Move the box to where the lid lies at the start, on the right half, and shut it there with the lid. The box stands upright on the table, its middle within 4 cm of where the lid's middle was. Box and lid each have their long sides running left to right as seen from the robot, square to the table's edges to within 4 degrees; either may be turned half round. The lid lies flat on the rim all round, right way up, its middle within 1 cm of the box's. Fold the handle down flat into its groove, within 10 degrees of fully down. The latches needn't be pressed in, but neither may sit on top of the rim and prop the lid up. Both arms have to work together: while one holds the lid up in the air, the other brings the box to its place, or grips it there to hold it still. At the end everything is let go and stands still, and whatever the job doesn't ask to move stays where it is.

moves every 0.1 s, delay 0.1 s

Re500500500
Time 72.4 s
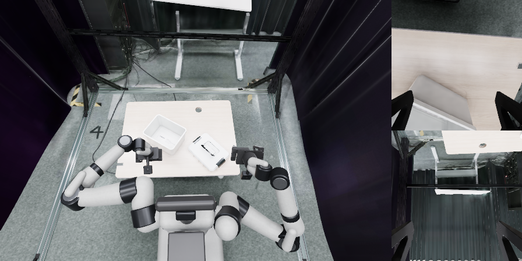C560 R558718352499559581400497501089e595736259 L443775358496600501400496491089e388711296

R499499503500500504500e500501501 L498501500
R498498506500501508500e500502502 L498501500
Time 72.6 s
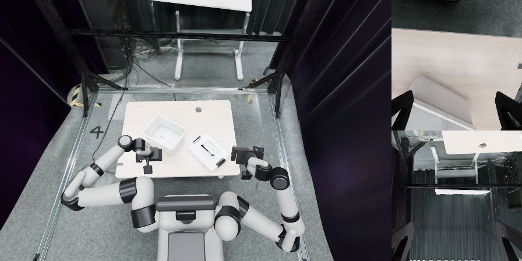C560 R558718352499559581400497501089e595736260 L443775358496600501400496491089e388711296

R497496509500501513500e501503503 L498500500
R496494511500501516500e501504504
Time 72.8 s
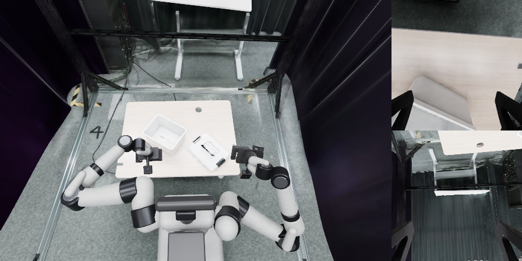C560 R558718354496559580400490502089e595737260 L443775358496600501400496491089e388711296

R496493513500501520500e501505506 L498500500
R497489516500501523500e501506507
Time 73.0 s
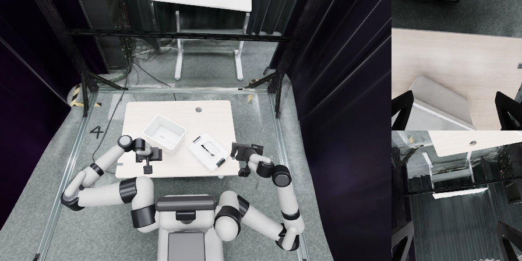C560 R557718356490559580402479503089e595737261 L443775358496600501400496491089e388711296

R499486519501502526500e501506508
R499484522501503528500e501507508
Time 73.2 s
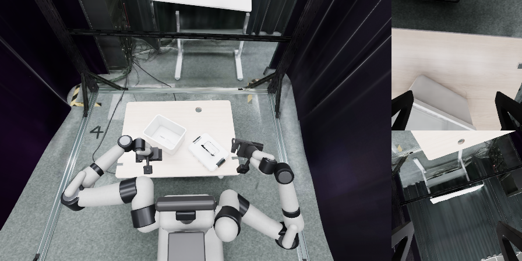C560 R556716361478557579409458504089e595739263 L443775358496600501400496491089e388711296

R502484524500504530500e501508509
R506483527500504532500e501509511
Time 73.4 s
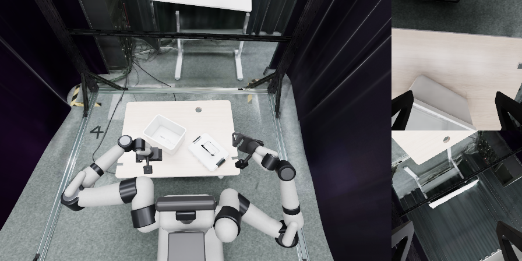C560 R555714364471553579417444507089e595740264 L443775358496600501400496491089e388711296

R510482529501505534500e500510511
R513483532500506535500e500511512
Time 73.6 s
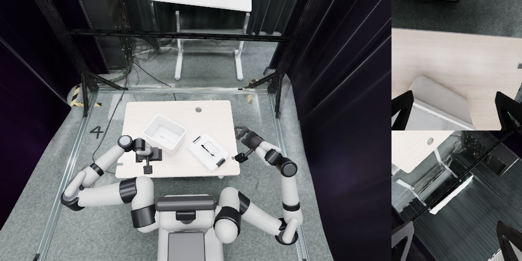C560 R556712370461546580433427510089e596742266 L443775358496600501400496491089e388711296

R517486534499507536500e499510514
R520489536499509537500e499511514
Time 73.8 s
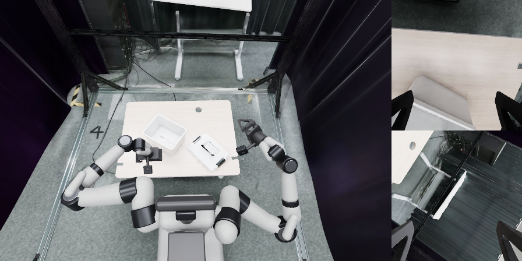C560 R560709379453534581460409515089e595745270 L443775358496600501400496491089e388711296

R523495538498510536500e498511515
R523503540496510535500e498510517
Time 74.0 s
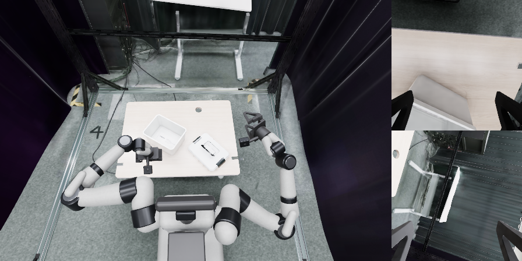C560 R563709385451526583480404518089e595746272 L443775358496600501400496491089e388711296

R523510541494511535500e498510519
R520517541492512534500e497510520
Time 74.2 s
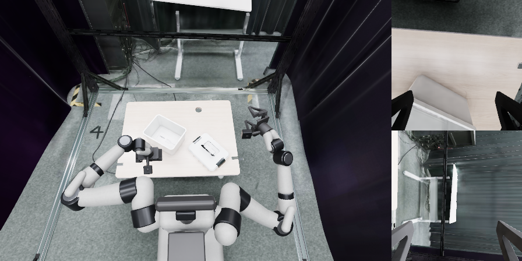C560 R567711394452518586507403524089e595749275 L443775358496600501400496491089e388711296

R516526541490512531500e496509520
R510535539488511529500e495508521
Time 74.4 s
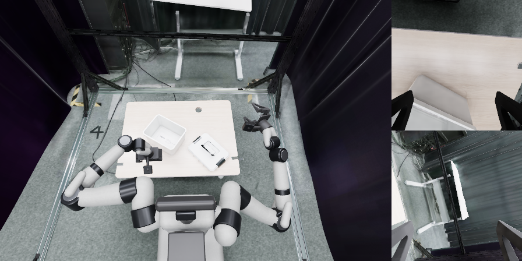C560 R571718405457513589537412531089e593751280 L443775358496600501400496491089e388711296

R504542536486512527500e494507521
R496549532484511524500e494507520
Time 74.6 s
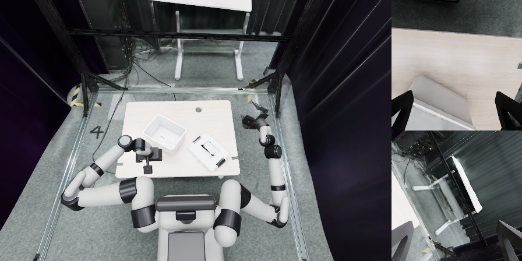C560 R571726411460514590552422535089e593752283 L443775358496600501400496491089e388711296

R487553526483510520500e493506521
R480556520481509516500e493505520
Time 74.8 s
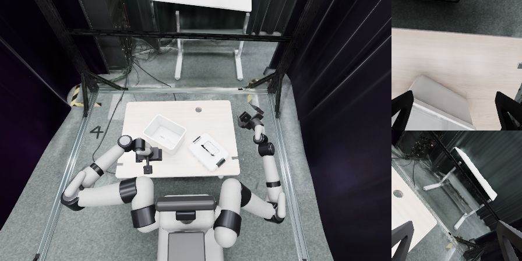C560 R569737417464520591566437540089e591754287 L443775358496600501400496491089e388711296

R472557514480508513500e492503521
R467556507480507510500e492502520
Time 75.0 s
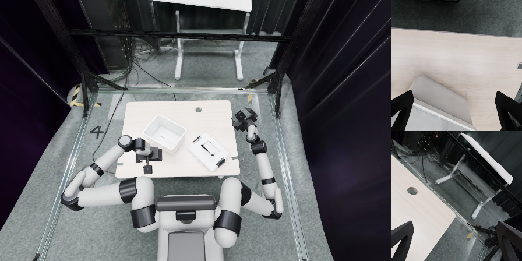C560 R563751420466530589575451545089e590755291 L443775358496600501400496491089e388711296

R463554499480505507500e492502519
R461552493480503504500e492501518
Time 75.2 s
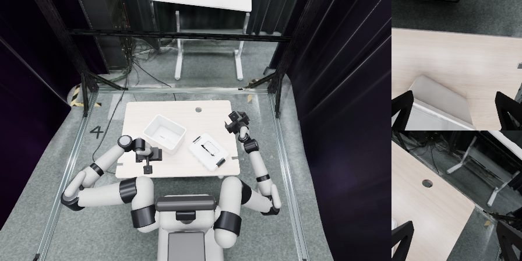C560 R555763421468542585579463548089e588755295 L443775358496600501400496491089e388711296

R461548487480502501500e492500518
R463543482482501499500e492499517
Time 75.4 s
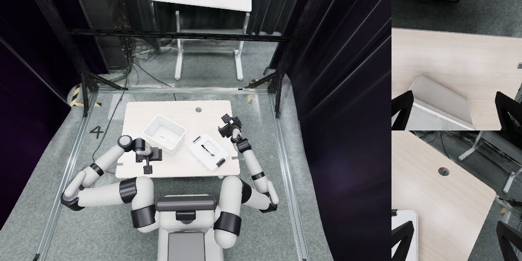C560 R545778417468557576581474553089e586756299 L443775359496600501400496491089e388711296

R466537479483499497500e493498515
R470534477484499495500e493498514
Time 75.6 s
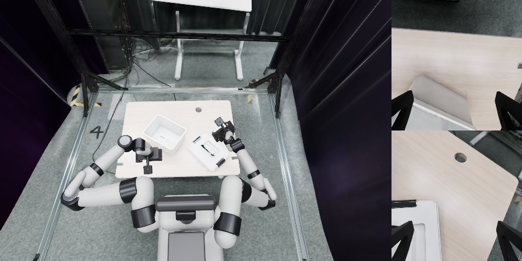C560 R539784413468564570580479556089e584756302 L443775359496600501400496491089e388711296

R473528477487498494500e493498513
R477523476488497494500e494498511
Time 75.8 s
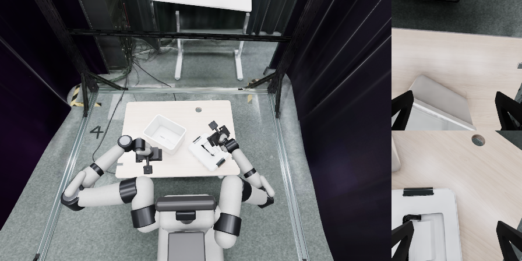C560 R532791408470573562578482559089e583755304 L443775359496600501400496491089e388711296

R483519478490498493500e495498510
R487515481492498494500e496497508
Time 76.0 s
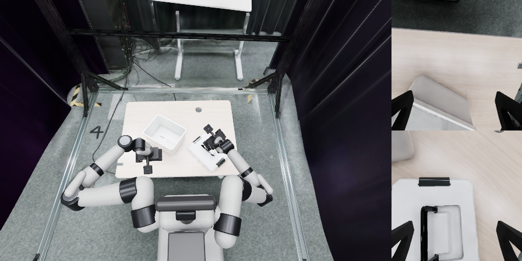C560 R527796403472579555576484563089e582755306 L443775359496600501400496491089e388711296

R490512484493498495500e497498507
R496508489495499496500e498498505
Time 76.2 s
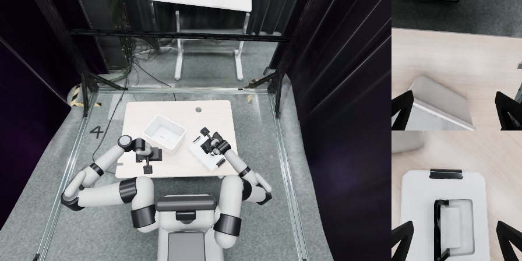C560 R524799398474583550574484565089e581755308 L443775359496600501400496491089e388711296

R498504494497499497500e498499503
R500502498e499499502
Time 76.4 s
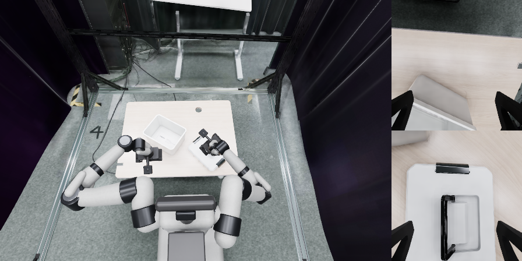C560 R523800396475585547574485566089e580754308 L443775359496600501400496491089e388711296

hold
R501502500
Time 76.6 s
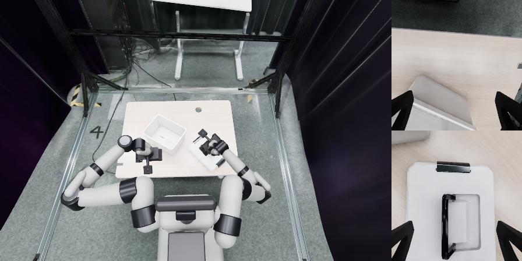C560 R523800396476585547573484566089e580754309 L443775359496600501400496491089e388711296

R501502499
R501502499
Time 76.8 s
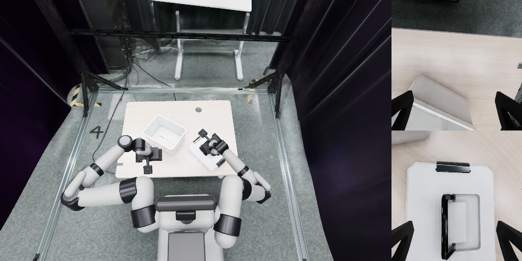C560 R523801396476585547573484566089e580754309 L443775359496600501400496491089e388711296

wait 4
L499501504500498499500e500502501
L496502517501492498500e502506504
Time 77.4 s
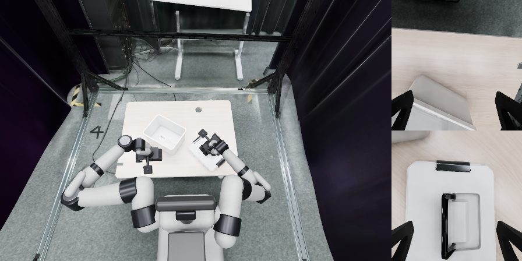C560 R523801396476585547573484566089e580754309 L443775359496600501400496491089e388711296

L493503534502484495500e504512508
L491505547503478493500e506517513
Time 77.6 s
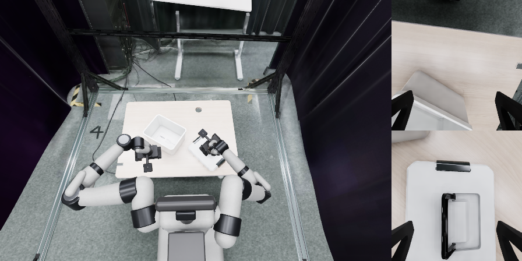C560 R523801396476585547573484566089e580754309 L441776363498600502401498483089e389712297

L489508555503475492500e509520517
L489512558502473492500e512522522
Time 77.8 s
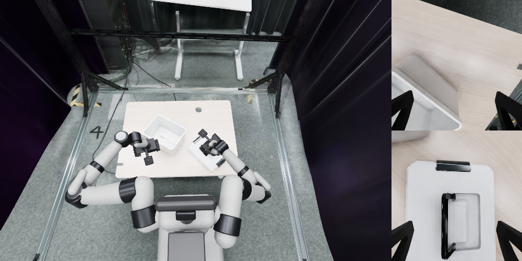C560 R523801396476585547573484566089e580754309 L439777373502600503406503467089e390716300

L491515557501472492500e515521525
L494518553500473492500e518519527
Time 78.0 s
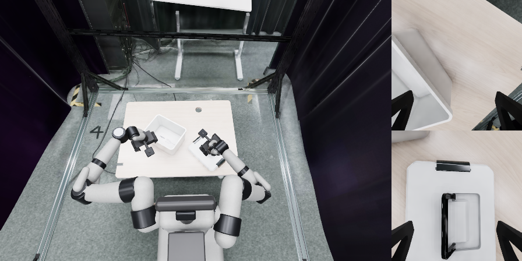C560 R523801396476585547573484566089e580754309 L435780385507600505415508448089e393720304

L496520547499476494500e520515527
L499520540498479495500e521512526
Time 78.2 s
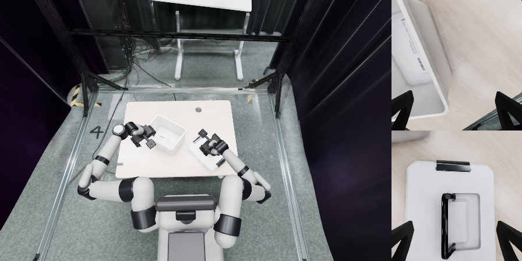C560 R523801396476585547573484566089e580754309 L433784395511599505428511432089e396723309

L502517532498483497500e519508523
L503513523498488498500e516505518
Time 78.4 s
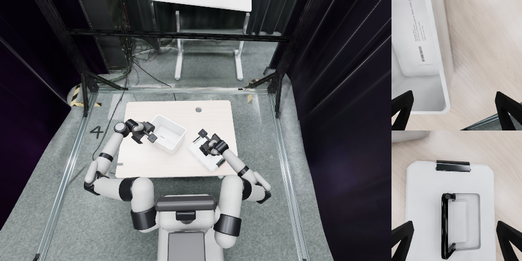C560 R523801396476585547573484566089e580754309 L432788402513599505439512422089e400726314

L503508514499493499500e510503511
L502503507e504501505
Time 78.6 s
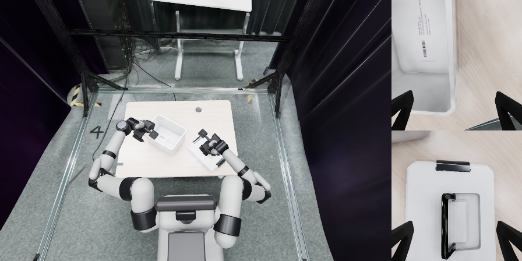C560 R523801396476585547573484566089e580754309 L432791406514599504445511417089e402726317

L501502502
hold
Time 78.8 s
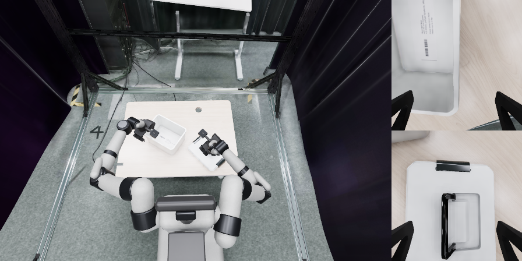C560 R523801396476585547573484566089e580754309 L433791407514599504447511416089e403727318

L500502501
L500502500
L499502500
hold
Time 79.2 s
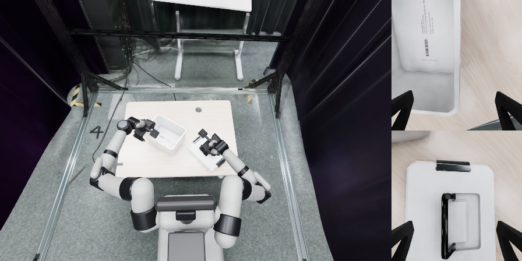C560 R523801396476585547573484566089e580754309 L433791407514599504447511416089e403726318

hold
hold
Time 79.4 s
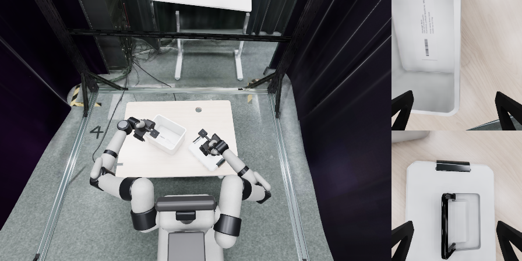C560 R523801396476585547573484566089e580754309 L433791407514599504447511416089e403726318

R500514496500500500460 L500509501500500500472
R501529492500499500460 L501518501500500500472
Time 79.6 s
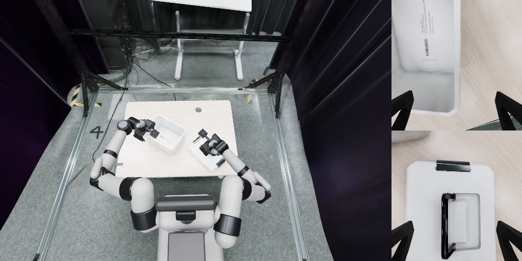C560 R523802396476585547573484566074e580755308 L432792408514599505447512416076e404727319

R502538489500499501474 L502523500500501500485
R505537491499500500484 L504529500499501500471
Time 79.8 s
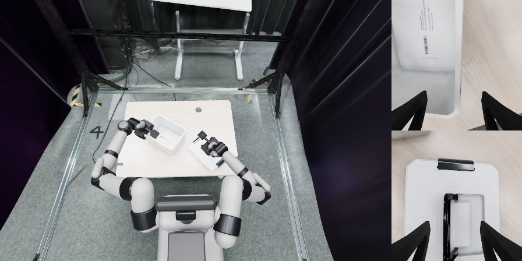C560 R523807395475585547573484567050e580755307 L432795408513599506447512416059e404728319

R505529497500500500491 L504529501499501499472
R501516500500500500495 L505520500500501499484
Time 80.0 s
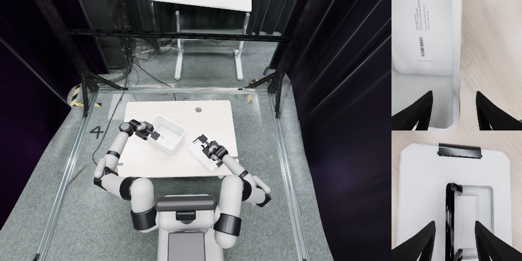C560 R525815394476585547573483567037e580757305 L432802408513599505447511416029e406731320

R500506500500500501489 L503507500500500499493
R499500502500499501489 L501499501500500499494
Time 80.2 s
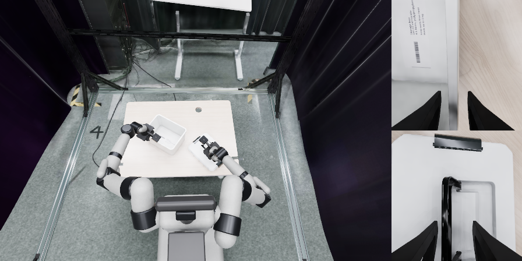C560 R526817394477585547573483566034e580757305 L433805408513599504447511416028e407733320

R501499503500499501483 L501498501500500499488
R504499504500500500488 L501498501500500500492
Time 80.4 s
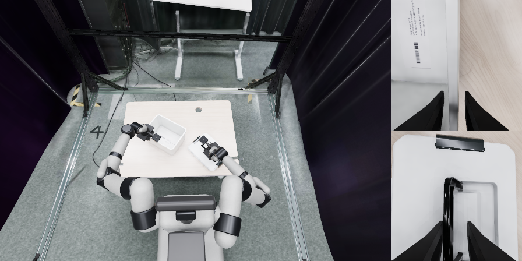C560 R525817394476585546573484567022e580757305 L433805408513599504447511416021e407733320

R502497504501500501480 L501498501500500500482
R501497503501500501487 L501497501500500499486
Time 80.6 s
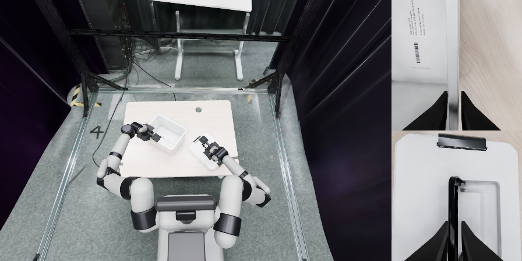C560 R526817394476585546573484567011e580757305 L433805408513599504447511416010e407733320

R500498502500500500492 L501499501500500500495
R500499501500500500492 L501500500500500500495
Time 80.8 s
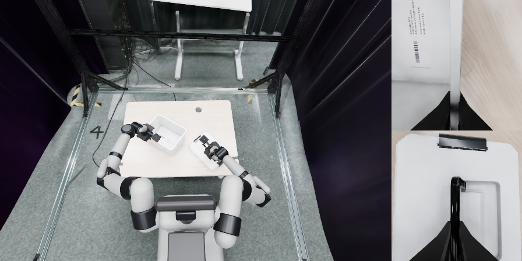C560 R526817395476585546573484567008e580757305 L433805408513599504447511416006e407733321

R500499502500500501492 L501499500500500500495
R501491502 L502492499
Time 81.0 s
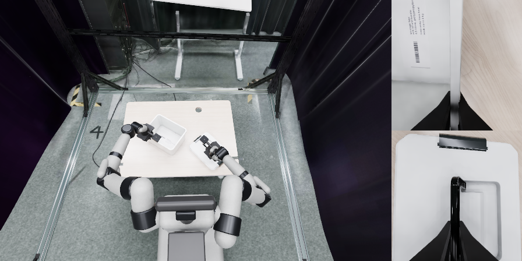C560 R526817395476585546573484567008e580757305 L433805408514599504447511416006e407733321

R502484501 L503485499
R503479501 L506478500
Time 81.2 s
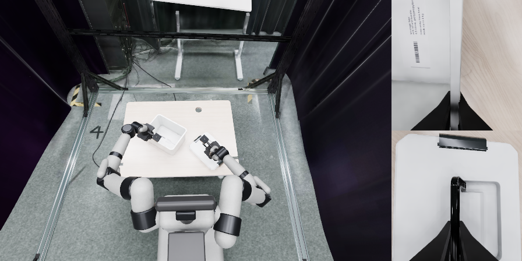C560 R526815395476585546573485567008e581756305 L435802408514599504446511416006e407732320

R504479501 L504478499
R503487501 L501487499
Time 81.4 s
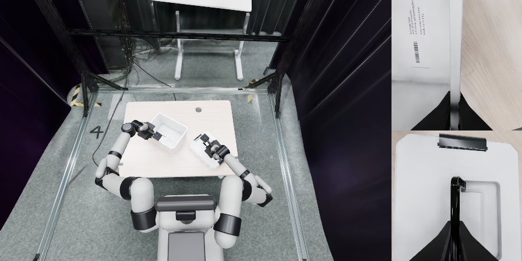C560 R527812395475585546573485567008e582755305 L435799408514599504447511416006e406731320

R501494501 L499496499
L498500499
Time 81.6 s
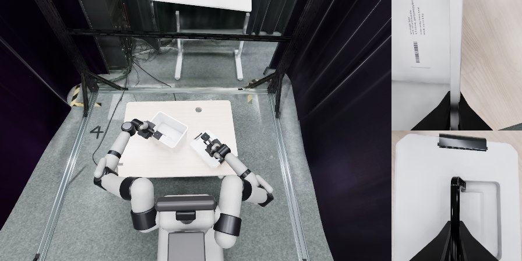C560 R527810395476585547573484567008e582754305 L436797408514599505446512416006e406730320

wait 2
R510480503501491500492
R520462506501483500492
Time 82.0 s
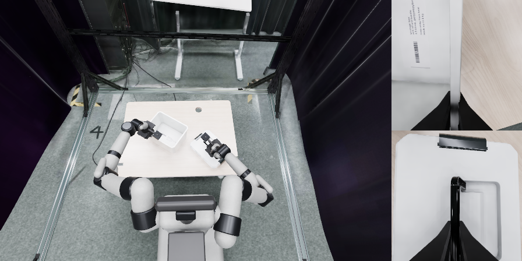C560 R527808394472585544569487571008e585750306 L436797408514599505446512416006e405730320

R532451513503482498492
R532451513502482498492
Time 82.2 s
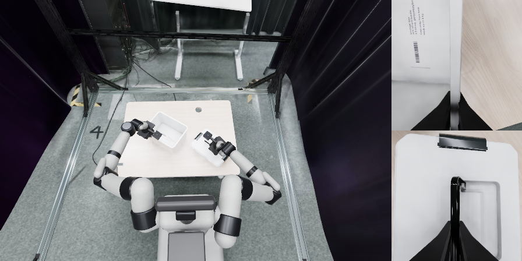C560 R531801396468585542562486577008e590743306 L436797408514599505446511416006e405730320

R528454508501481498492
R529454509502482498492
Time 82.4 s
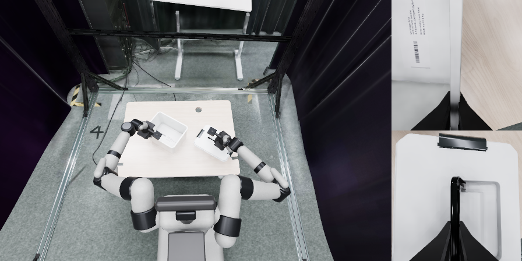C560 R536791397461585537550486586008e595732306 L435797408514599505447511416006e405730320

R532454511502482498492
R532455510502482498492
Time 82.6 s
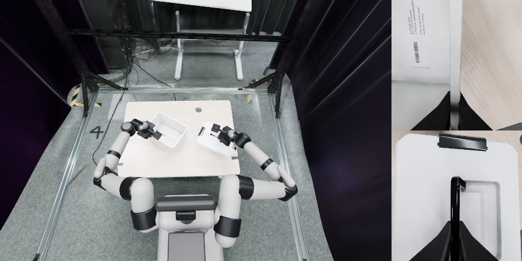C560 R542780399456584530534484593008e598721305 L435797408514599505447511416006e405730320

R531455509502482498492
R530455509501482499492
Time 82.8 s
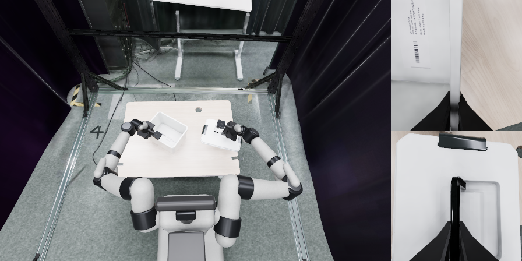C560 R548770401452584525520483596008e599715304 L435797408514599505447511416006e405730320

R529456509501482499492
R528455509501482499492
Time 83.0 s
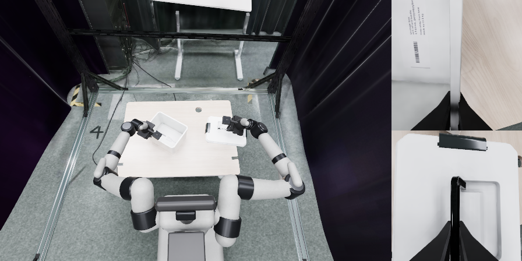C560 R552764402450585520510483598008e599713305 L435797408514599505447511416006e405730320

R515473507501490500492
R501491504502497500492
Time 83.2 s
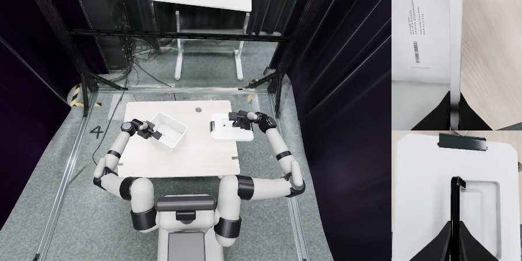C560 R559755404450585515500483599008e599711306 L435797408514599505447511416006e405730320

R495503500
R497503500
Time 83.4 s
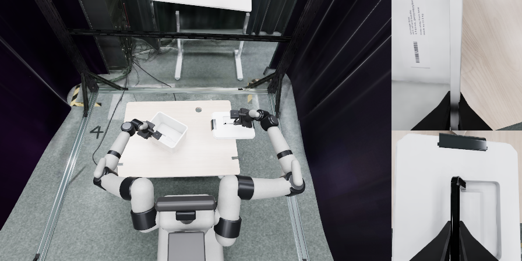C560 R559753404450585515498482598008e599711306 L435797408514599505447511416006e405730320

R499503501
R499503501
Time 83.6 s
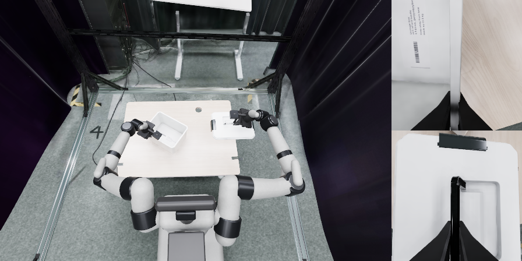C560 R558754404450585514498482598008e599711306 L435797408514599505447511416006e405730320

R499502501
hold
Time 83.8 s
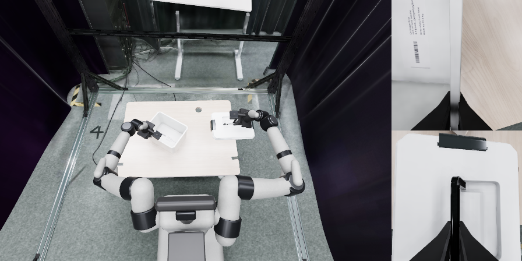C560 R558754404449585514498482598008e599711306 L435797408514599505447511416006e405730320

hold
hold
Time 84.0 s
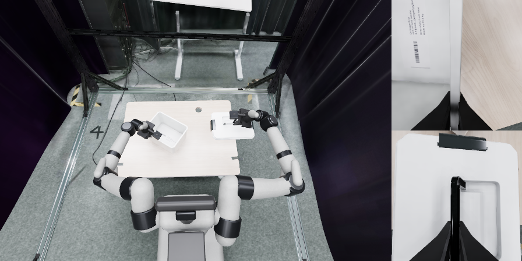C560 R558754404449585515498482598008e599711306 L435797408514599505447511416006e405730320

hold
L503500500e500500500
L509500502501499498495e501501501
L519500504501498496495e504502503
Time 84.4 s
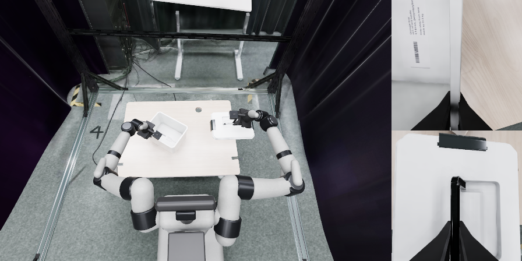C560 R558754404449585515498482598008e599711306 L436797408514599504447511416006e405730320

L530499506502496495495e506503505
L541498508502495494495e509503507
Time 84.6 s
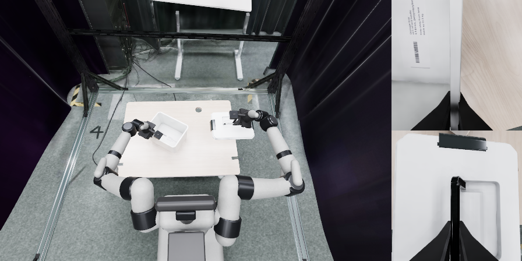C560 R558754404449585515498482598008e599711306 L438798408515599505450512414006e406730320

L549496508502495492495e511504509
L553495508502494492495e513504510
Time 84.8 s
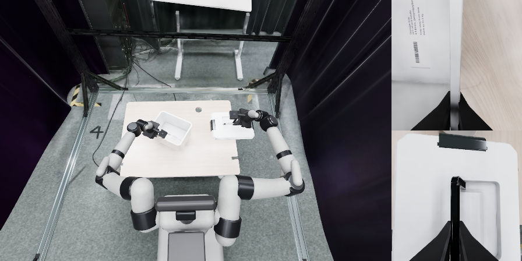C560 R558754404449585515498482598008e599711306 L446798409519598506455514412006e408730321

L557494506502493492495e514504510
L561494503502493492495e515504511
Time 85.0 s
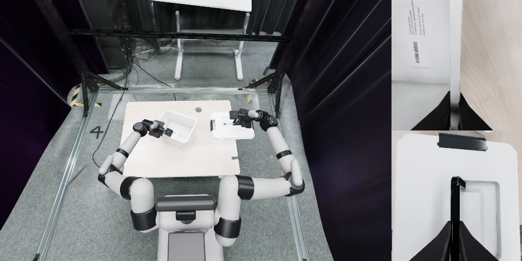C560 R558754404449585515498482598008e599711306 L458797411524597508463517409006e411731324

L563493500501492492495e517503511
L562493496500492493495e518502512
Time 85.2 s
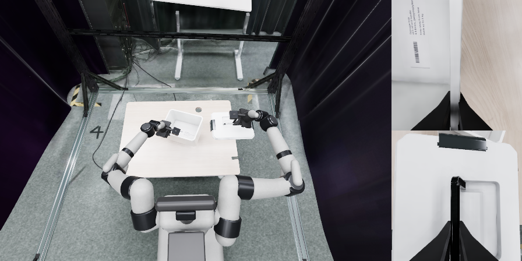C560 R558754404449585515498482598008e599711306 L470797410528596509470518406006e414732326

L561492492500492494495e519502512
L560492488500492496495e520502512
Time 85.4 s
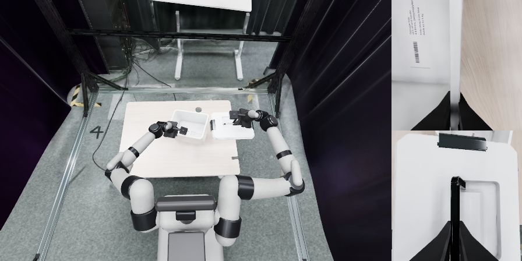C560 R558754404449585515498482598008e599711306 L478797409530595510475518405006e417732328

L557493484500492497495e521501512
L553493479499492498495e521500511
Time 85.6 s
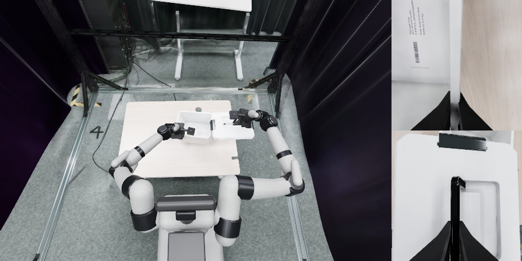C560 R558754404449585515498482598008e599711306 L489796406531594511483517403006e420732330

L547493476499493500495e521499511
L542494474499494502495e522499510
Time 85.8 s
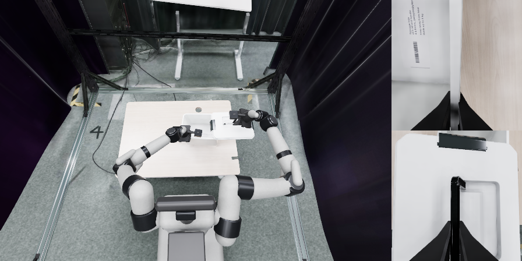C560 R558754404449585515498482598008e599711306 L498796401530595511489515402006e424732332

L537494472499494503495e522499509
L532494470500495503495e520498508
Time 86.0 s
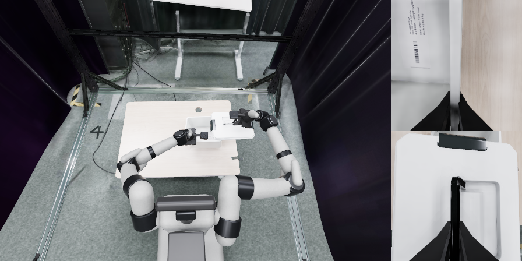C560 R558754404449585515498482598008e599711306 L507796394526596510496512401006e429732334

L526495470500496504495e519497507
L521494471500497505495e519497507
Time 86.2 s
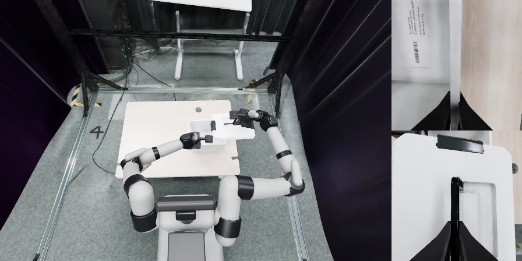C560 R559755404450585515498482598007e599711306 L509797387521597510501510400006e432731336

R498499499500500501494 L521492472501499505495e518498506
R498498500500500501494 L524492469501502503495e518499505
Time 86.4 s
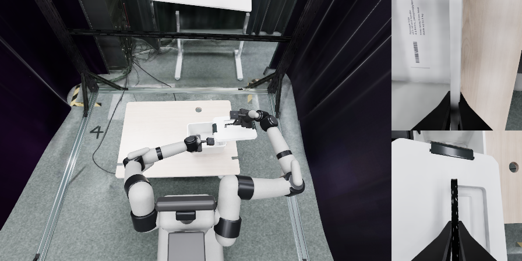C560 R559755404450586515498482598007e599711306 L509797385515598511505510401006e434731337

R496498501500500501494 L525492470501503502495e517499504
R494497502 L524491473500504501495e515499504
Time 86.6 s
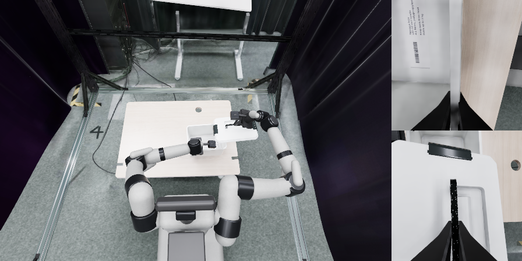C560 R559755404450586514498482598007e599711306 L511797378510599510506510401006e438730338

R496498501 L519491483501503500495e512499503
R502498500 L504496496e506499501
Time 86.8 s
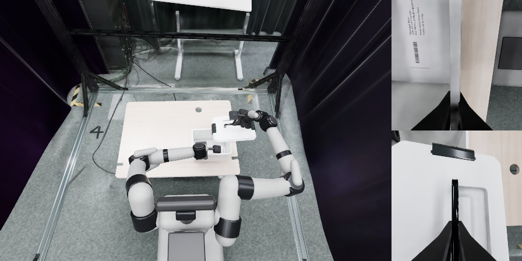C560 R558755404449585514497482598006e599712306 L516795373511599509502509400006e440730338

R502499500 Le502500500
L501499502
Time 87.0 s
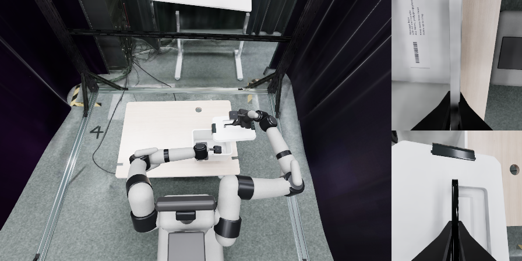C560 R558755404449585514498482598006e599712307 L516795372510599510502510400006e440730338

L502499502
L502499502
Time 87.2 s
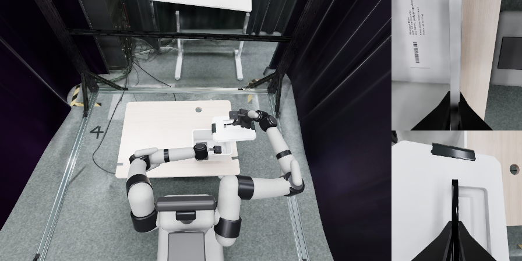C560 R558755404449585514498482598006e599711307 L516795373510599510502510401006e440730338

L502499502
L501499502
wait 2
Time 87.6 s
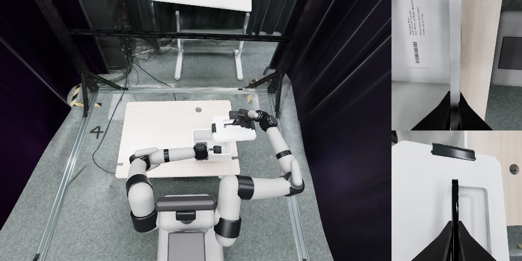C560 R558755404449585514498482598006e599711307 L516794373510599510502510401006e440730338

hold
L501513500
L501524500
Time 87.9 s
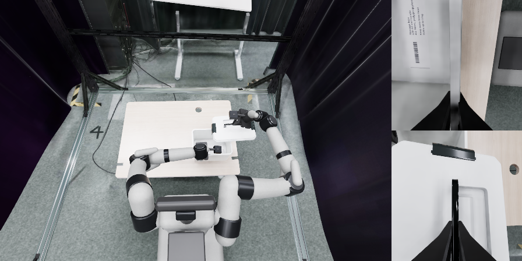C560 R558755404449585514498482598006e599711307 L516795373510599511503511401006e440731338

L499528500
L501517499
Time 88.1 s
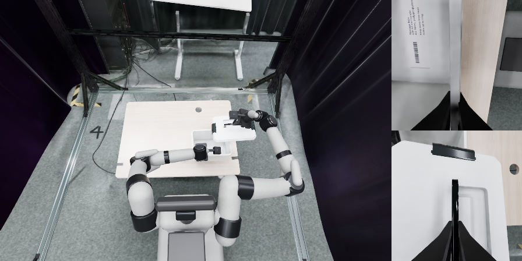C560 R558755404449585514498482598006e599711306 L515800373510599511503511401006e441733337

L503507500
L504504501
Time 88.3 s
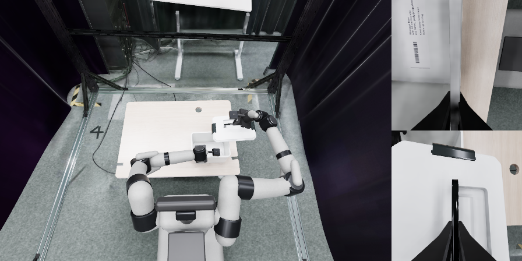C560 R558755404449585514498482598006e599711306 L515804373510599510503510401006e441735336

L503504501501500500525
L501503501500500501525e503496502
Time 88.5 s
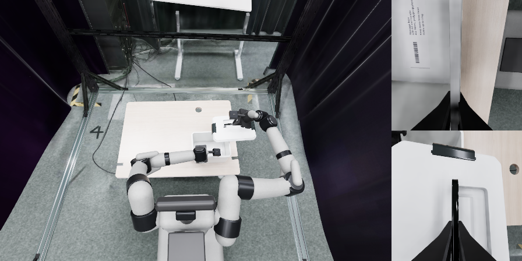C560 R558755404449585514498482598006e599711306 L516804373510599511503511401009e441736336

L501500500500501501539e502494503
L500499499499501500523
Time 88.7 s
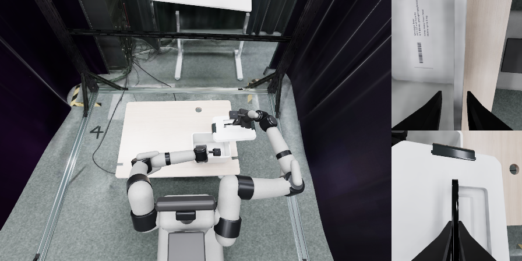C560 R558755404449585514498482598006e599711306 L516804373509599511503511401038e442735337

L498488498499500500517
L494477497499500500507
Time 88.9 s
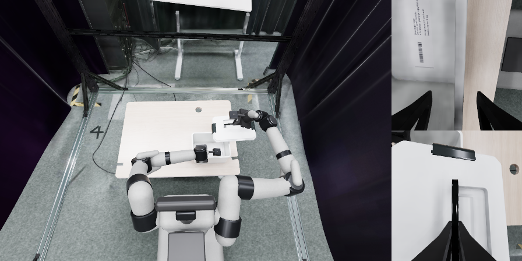C560 R558755404449585514498482598006e599711306 L516803373509599512503511401050e441734337

L495482497
L495495500
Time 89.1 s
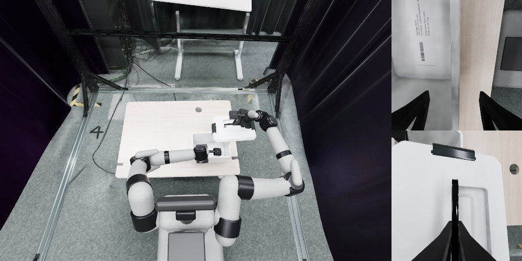C560 R558755404449585514498482598006e599711306 L516797372510599513501513401054e440732338

L496503499
L497503498
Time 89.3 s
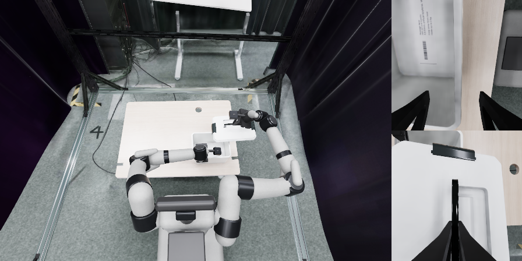C560 R558755404449585514498482598006e599711306 L516797373510599513501513401054e440731338

L497502498
L497502498
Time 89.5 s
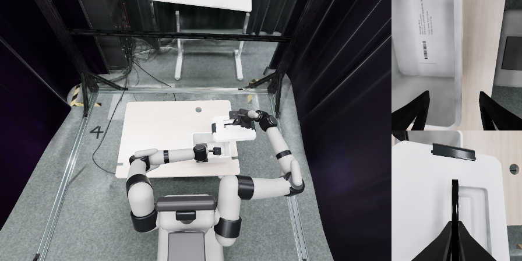C560 R558755404449585514498482598006e599711306 L516797372510599512501512401054e440731338

L498502500
hold
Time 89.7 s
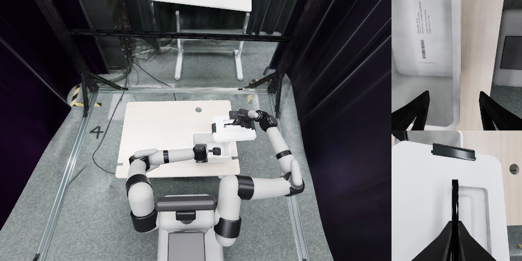C560 R558755404449585514498482598006e599711306 L515798372510599512502511401054e440731338

hold
hold
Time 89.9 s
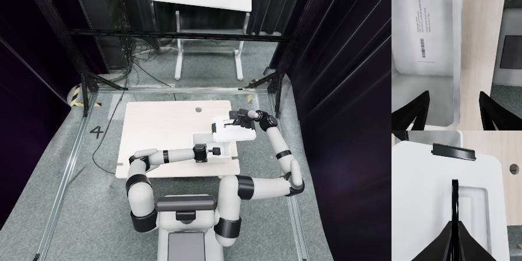C560 R558755404449585514498482598006e599711306 L515798372509599511502511401054e440731338

hold
L498500500e497499499
L492499501499500498500e489497498
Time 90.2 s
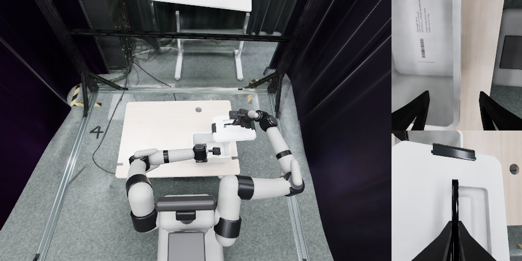C560 R558755404449585514498482598006e599711306 L515798372509599511502511401054e439731338

L482496503498501496500e477493495
L474492506499501495500e466489492
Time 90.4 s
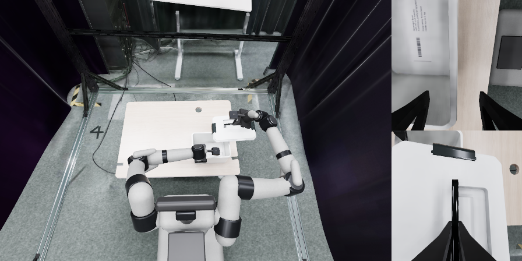C560 R558755404449585514498482598006e599711306 L512798372513599508502508400054e435730337

L467488506499500494500e460483488
L464482505499500492500e455478483
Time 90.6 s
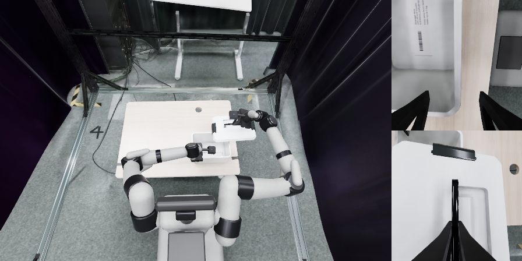C560 R558755404449585514498482598006e599711306 L508796372516598506502506400054e430728335

L461476506500500491500e452474478
L460470505502500491500e453470474
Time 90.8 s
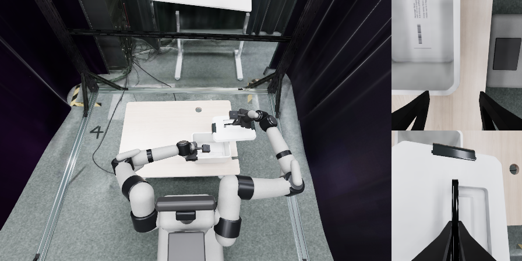C560 R558755404449585514498482598006e599711306 L500791372525597504502504400054e419722330

L463467500502500491500e457467470
L467464498503499491500e462465468
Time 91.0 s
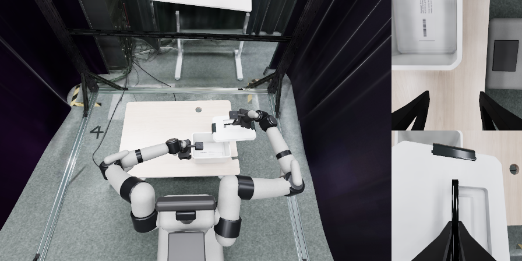C560 R558755404449585514498482598006e599711306 L493784372532595504501504400054e410716324

L472462497505499492500e468466467
L477464495505500493500e474469468
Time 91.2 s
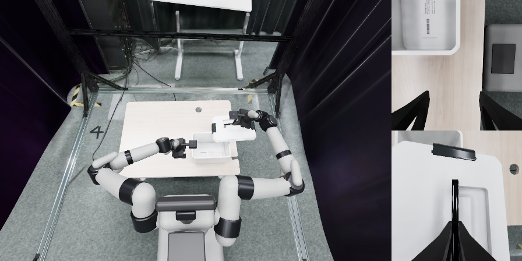C560 R558755404449585514498482598006e599711306 L489779371537593506502506400054e405711319

L482470494504501494500e481473471
L487478495503500496500e487479478
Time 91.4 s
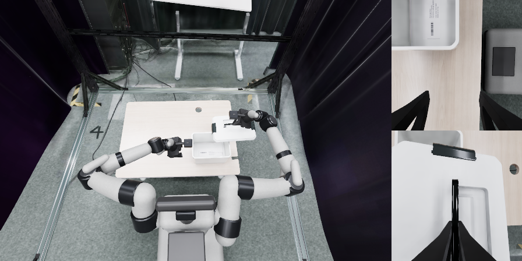C560 R558755404449585514498482598006e599711306 L484770369543590508502508400054e399705312

L493486497502500498500e493487486
L498492499e497495494
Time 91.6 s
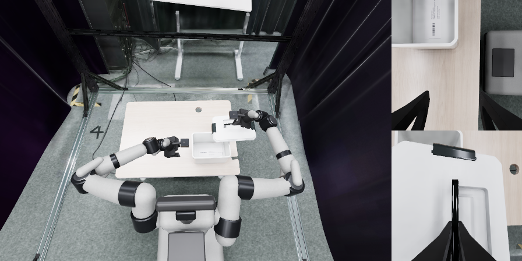C560 R558755404449585514498482598006e599711306 L482768368544590509502509400054e398702309

L500496500
L501498500
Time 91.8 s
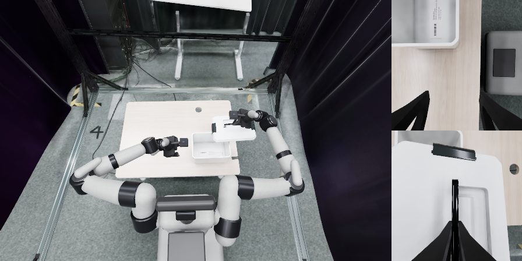C560 R558755404449585514498482598006e599711306 L482767369544589510503510401054e397701309

hold
hold
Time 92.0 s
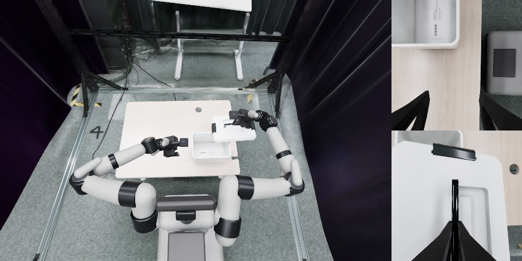C560 R558755404449585514498482598006e599711306 L482767369544589510502510401054e397701308

R492510498501499501494e500506499
R471534493503498503494e501520496
R446560482504497506494e501537492
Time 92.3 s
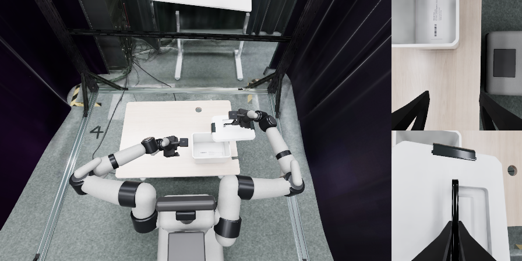C560 R555756404449584517497479598006e599713306 L482767368544589510502510401054e397701308

R432571469504497509494e500547487
R434558465504498510494e498544484
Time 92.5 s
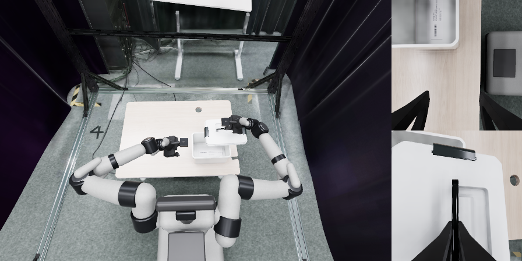C560 R544768400445581519496475597006e599720304 L482767368544589510502510401054e397701308

R456534474503499508494e498530488
R483511491502500504494e499513495
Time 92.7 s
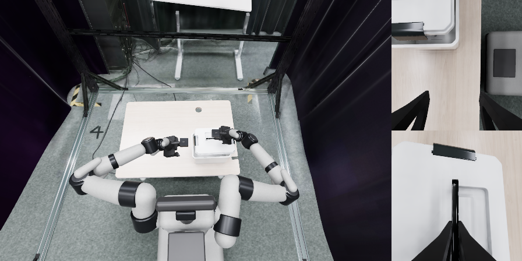C560 R531779392439577519497473596006e599727301 L482767368544589510502510401054e397701308

R498500501
R500498503
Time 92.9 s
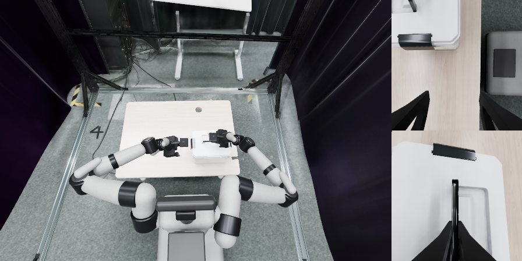C560 R529781391438576520497472596006e599730300 L482767368544589510502510401054e397701308

hold
hold
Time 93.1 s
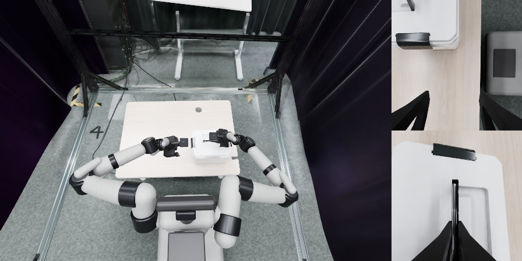C560 R529780391438576521497472596006e599730300 L482767368544589510502510401054e397701308

R499504500500500500494
R498508499499499500494
R498508499
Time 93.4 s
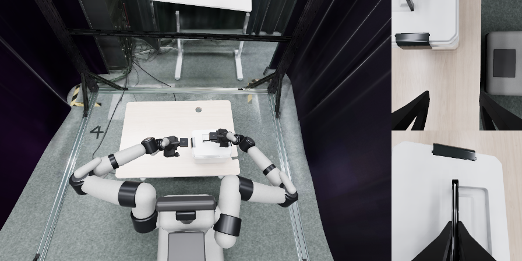C560 R529781392438576521497471596006e599730300 L482767368544589510502510401054e397701308

R498508498
R498508498
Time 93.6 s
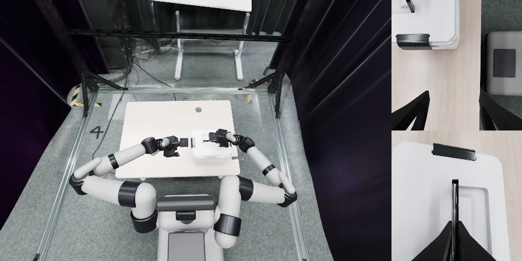C560 R529782392438576521498471596006e598731301 L482767368544589510502510401054e397701308

R499508498
R499509498
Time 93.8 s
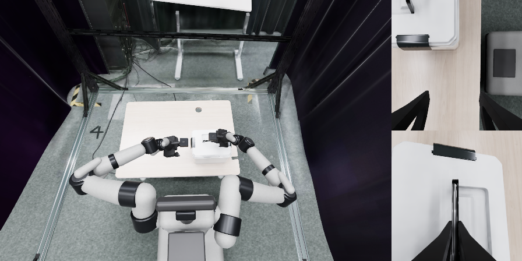C560 R529783392438576521497471596006e598732301 L482767368544589510502510401054e397701308

R499510498
R498510497
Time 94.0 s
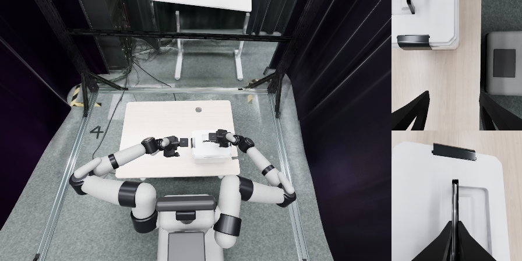C560 R529784392438576521497471596006e598732301 L482767368544589510502510401054e397701308

R498507497
R499503498
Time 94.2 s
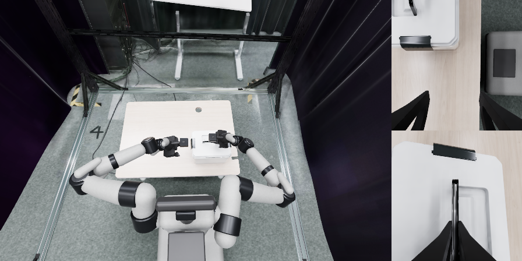C560 R529785392438576521497471596006e598733301 L482767368544589510502510401054e397701308

R499502498
R499503498
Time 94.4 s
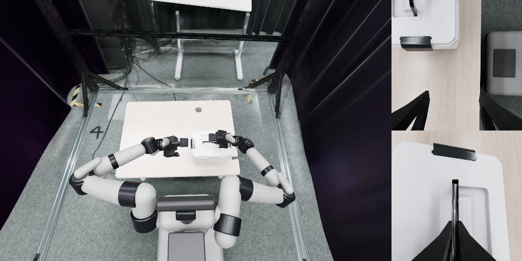C560 R529785392438576521497471596006e597733301 L482767368544589510502510401054e397701308

R499503498
R499502498
R499502498
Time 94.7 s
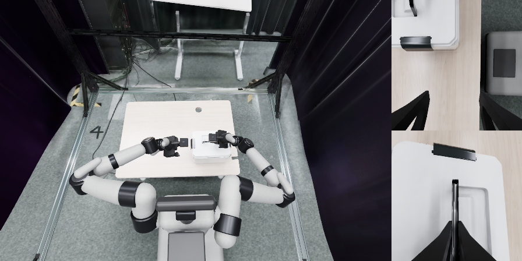C560 R529786392438576521497471596006e597733301 L482767368544589510502510401054e397701308

hold
hold
R500500501493500500494
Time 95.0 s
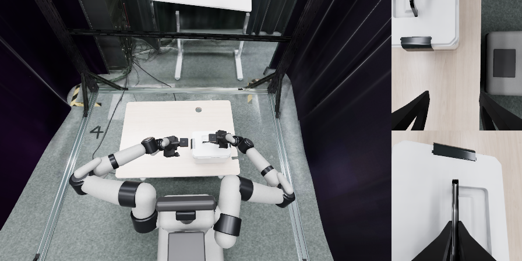C560 R529786392438576521497471596006e597734301 L482767368544589510502510401054e397701308

R500499503486500499494
R500499506483500499494
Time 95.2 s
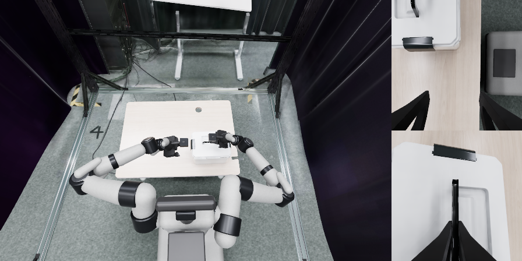C560 R528786392438577516497477597007e596734302 L482767368544589510502510401054e397701308

R500498507483500500494
R500498507483501500494
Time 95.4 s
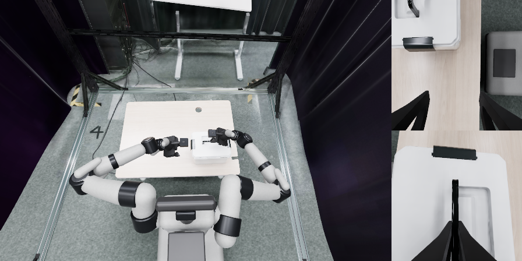C560 R528786393438579506496490599007e594735307 L482767368544589510502510401054e397701308

R500499507483501499494
R499499507484500499494
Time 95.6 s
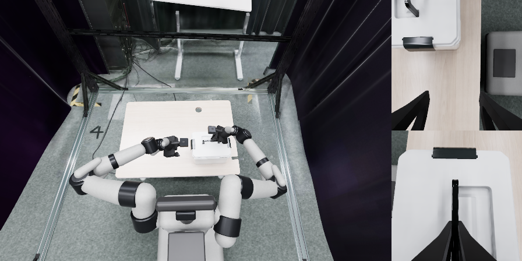C560 R528786395439579493496505600007e590735313 L482767368544589510502510401054e397701308

R499499508484500499494
R500499505490501500522
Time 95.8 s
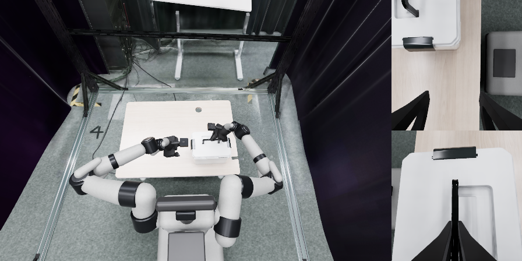C560 R528786396439578486496514599007e588735316 L482767368544589510502510401054e397701308

R500499503498501500522e498494506
R500500500500500500516e501494501
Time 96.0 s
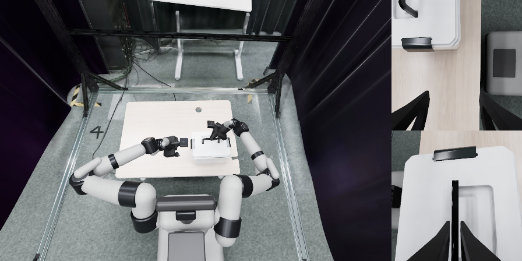C560 R527786395439577481496521598025e585735319 L482767368544589510502510401054e397701308

R503498502
R505496505
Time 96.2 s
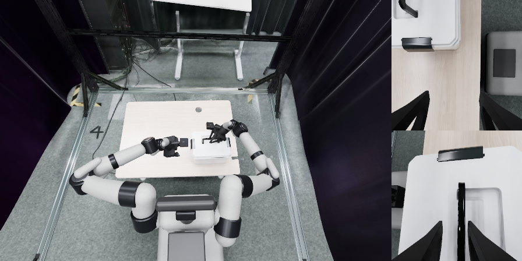C560 R527787395439577480495521598027e585735319 L482767368544589510502510401054e397701308

R504496504
R503498503
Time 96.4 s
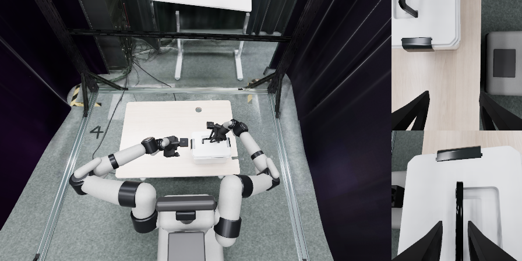C560 R528787395439577481495521598027e586734319 L482767368544589510502510401054e397701308

R501506508
R501513513502501500500
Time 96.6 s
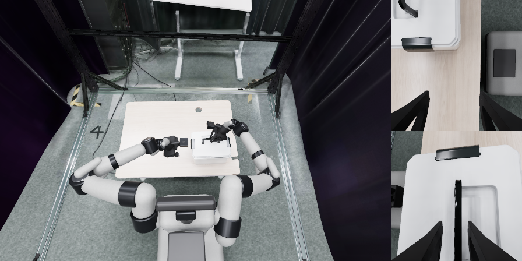C560 R528787396439577481496521598027e585734319 L482767368544589510502510401054e397701308

R497513513505500500500
R494508512507499500500e496500504
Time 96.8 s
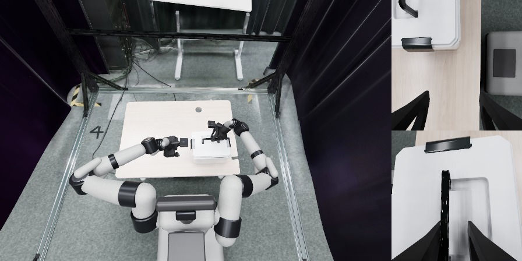C560 R529789400440578484497517598027e584735321 L482767368544589510502510401054e397701308

R497508513508500500500e497499503
R498509512509500500500
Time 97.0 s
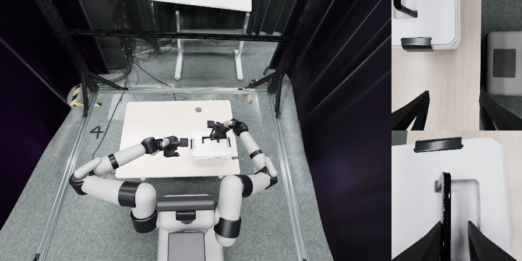C560 R529791402440579488497513599027e583735321 L482767368544589510502510401054e397701308

R497489505510500501500
R497473496509500501500
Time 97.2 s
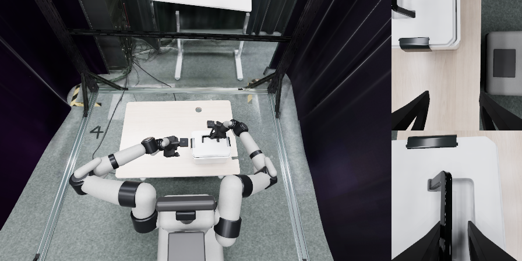C560 R528790404439579495497504600027e585735320 L482767368544589510502510401054e397701308

R501475489509499500480
R505485489509501499480
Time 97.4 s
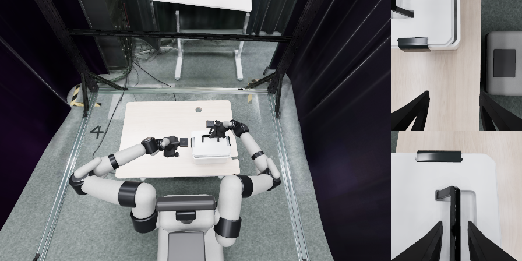C560 R527784403438579499496498600021e587733318 L482767368544589510502510401054e397701308

R503499489504501500492
R501505492499500500505
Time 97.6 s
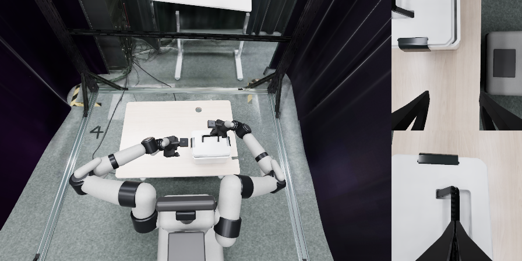C560 R528781402439579505497492600003e590731315 L482767368544589510502510401054e397701308

R500504497
R499502498
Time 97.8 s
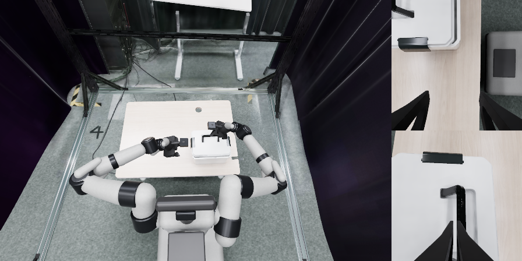C560 R528782401439579505497492600004e591731314 L482767368544589510502510401054e397701308

R499502498
R499502498
hold
R498501505492500500521
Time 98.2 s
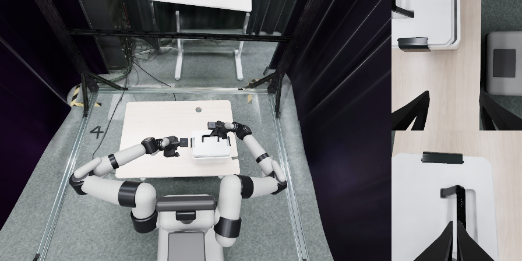C560 R528782401439579505497492600004e591731314 L482767368544589510502510401054e397701308

R497501510485500500521
R494499509483499500513
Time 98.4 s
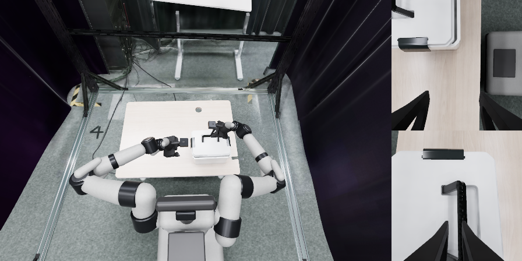C560 R529784401439579498498501600019e589731317 L482767368544589510502510401054e397701308

R492497506484498500500
R495503501483499500500
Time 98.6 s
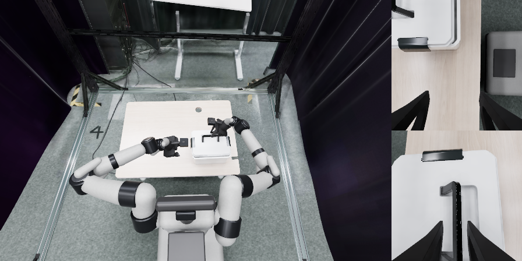C560 R529784403439579488498513599026e584731322 L482767368544589510502510401054e397701308

R495508499483499500500
R495509497483499500495e477487523
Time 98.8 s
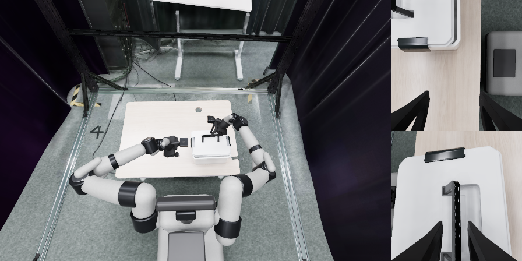C560 R529786403440576476498529596026e579730327 L482767368544589510502510401054e397701308

R495508496482499500495e475484524
R496499499490499501489
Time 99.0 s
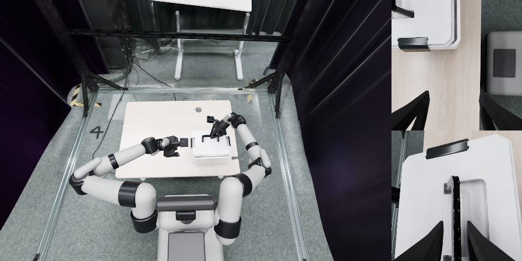C560 R529789402440573468498539592023e575729330 L482767368544589510502510401054e397701308

R495494502499499501492
R497496500501498500482
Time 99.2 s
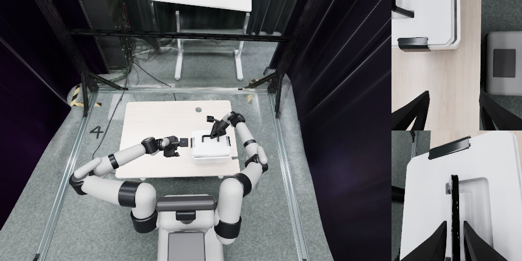C560 R528789402440571464498544590015e572727333 L482767368544589510502510401054e397701308

R498498499501499500486e499492502
R499499500500499500493e499492502
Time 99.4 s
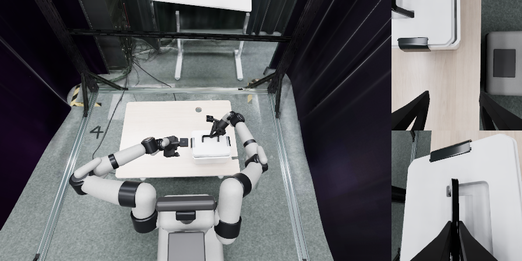C560 R527789401440571463497544590008e572727333 L482767368544589510502510401054e397701308

R501498502501500500493
R501499502501500500493
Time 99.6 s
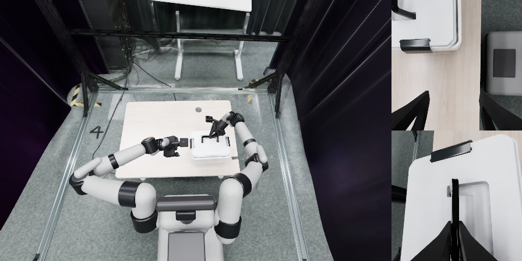C560 R527788401440571463497544590007e572726333 L482767368544589510502510401054e397701308

R499497497
R499493496
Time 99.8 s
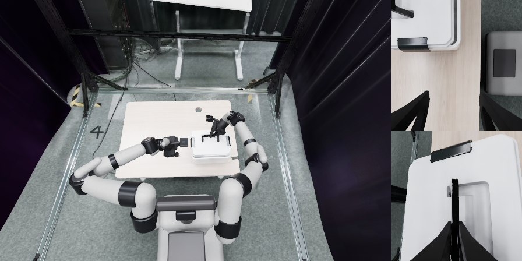C560 R527788401440571463497543590007e573726333 L482767368544589510502510401054e397701308

R500493495
R501495495e505484498
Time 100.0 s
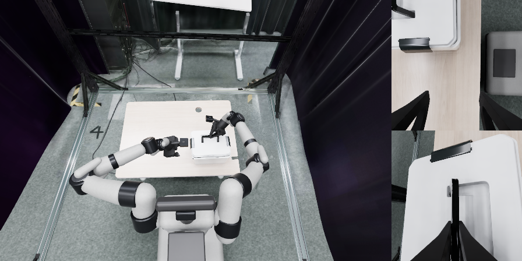C560 R527786400440571463496544590007e574724333 L482767368544589510502510401054e397701308

R501498494e505482498
R503496496
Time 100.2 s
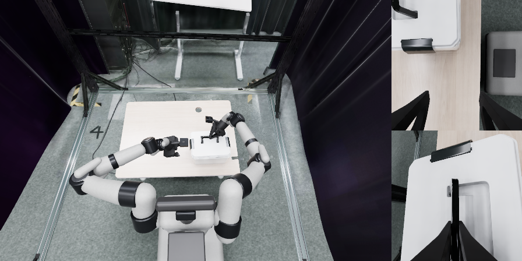C560 R526787398441570461495545589007e575722332 L482767368544589510502510401054e397701308

R504495500
R502497500
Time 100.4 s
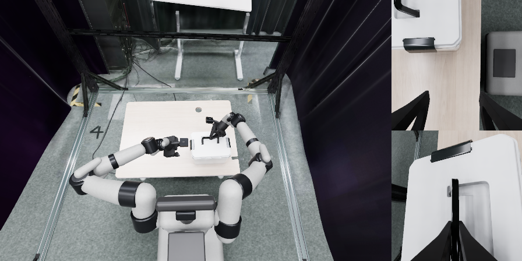C560 R528786398440571463496544590007e575721332 L482767368544589510502510401054e397701308

hold
hold
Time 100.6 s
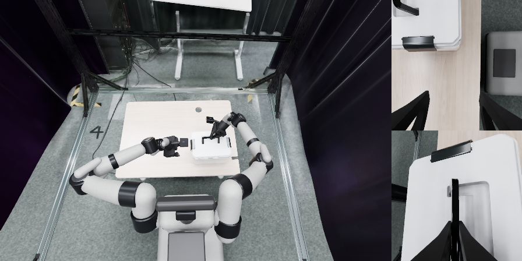C560 R528786398440571463496544590007e576721331 L482767368544589510502510401054e397701308

hold
hold
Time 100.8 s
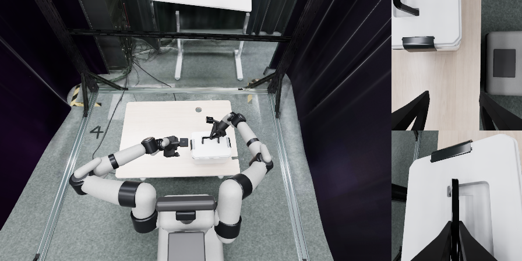C560 R527786398440571463496544590007e576721331 L482767368544589510502510401054e397701308

hold
hold
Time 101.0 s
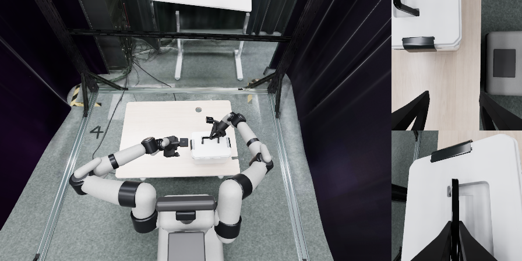C560 R527786398440571463496544590007e576721331 L482767368544589510502510401054e397701308

hold
hold
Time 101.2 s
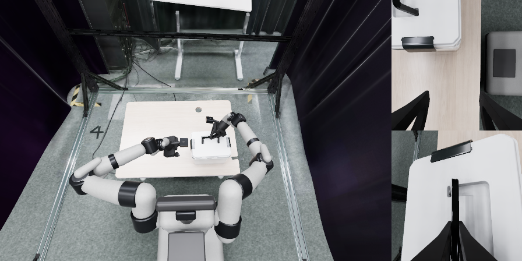C560 R527786398440571463496543590007e576720331 L482767368544589510502510401054e397701308

hold
R499503501
R498506501
R498509500
R497509499
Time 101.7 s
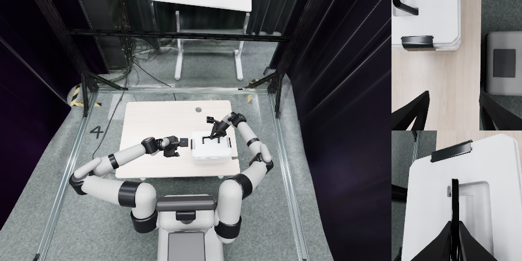C560 R528786398440571464497543590007e576720332 L482767368544589510502510401054e397701308

R497507499500500500521e495498503
R498506499499500500521e496496503
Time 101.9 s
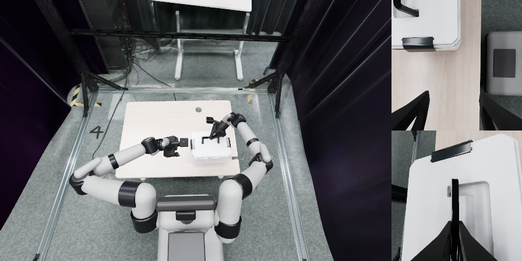C560 R528788398440571464497543590009e575721332 L482767368544589510502510401054e397701308

R498501500500499500516
R497497502
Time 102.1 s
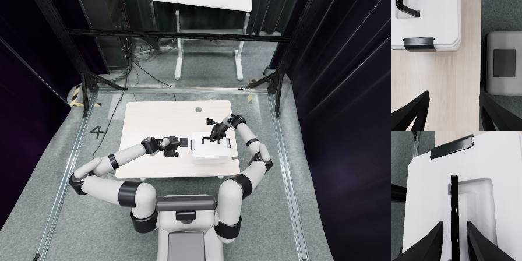C560 R528789397441571463498544590026e575720332 L482767368544589510502510401054e397701308

R497498501
R497500500
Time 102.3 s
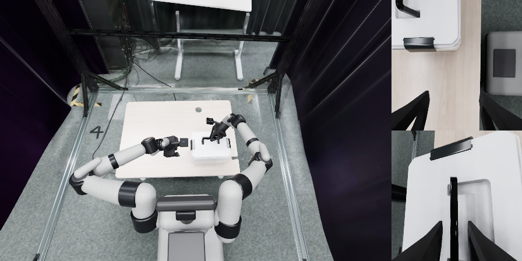C560 R528789398441572463498544590027e575720332 L482767368544589510502510401054e397701308

R497500500
R498494503507500501500
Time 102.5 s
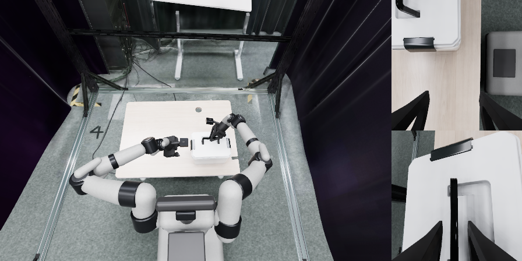C560 R527789398441572463497544590027e575720332 L482767368544589510502510401054e397701308

R499488505515500501500
R504487503518500500500
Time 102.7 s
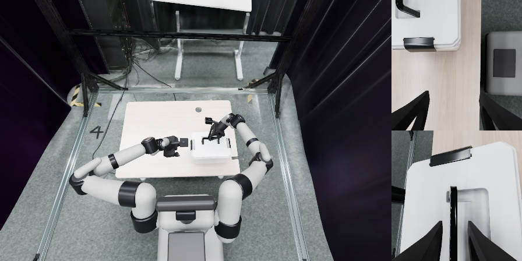C560 R525786399440573468496536593027e576719331 L482767368544589510502510401054e397701308

R510491500518501499500
R508494497518502500480
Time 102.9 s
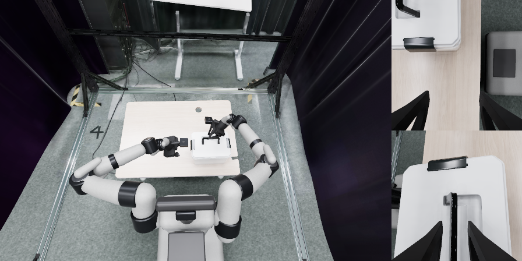C560 R525783400439577479495523597027e581717327 L482767368544589510502510401054e397701308

R506498494518501500480
R506504493509501499492
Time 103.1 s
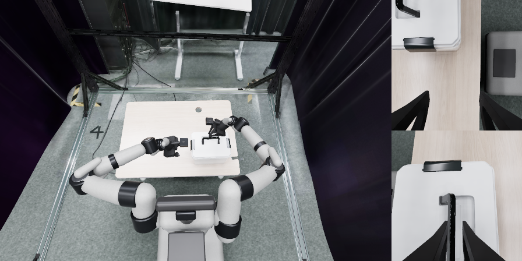C560 R525780400438578491495508600009e585714323 L482767368544589510502510401054e397701308

R506505495501501499505
R503503499
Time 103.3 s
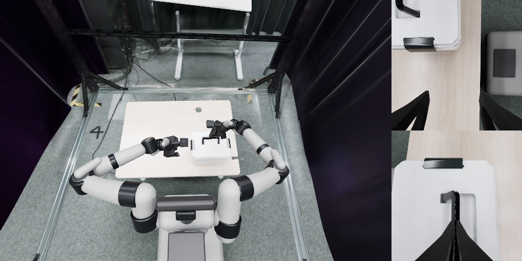C560 R526781399439579495495503600003e588713320 L482767368544589510502510401054e397701308

R502503499
R502503499
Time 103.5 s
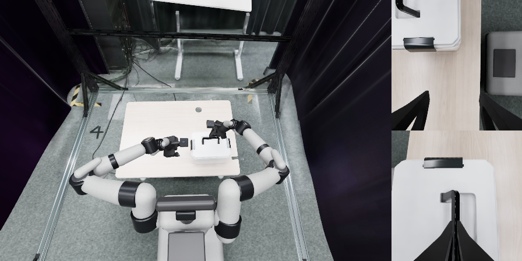C560 R526781399439579495495503600004e588713320 L482767368544589510502510401054e397701308

R502503499
R501503499
R501502499
hold
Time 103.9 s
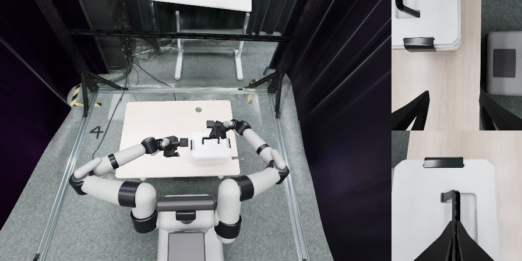C560 R526781399439579494495504600004e588713320 L482767368544589510502510401054e397701308

hold
R501503496507500500500
R501505492514500500500
R501509496508500500500
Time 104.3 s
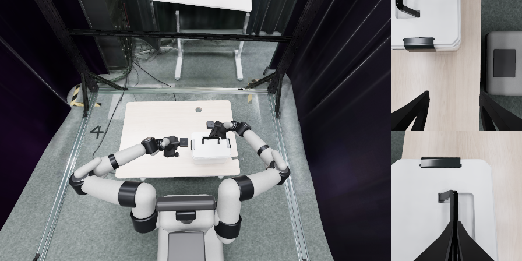C560 R526782398438578503496493600004e589713318 L482767368544589510502510401054e397701308

R503510506
R500508513
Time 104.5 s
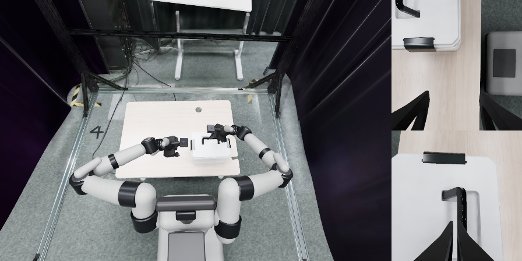C560 R528785398439579504498493600004e590714317 L482767368544589510502510401054e397701308

R495506513
R495510510
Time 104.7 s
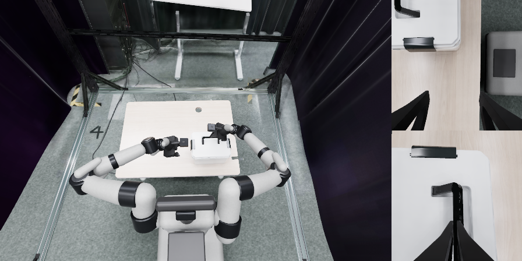C560 R528786401439579505498492600004e589716318 L482767368544589510502510401054e397701308

R495514508
R495515505
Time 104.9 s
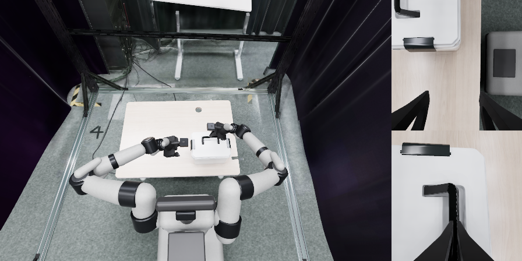C560 R527789404439579506498491600004e587718321 L482767368544589510502510401054e397701308

R496515503
R497511502
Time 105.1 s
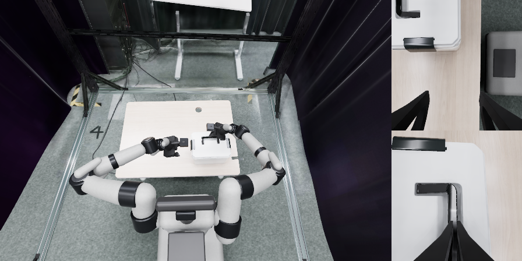C560 R527792405438579505498492600004e586721322 L482767368544589510502510401054e397701308

R497507501
R499492499500499500513
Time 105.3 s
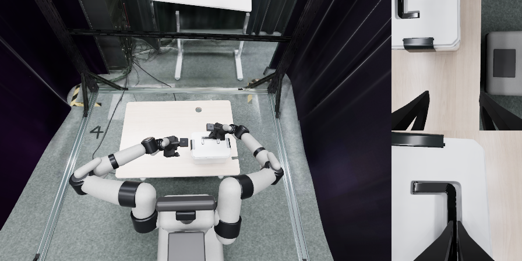C560 R527793406438578506498491600004e585722322 L482767368544589510502510401054e397701308

R501478498499499500513
R506464494499499500540
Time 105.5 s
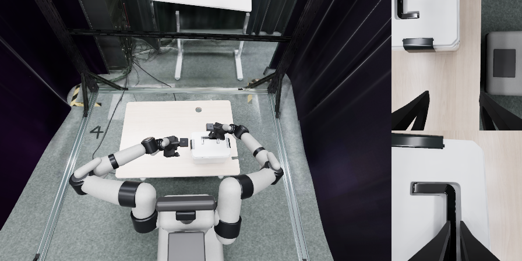C560 R526792405438578505497492600013e586721322 L482767368544589510502510401054e397701308

R512454493500499499538
R520449491501499499540
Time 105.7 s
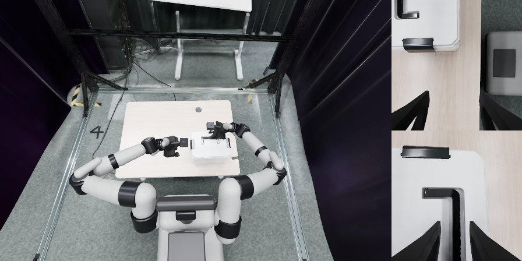C560 R527785403437578504497492600039e588717320 L482767368544589510502510401054e397701308

R524449489500500499540
R517469493500500499528
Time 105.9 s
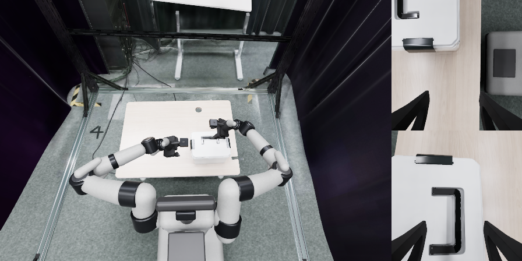C560 R531775401437578504497492600069e590710317 L482767368544589510502510401054e397701308

R507487498500500499512
R498498498
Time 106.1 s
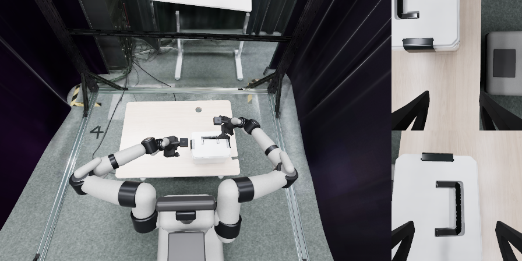C560 R535769401438579506498491600088e592706314 L482767368544589510502510401054e397701308

R497500497
R497499497
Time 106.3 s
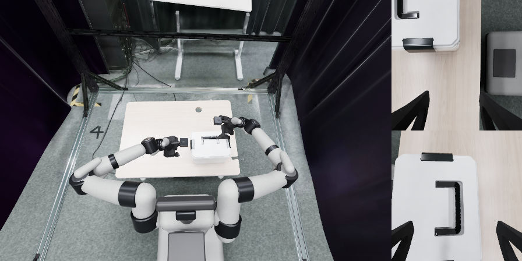C560 R535769401438579506498491600089e592706314 L482767368544589510502510401054e397701308

R497499497
R498499498
hold
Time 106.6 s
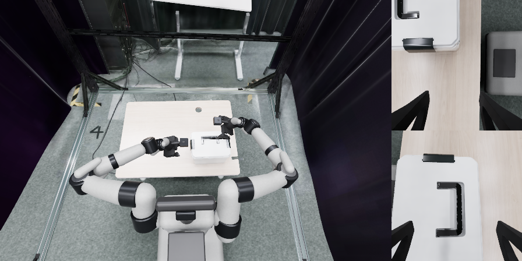C560 R535769401438579505497491600089e592706314 L482767368544589510502510401054e397701308

hold
hold
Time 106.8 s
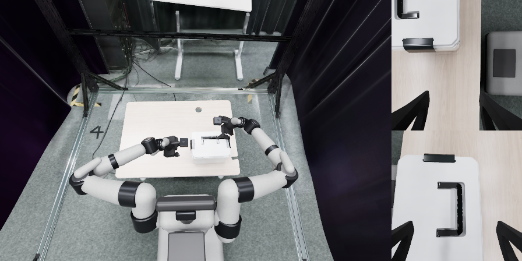C560 R535769400438579505497492600089e592706314 L482767368544589510502510401054e397701308

hold
hold
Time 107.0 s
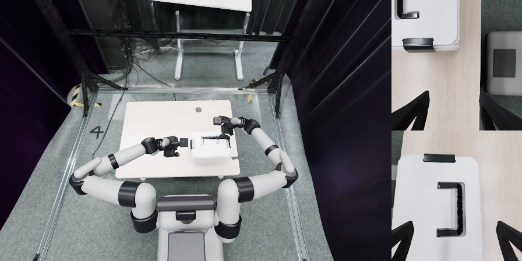C560 R535769400438579505497492600089e592706314 L482767368544589510502510401054e397701308

hold
hold
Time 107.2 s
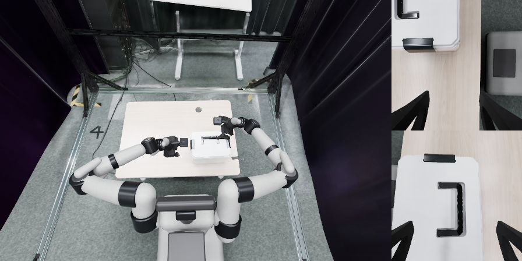C560 R535769400438579505497492600089e592706314 L482767368544589510502510401054e397701308

hold
hold
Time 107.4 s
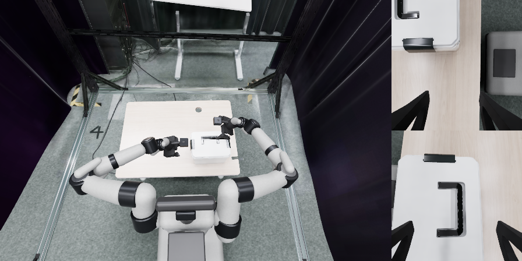C560 R535769400438579505497492600089e592706314 L482767368544589510502510401054e397701308

hold
hold
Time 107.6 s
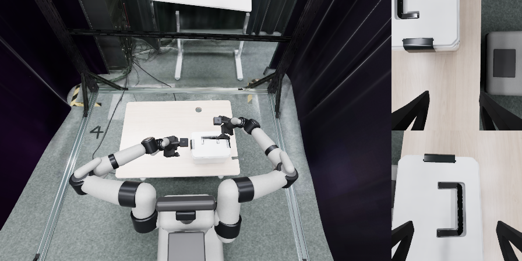C560 R534769400438579505497492600089e592706314 L482767368544589510502510401054e397701308

hold
hold
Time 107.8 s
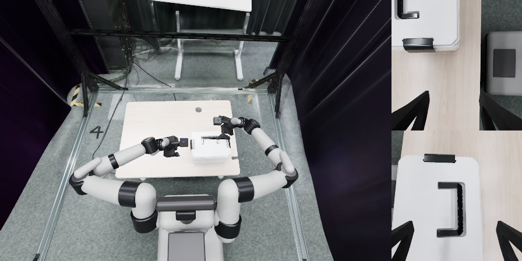C560 R534769400438579505497492600089e592706314 L482767368544589510502510401054e397701308

done
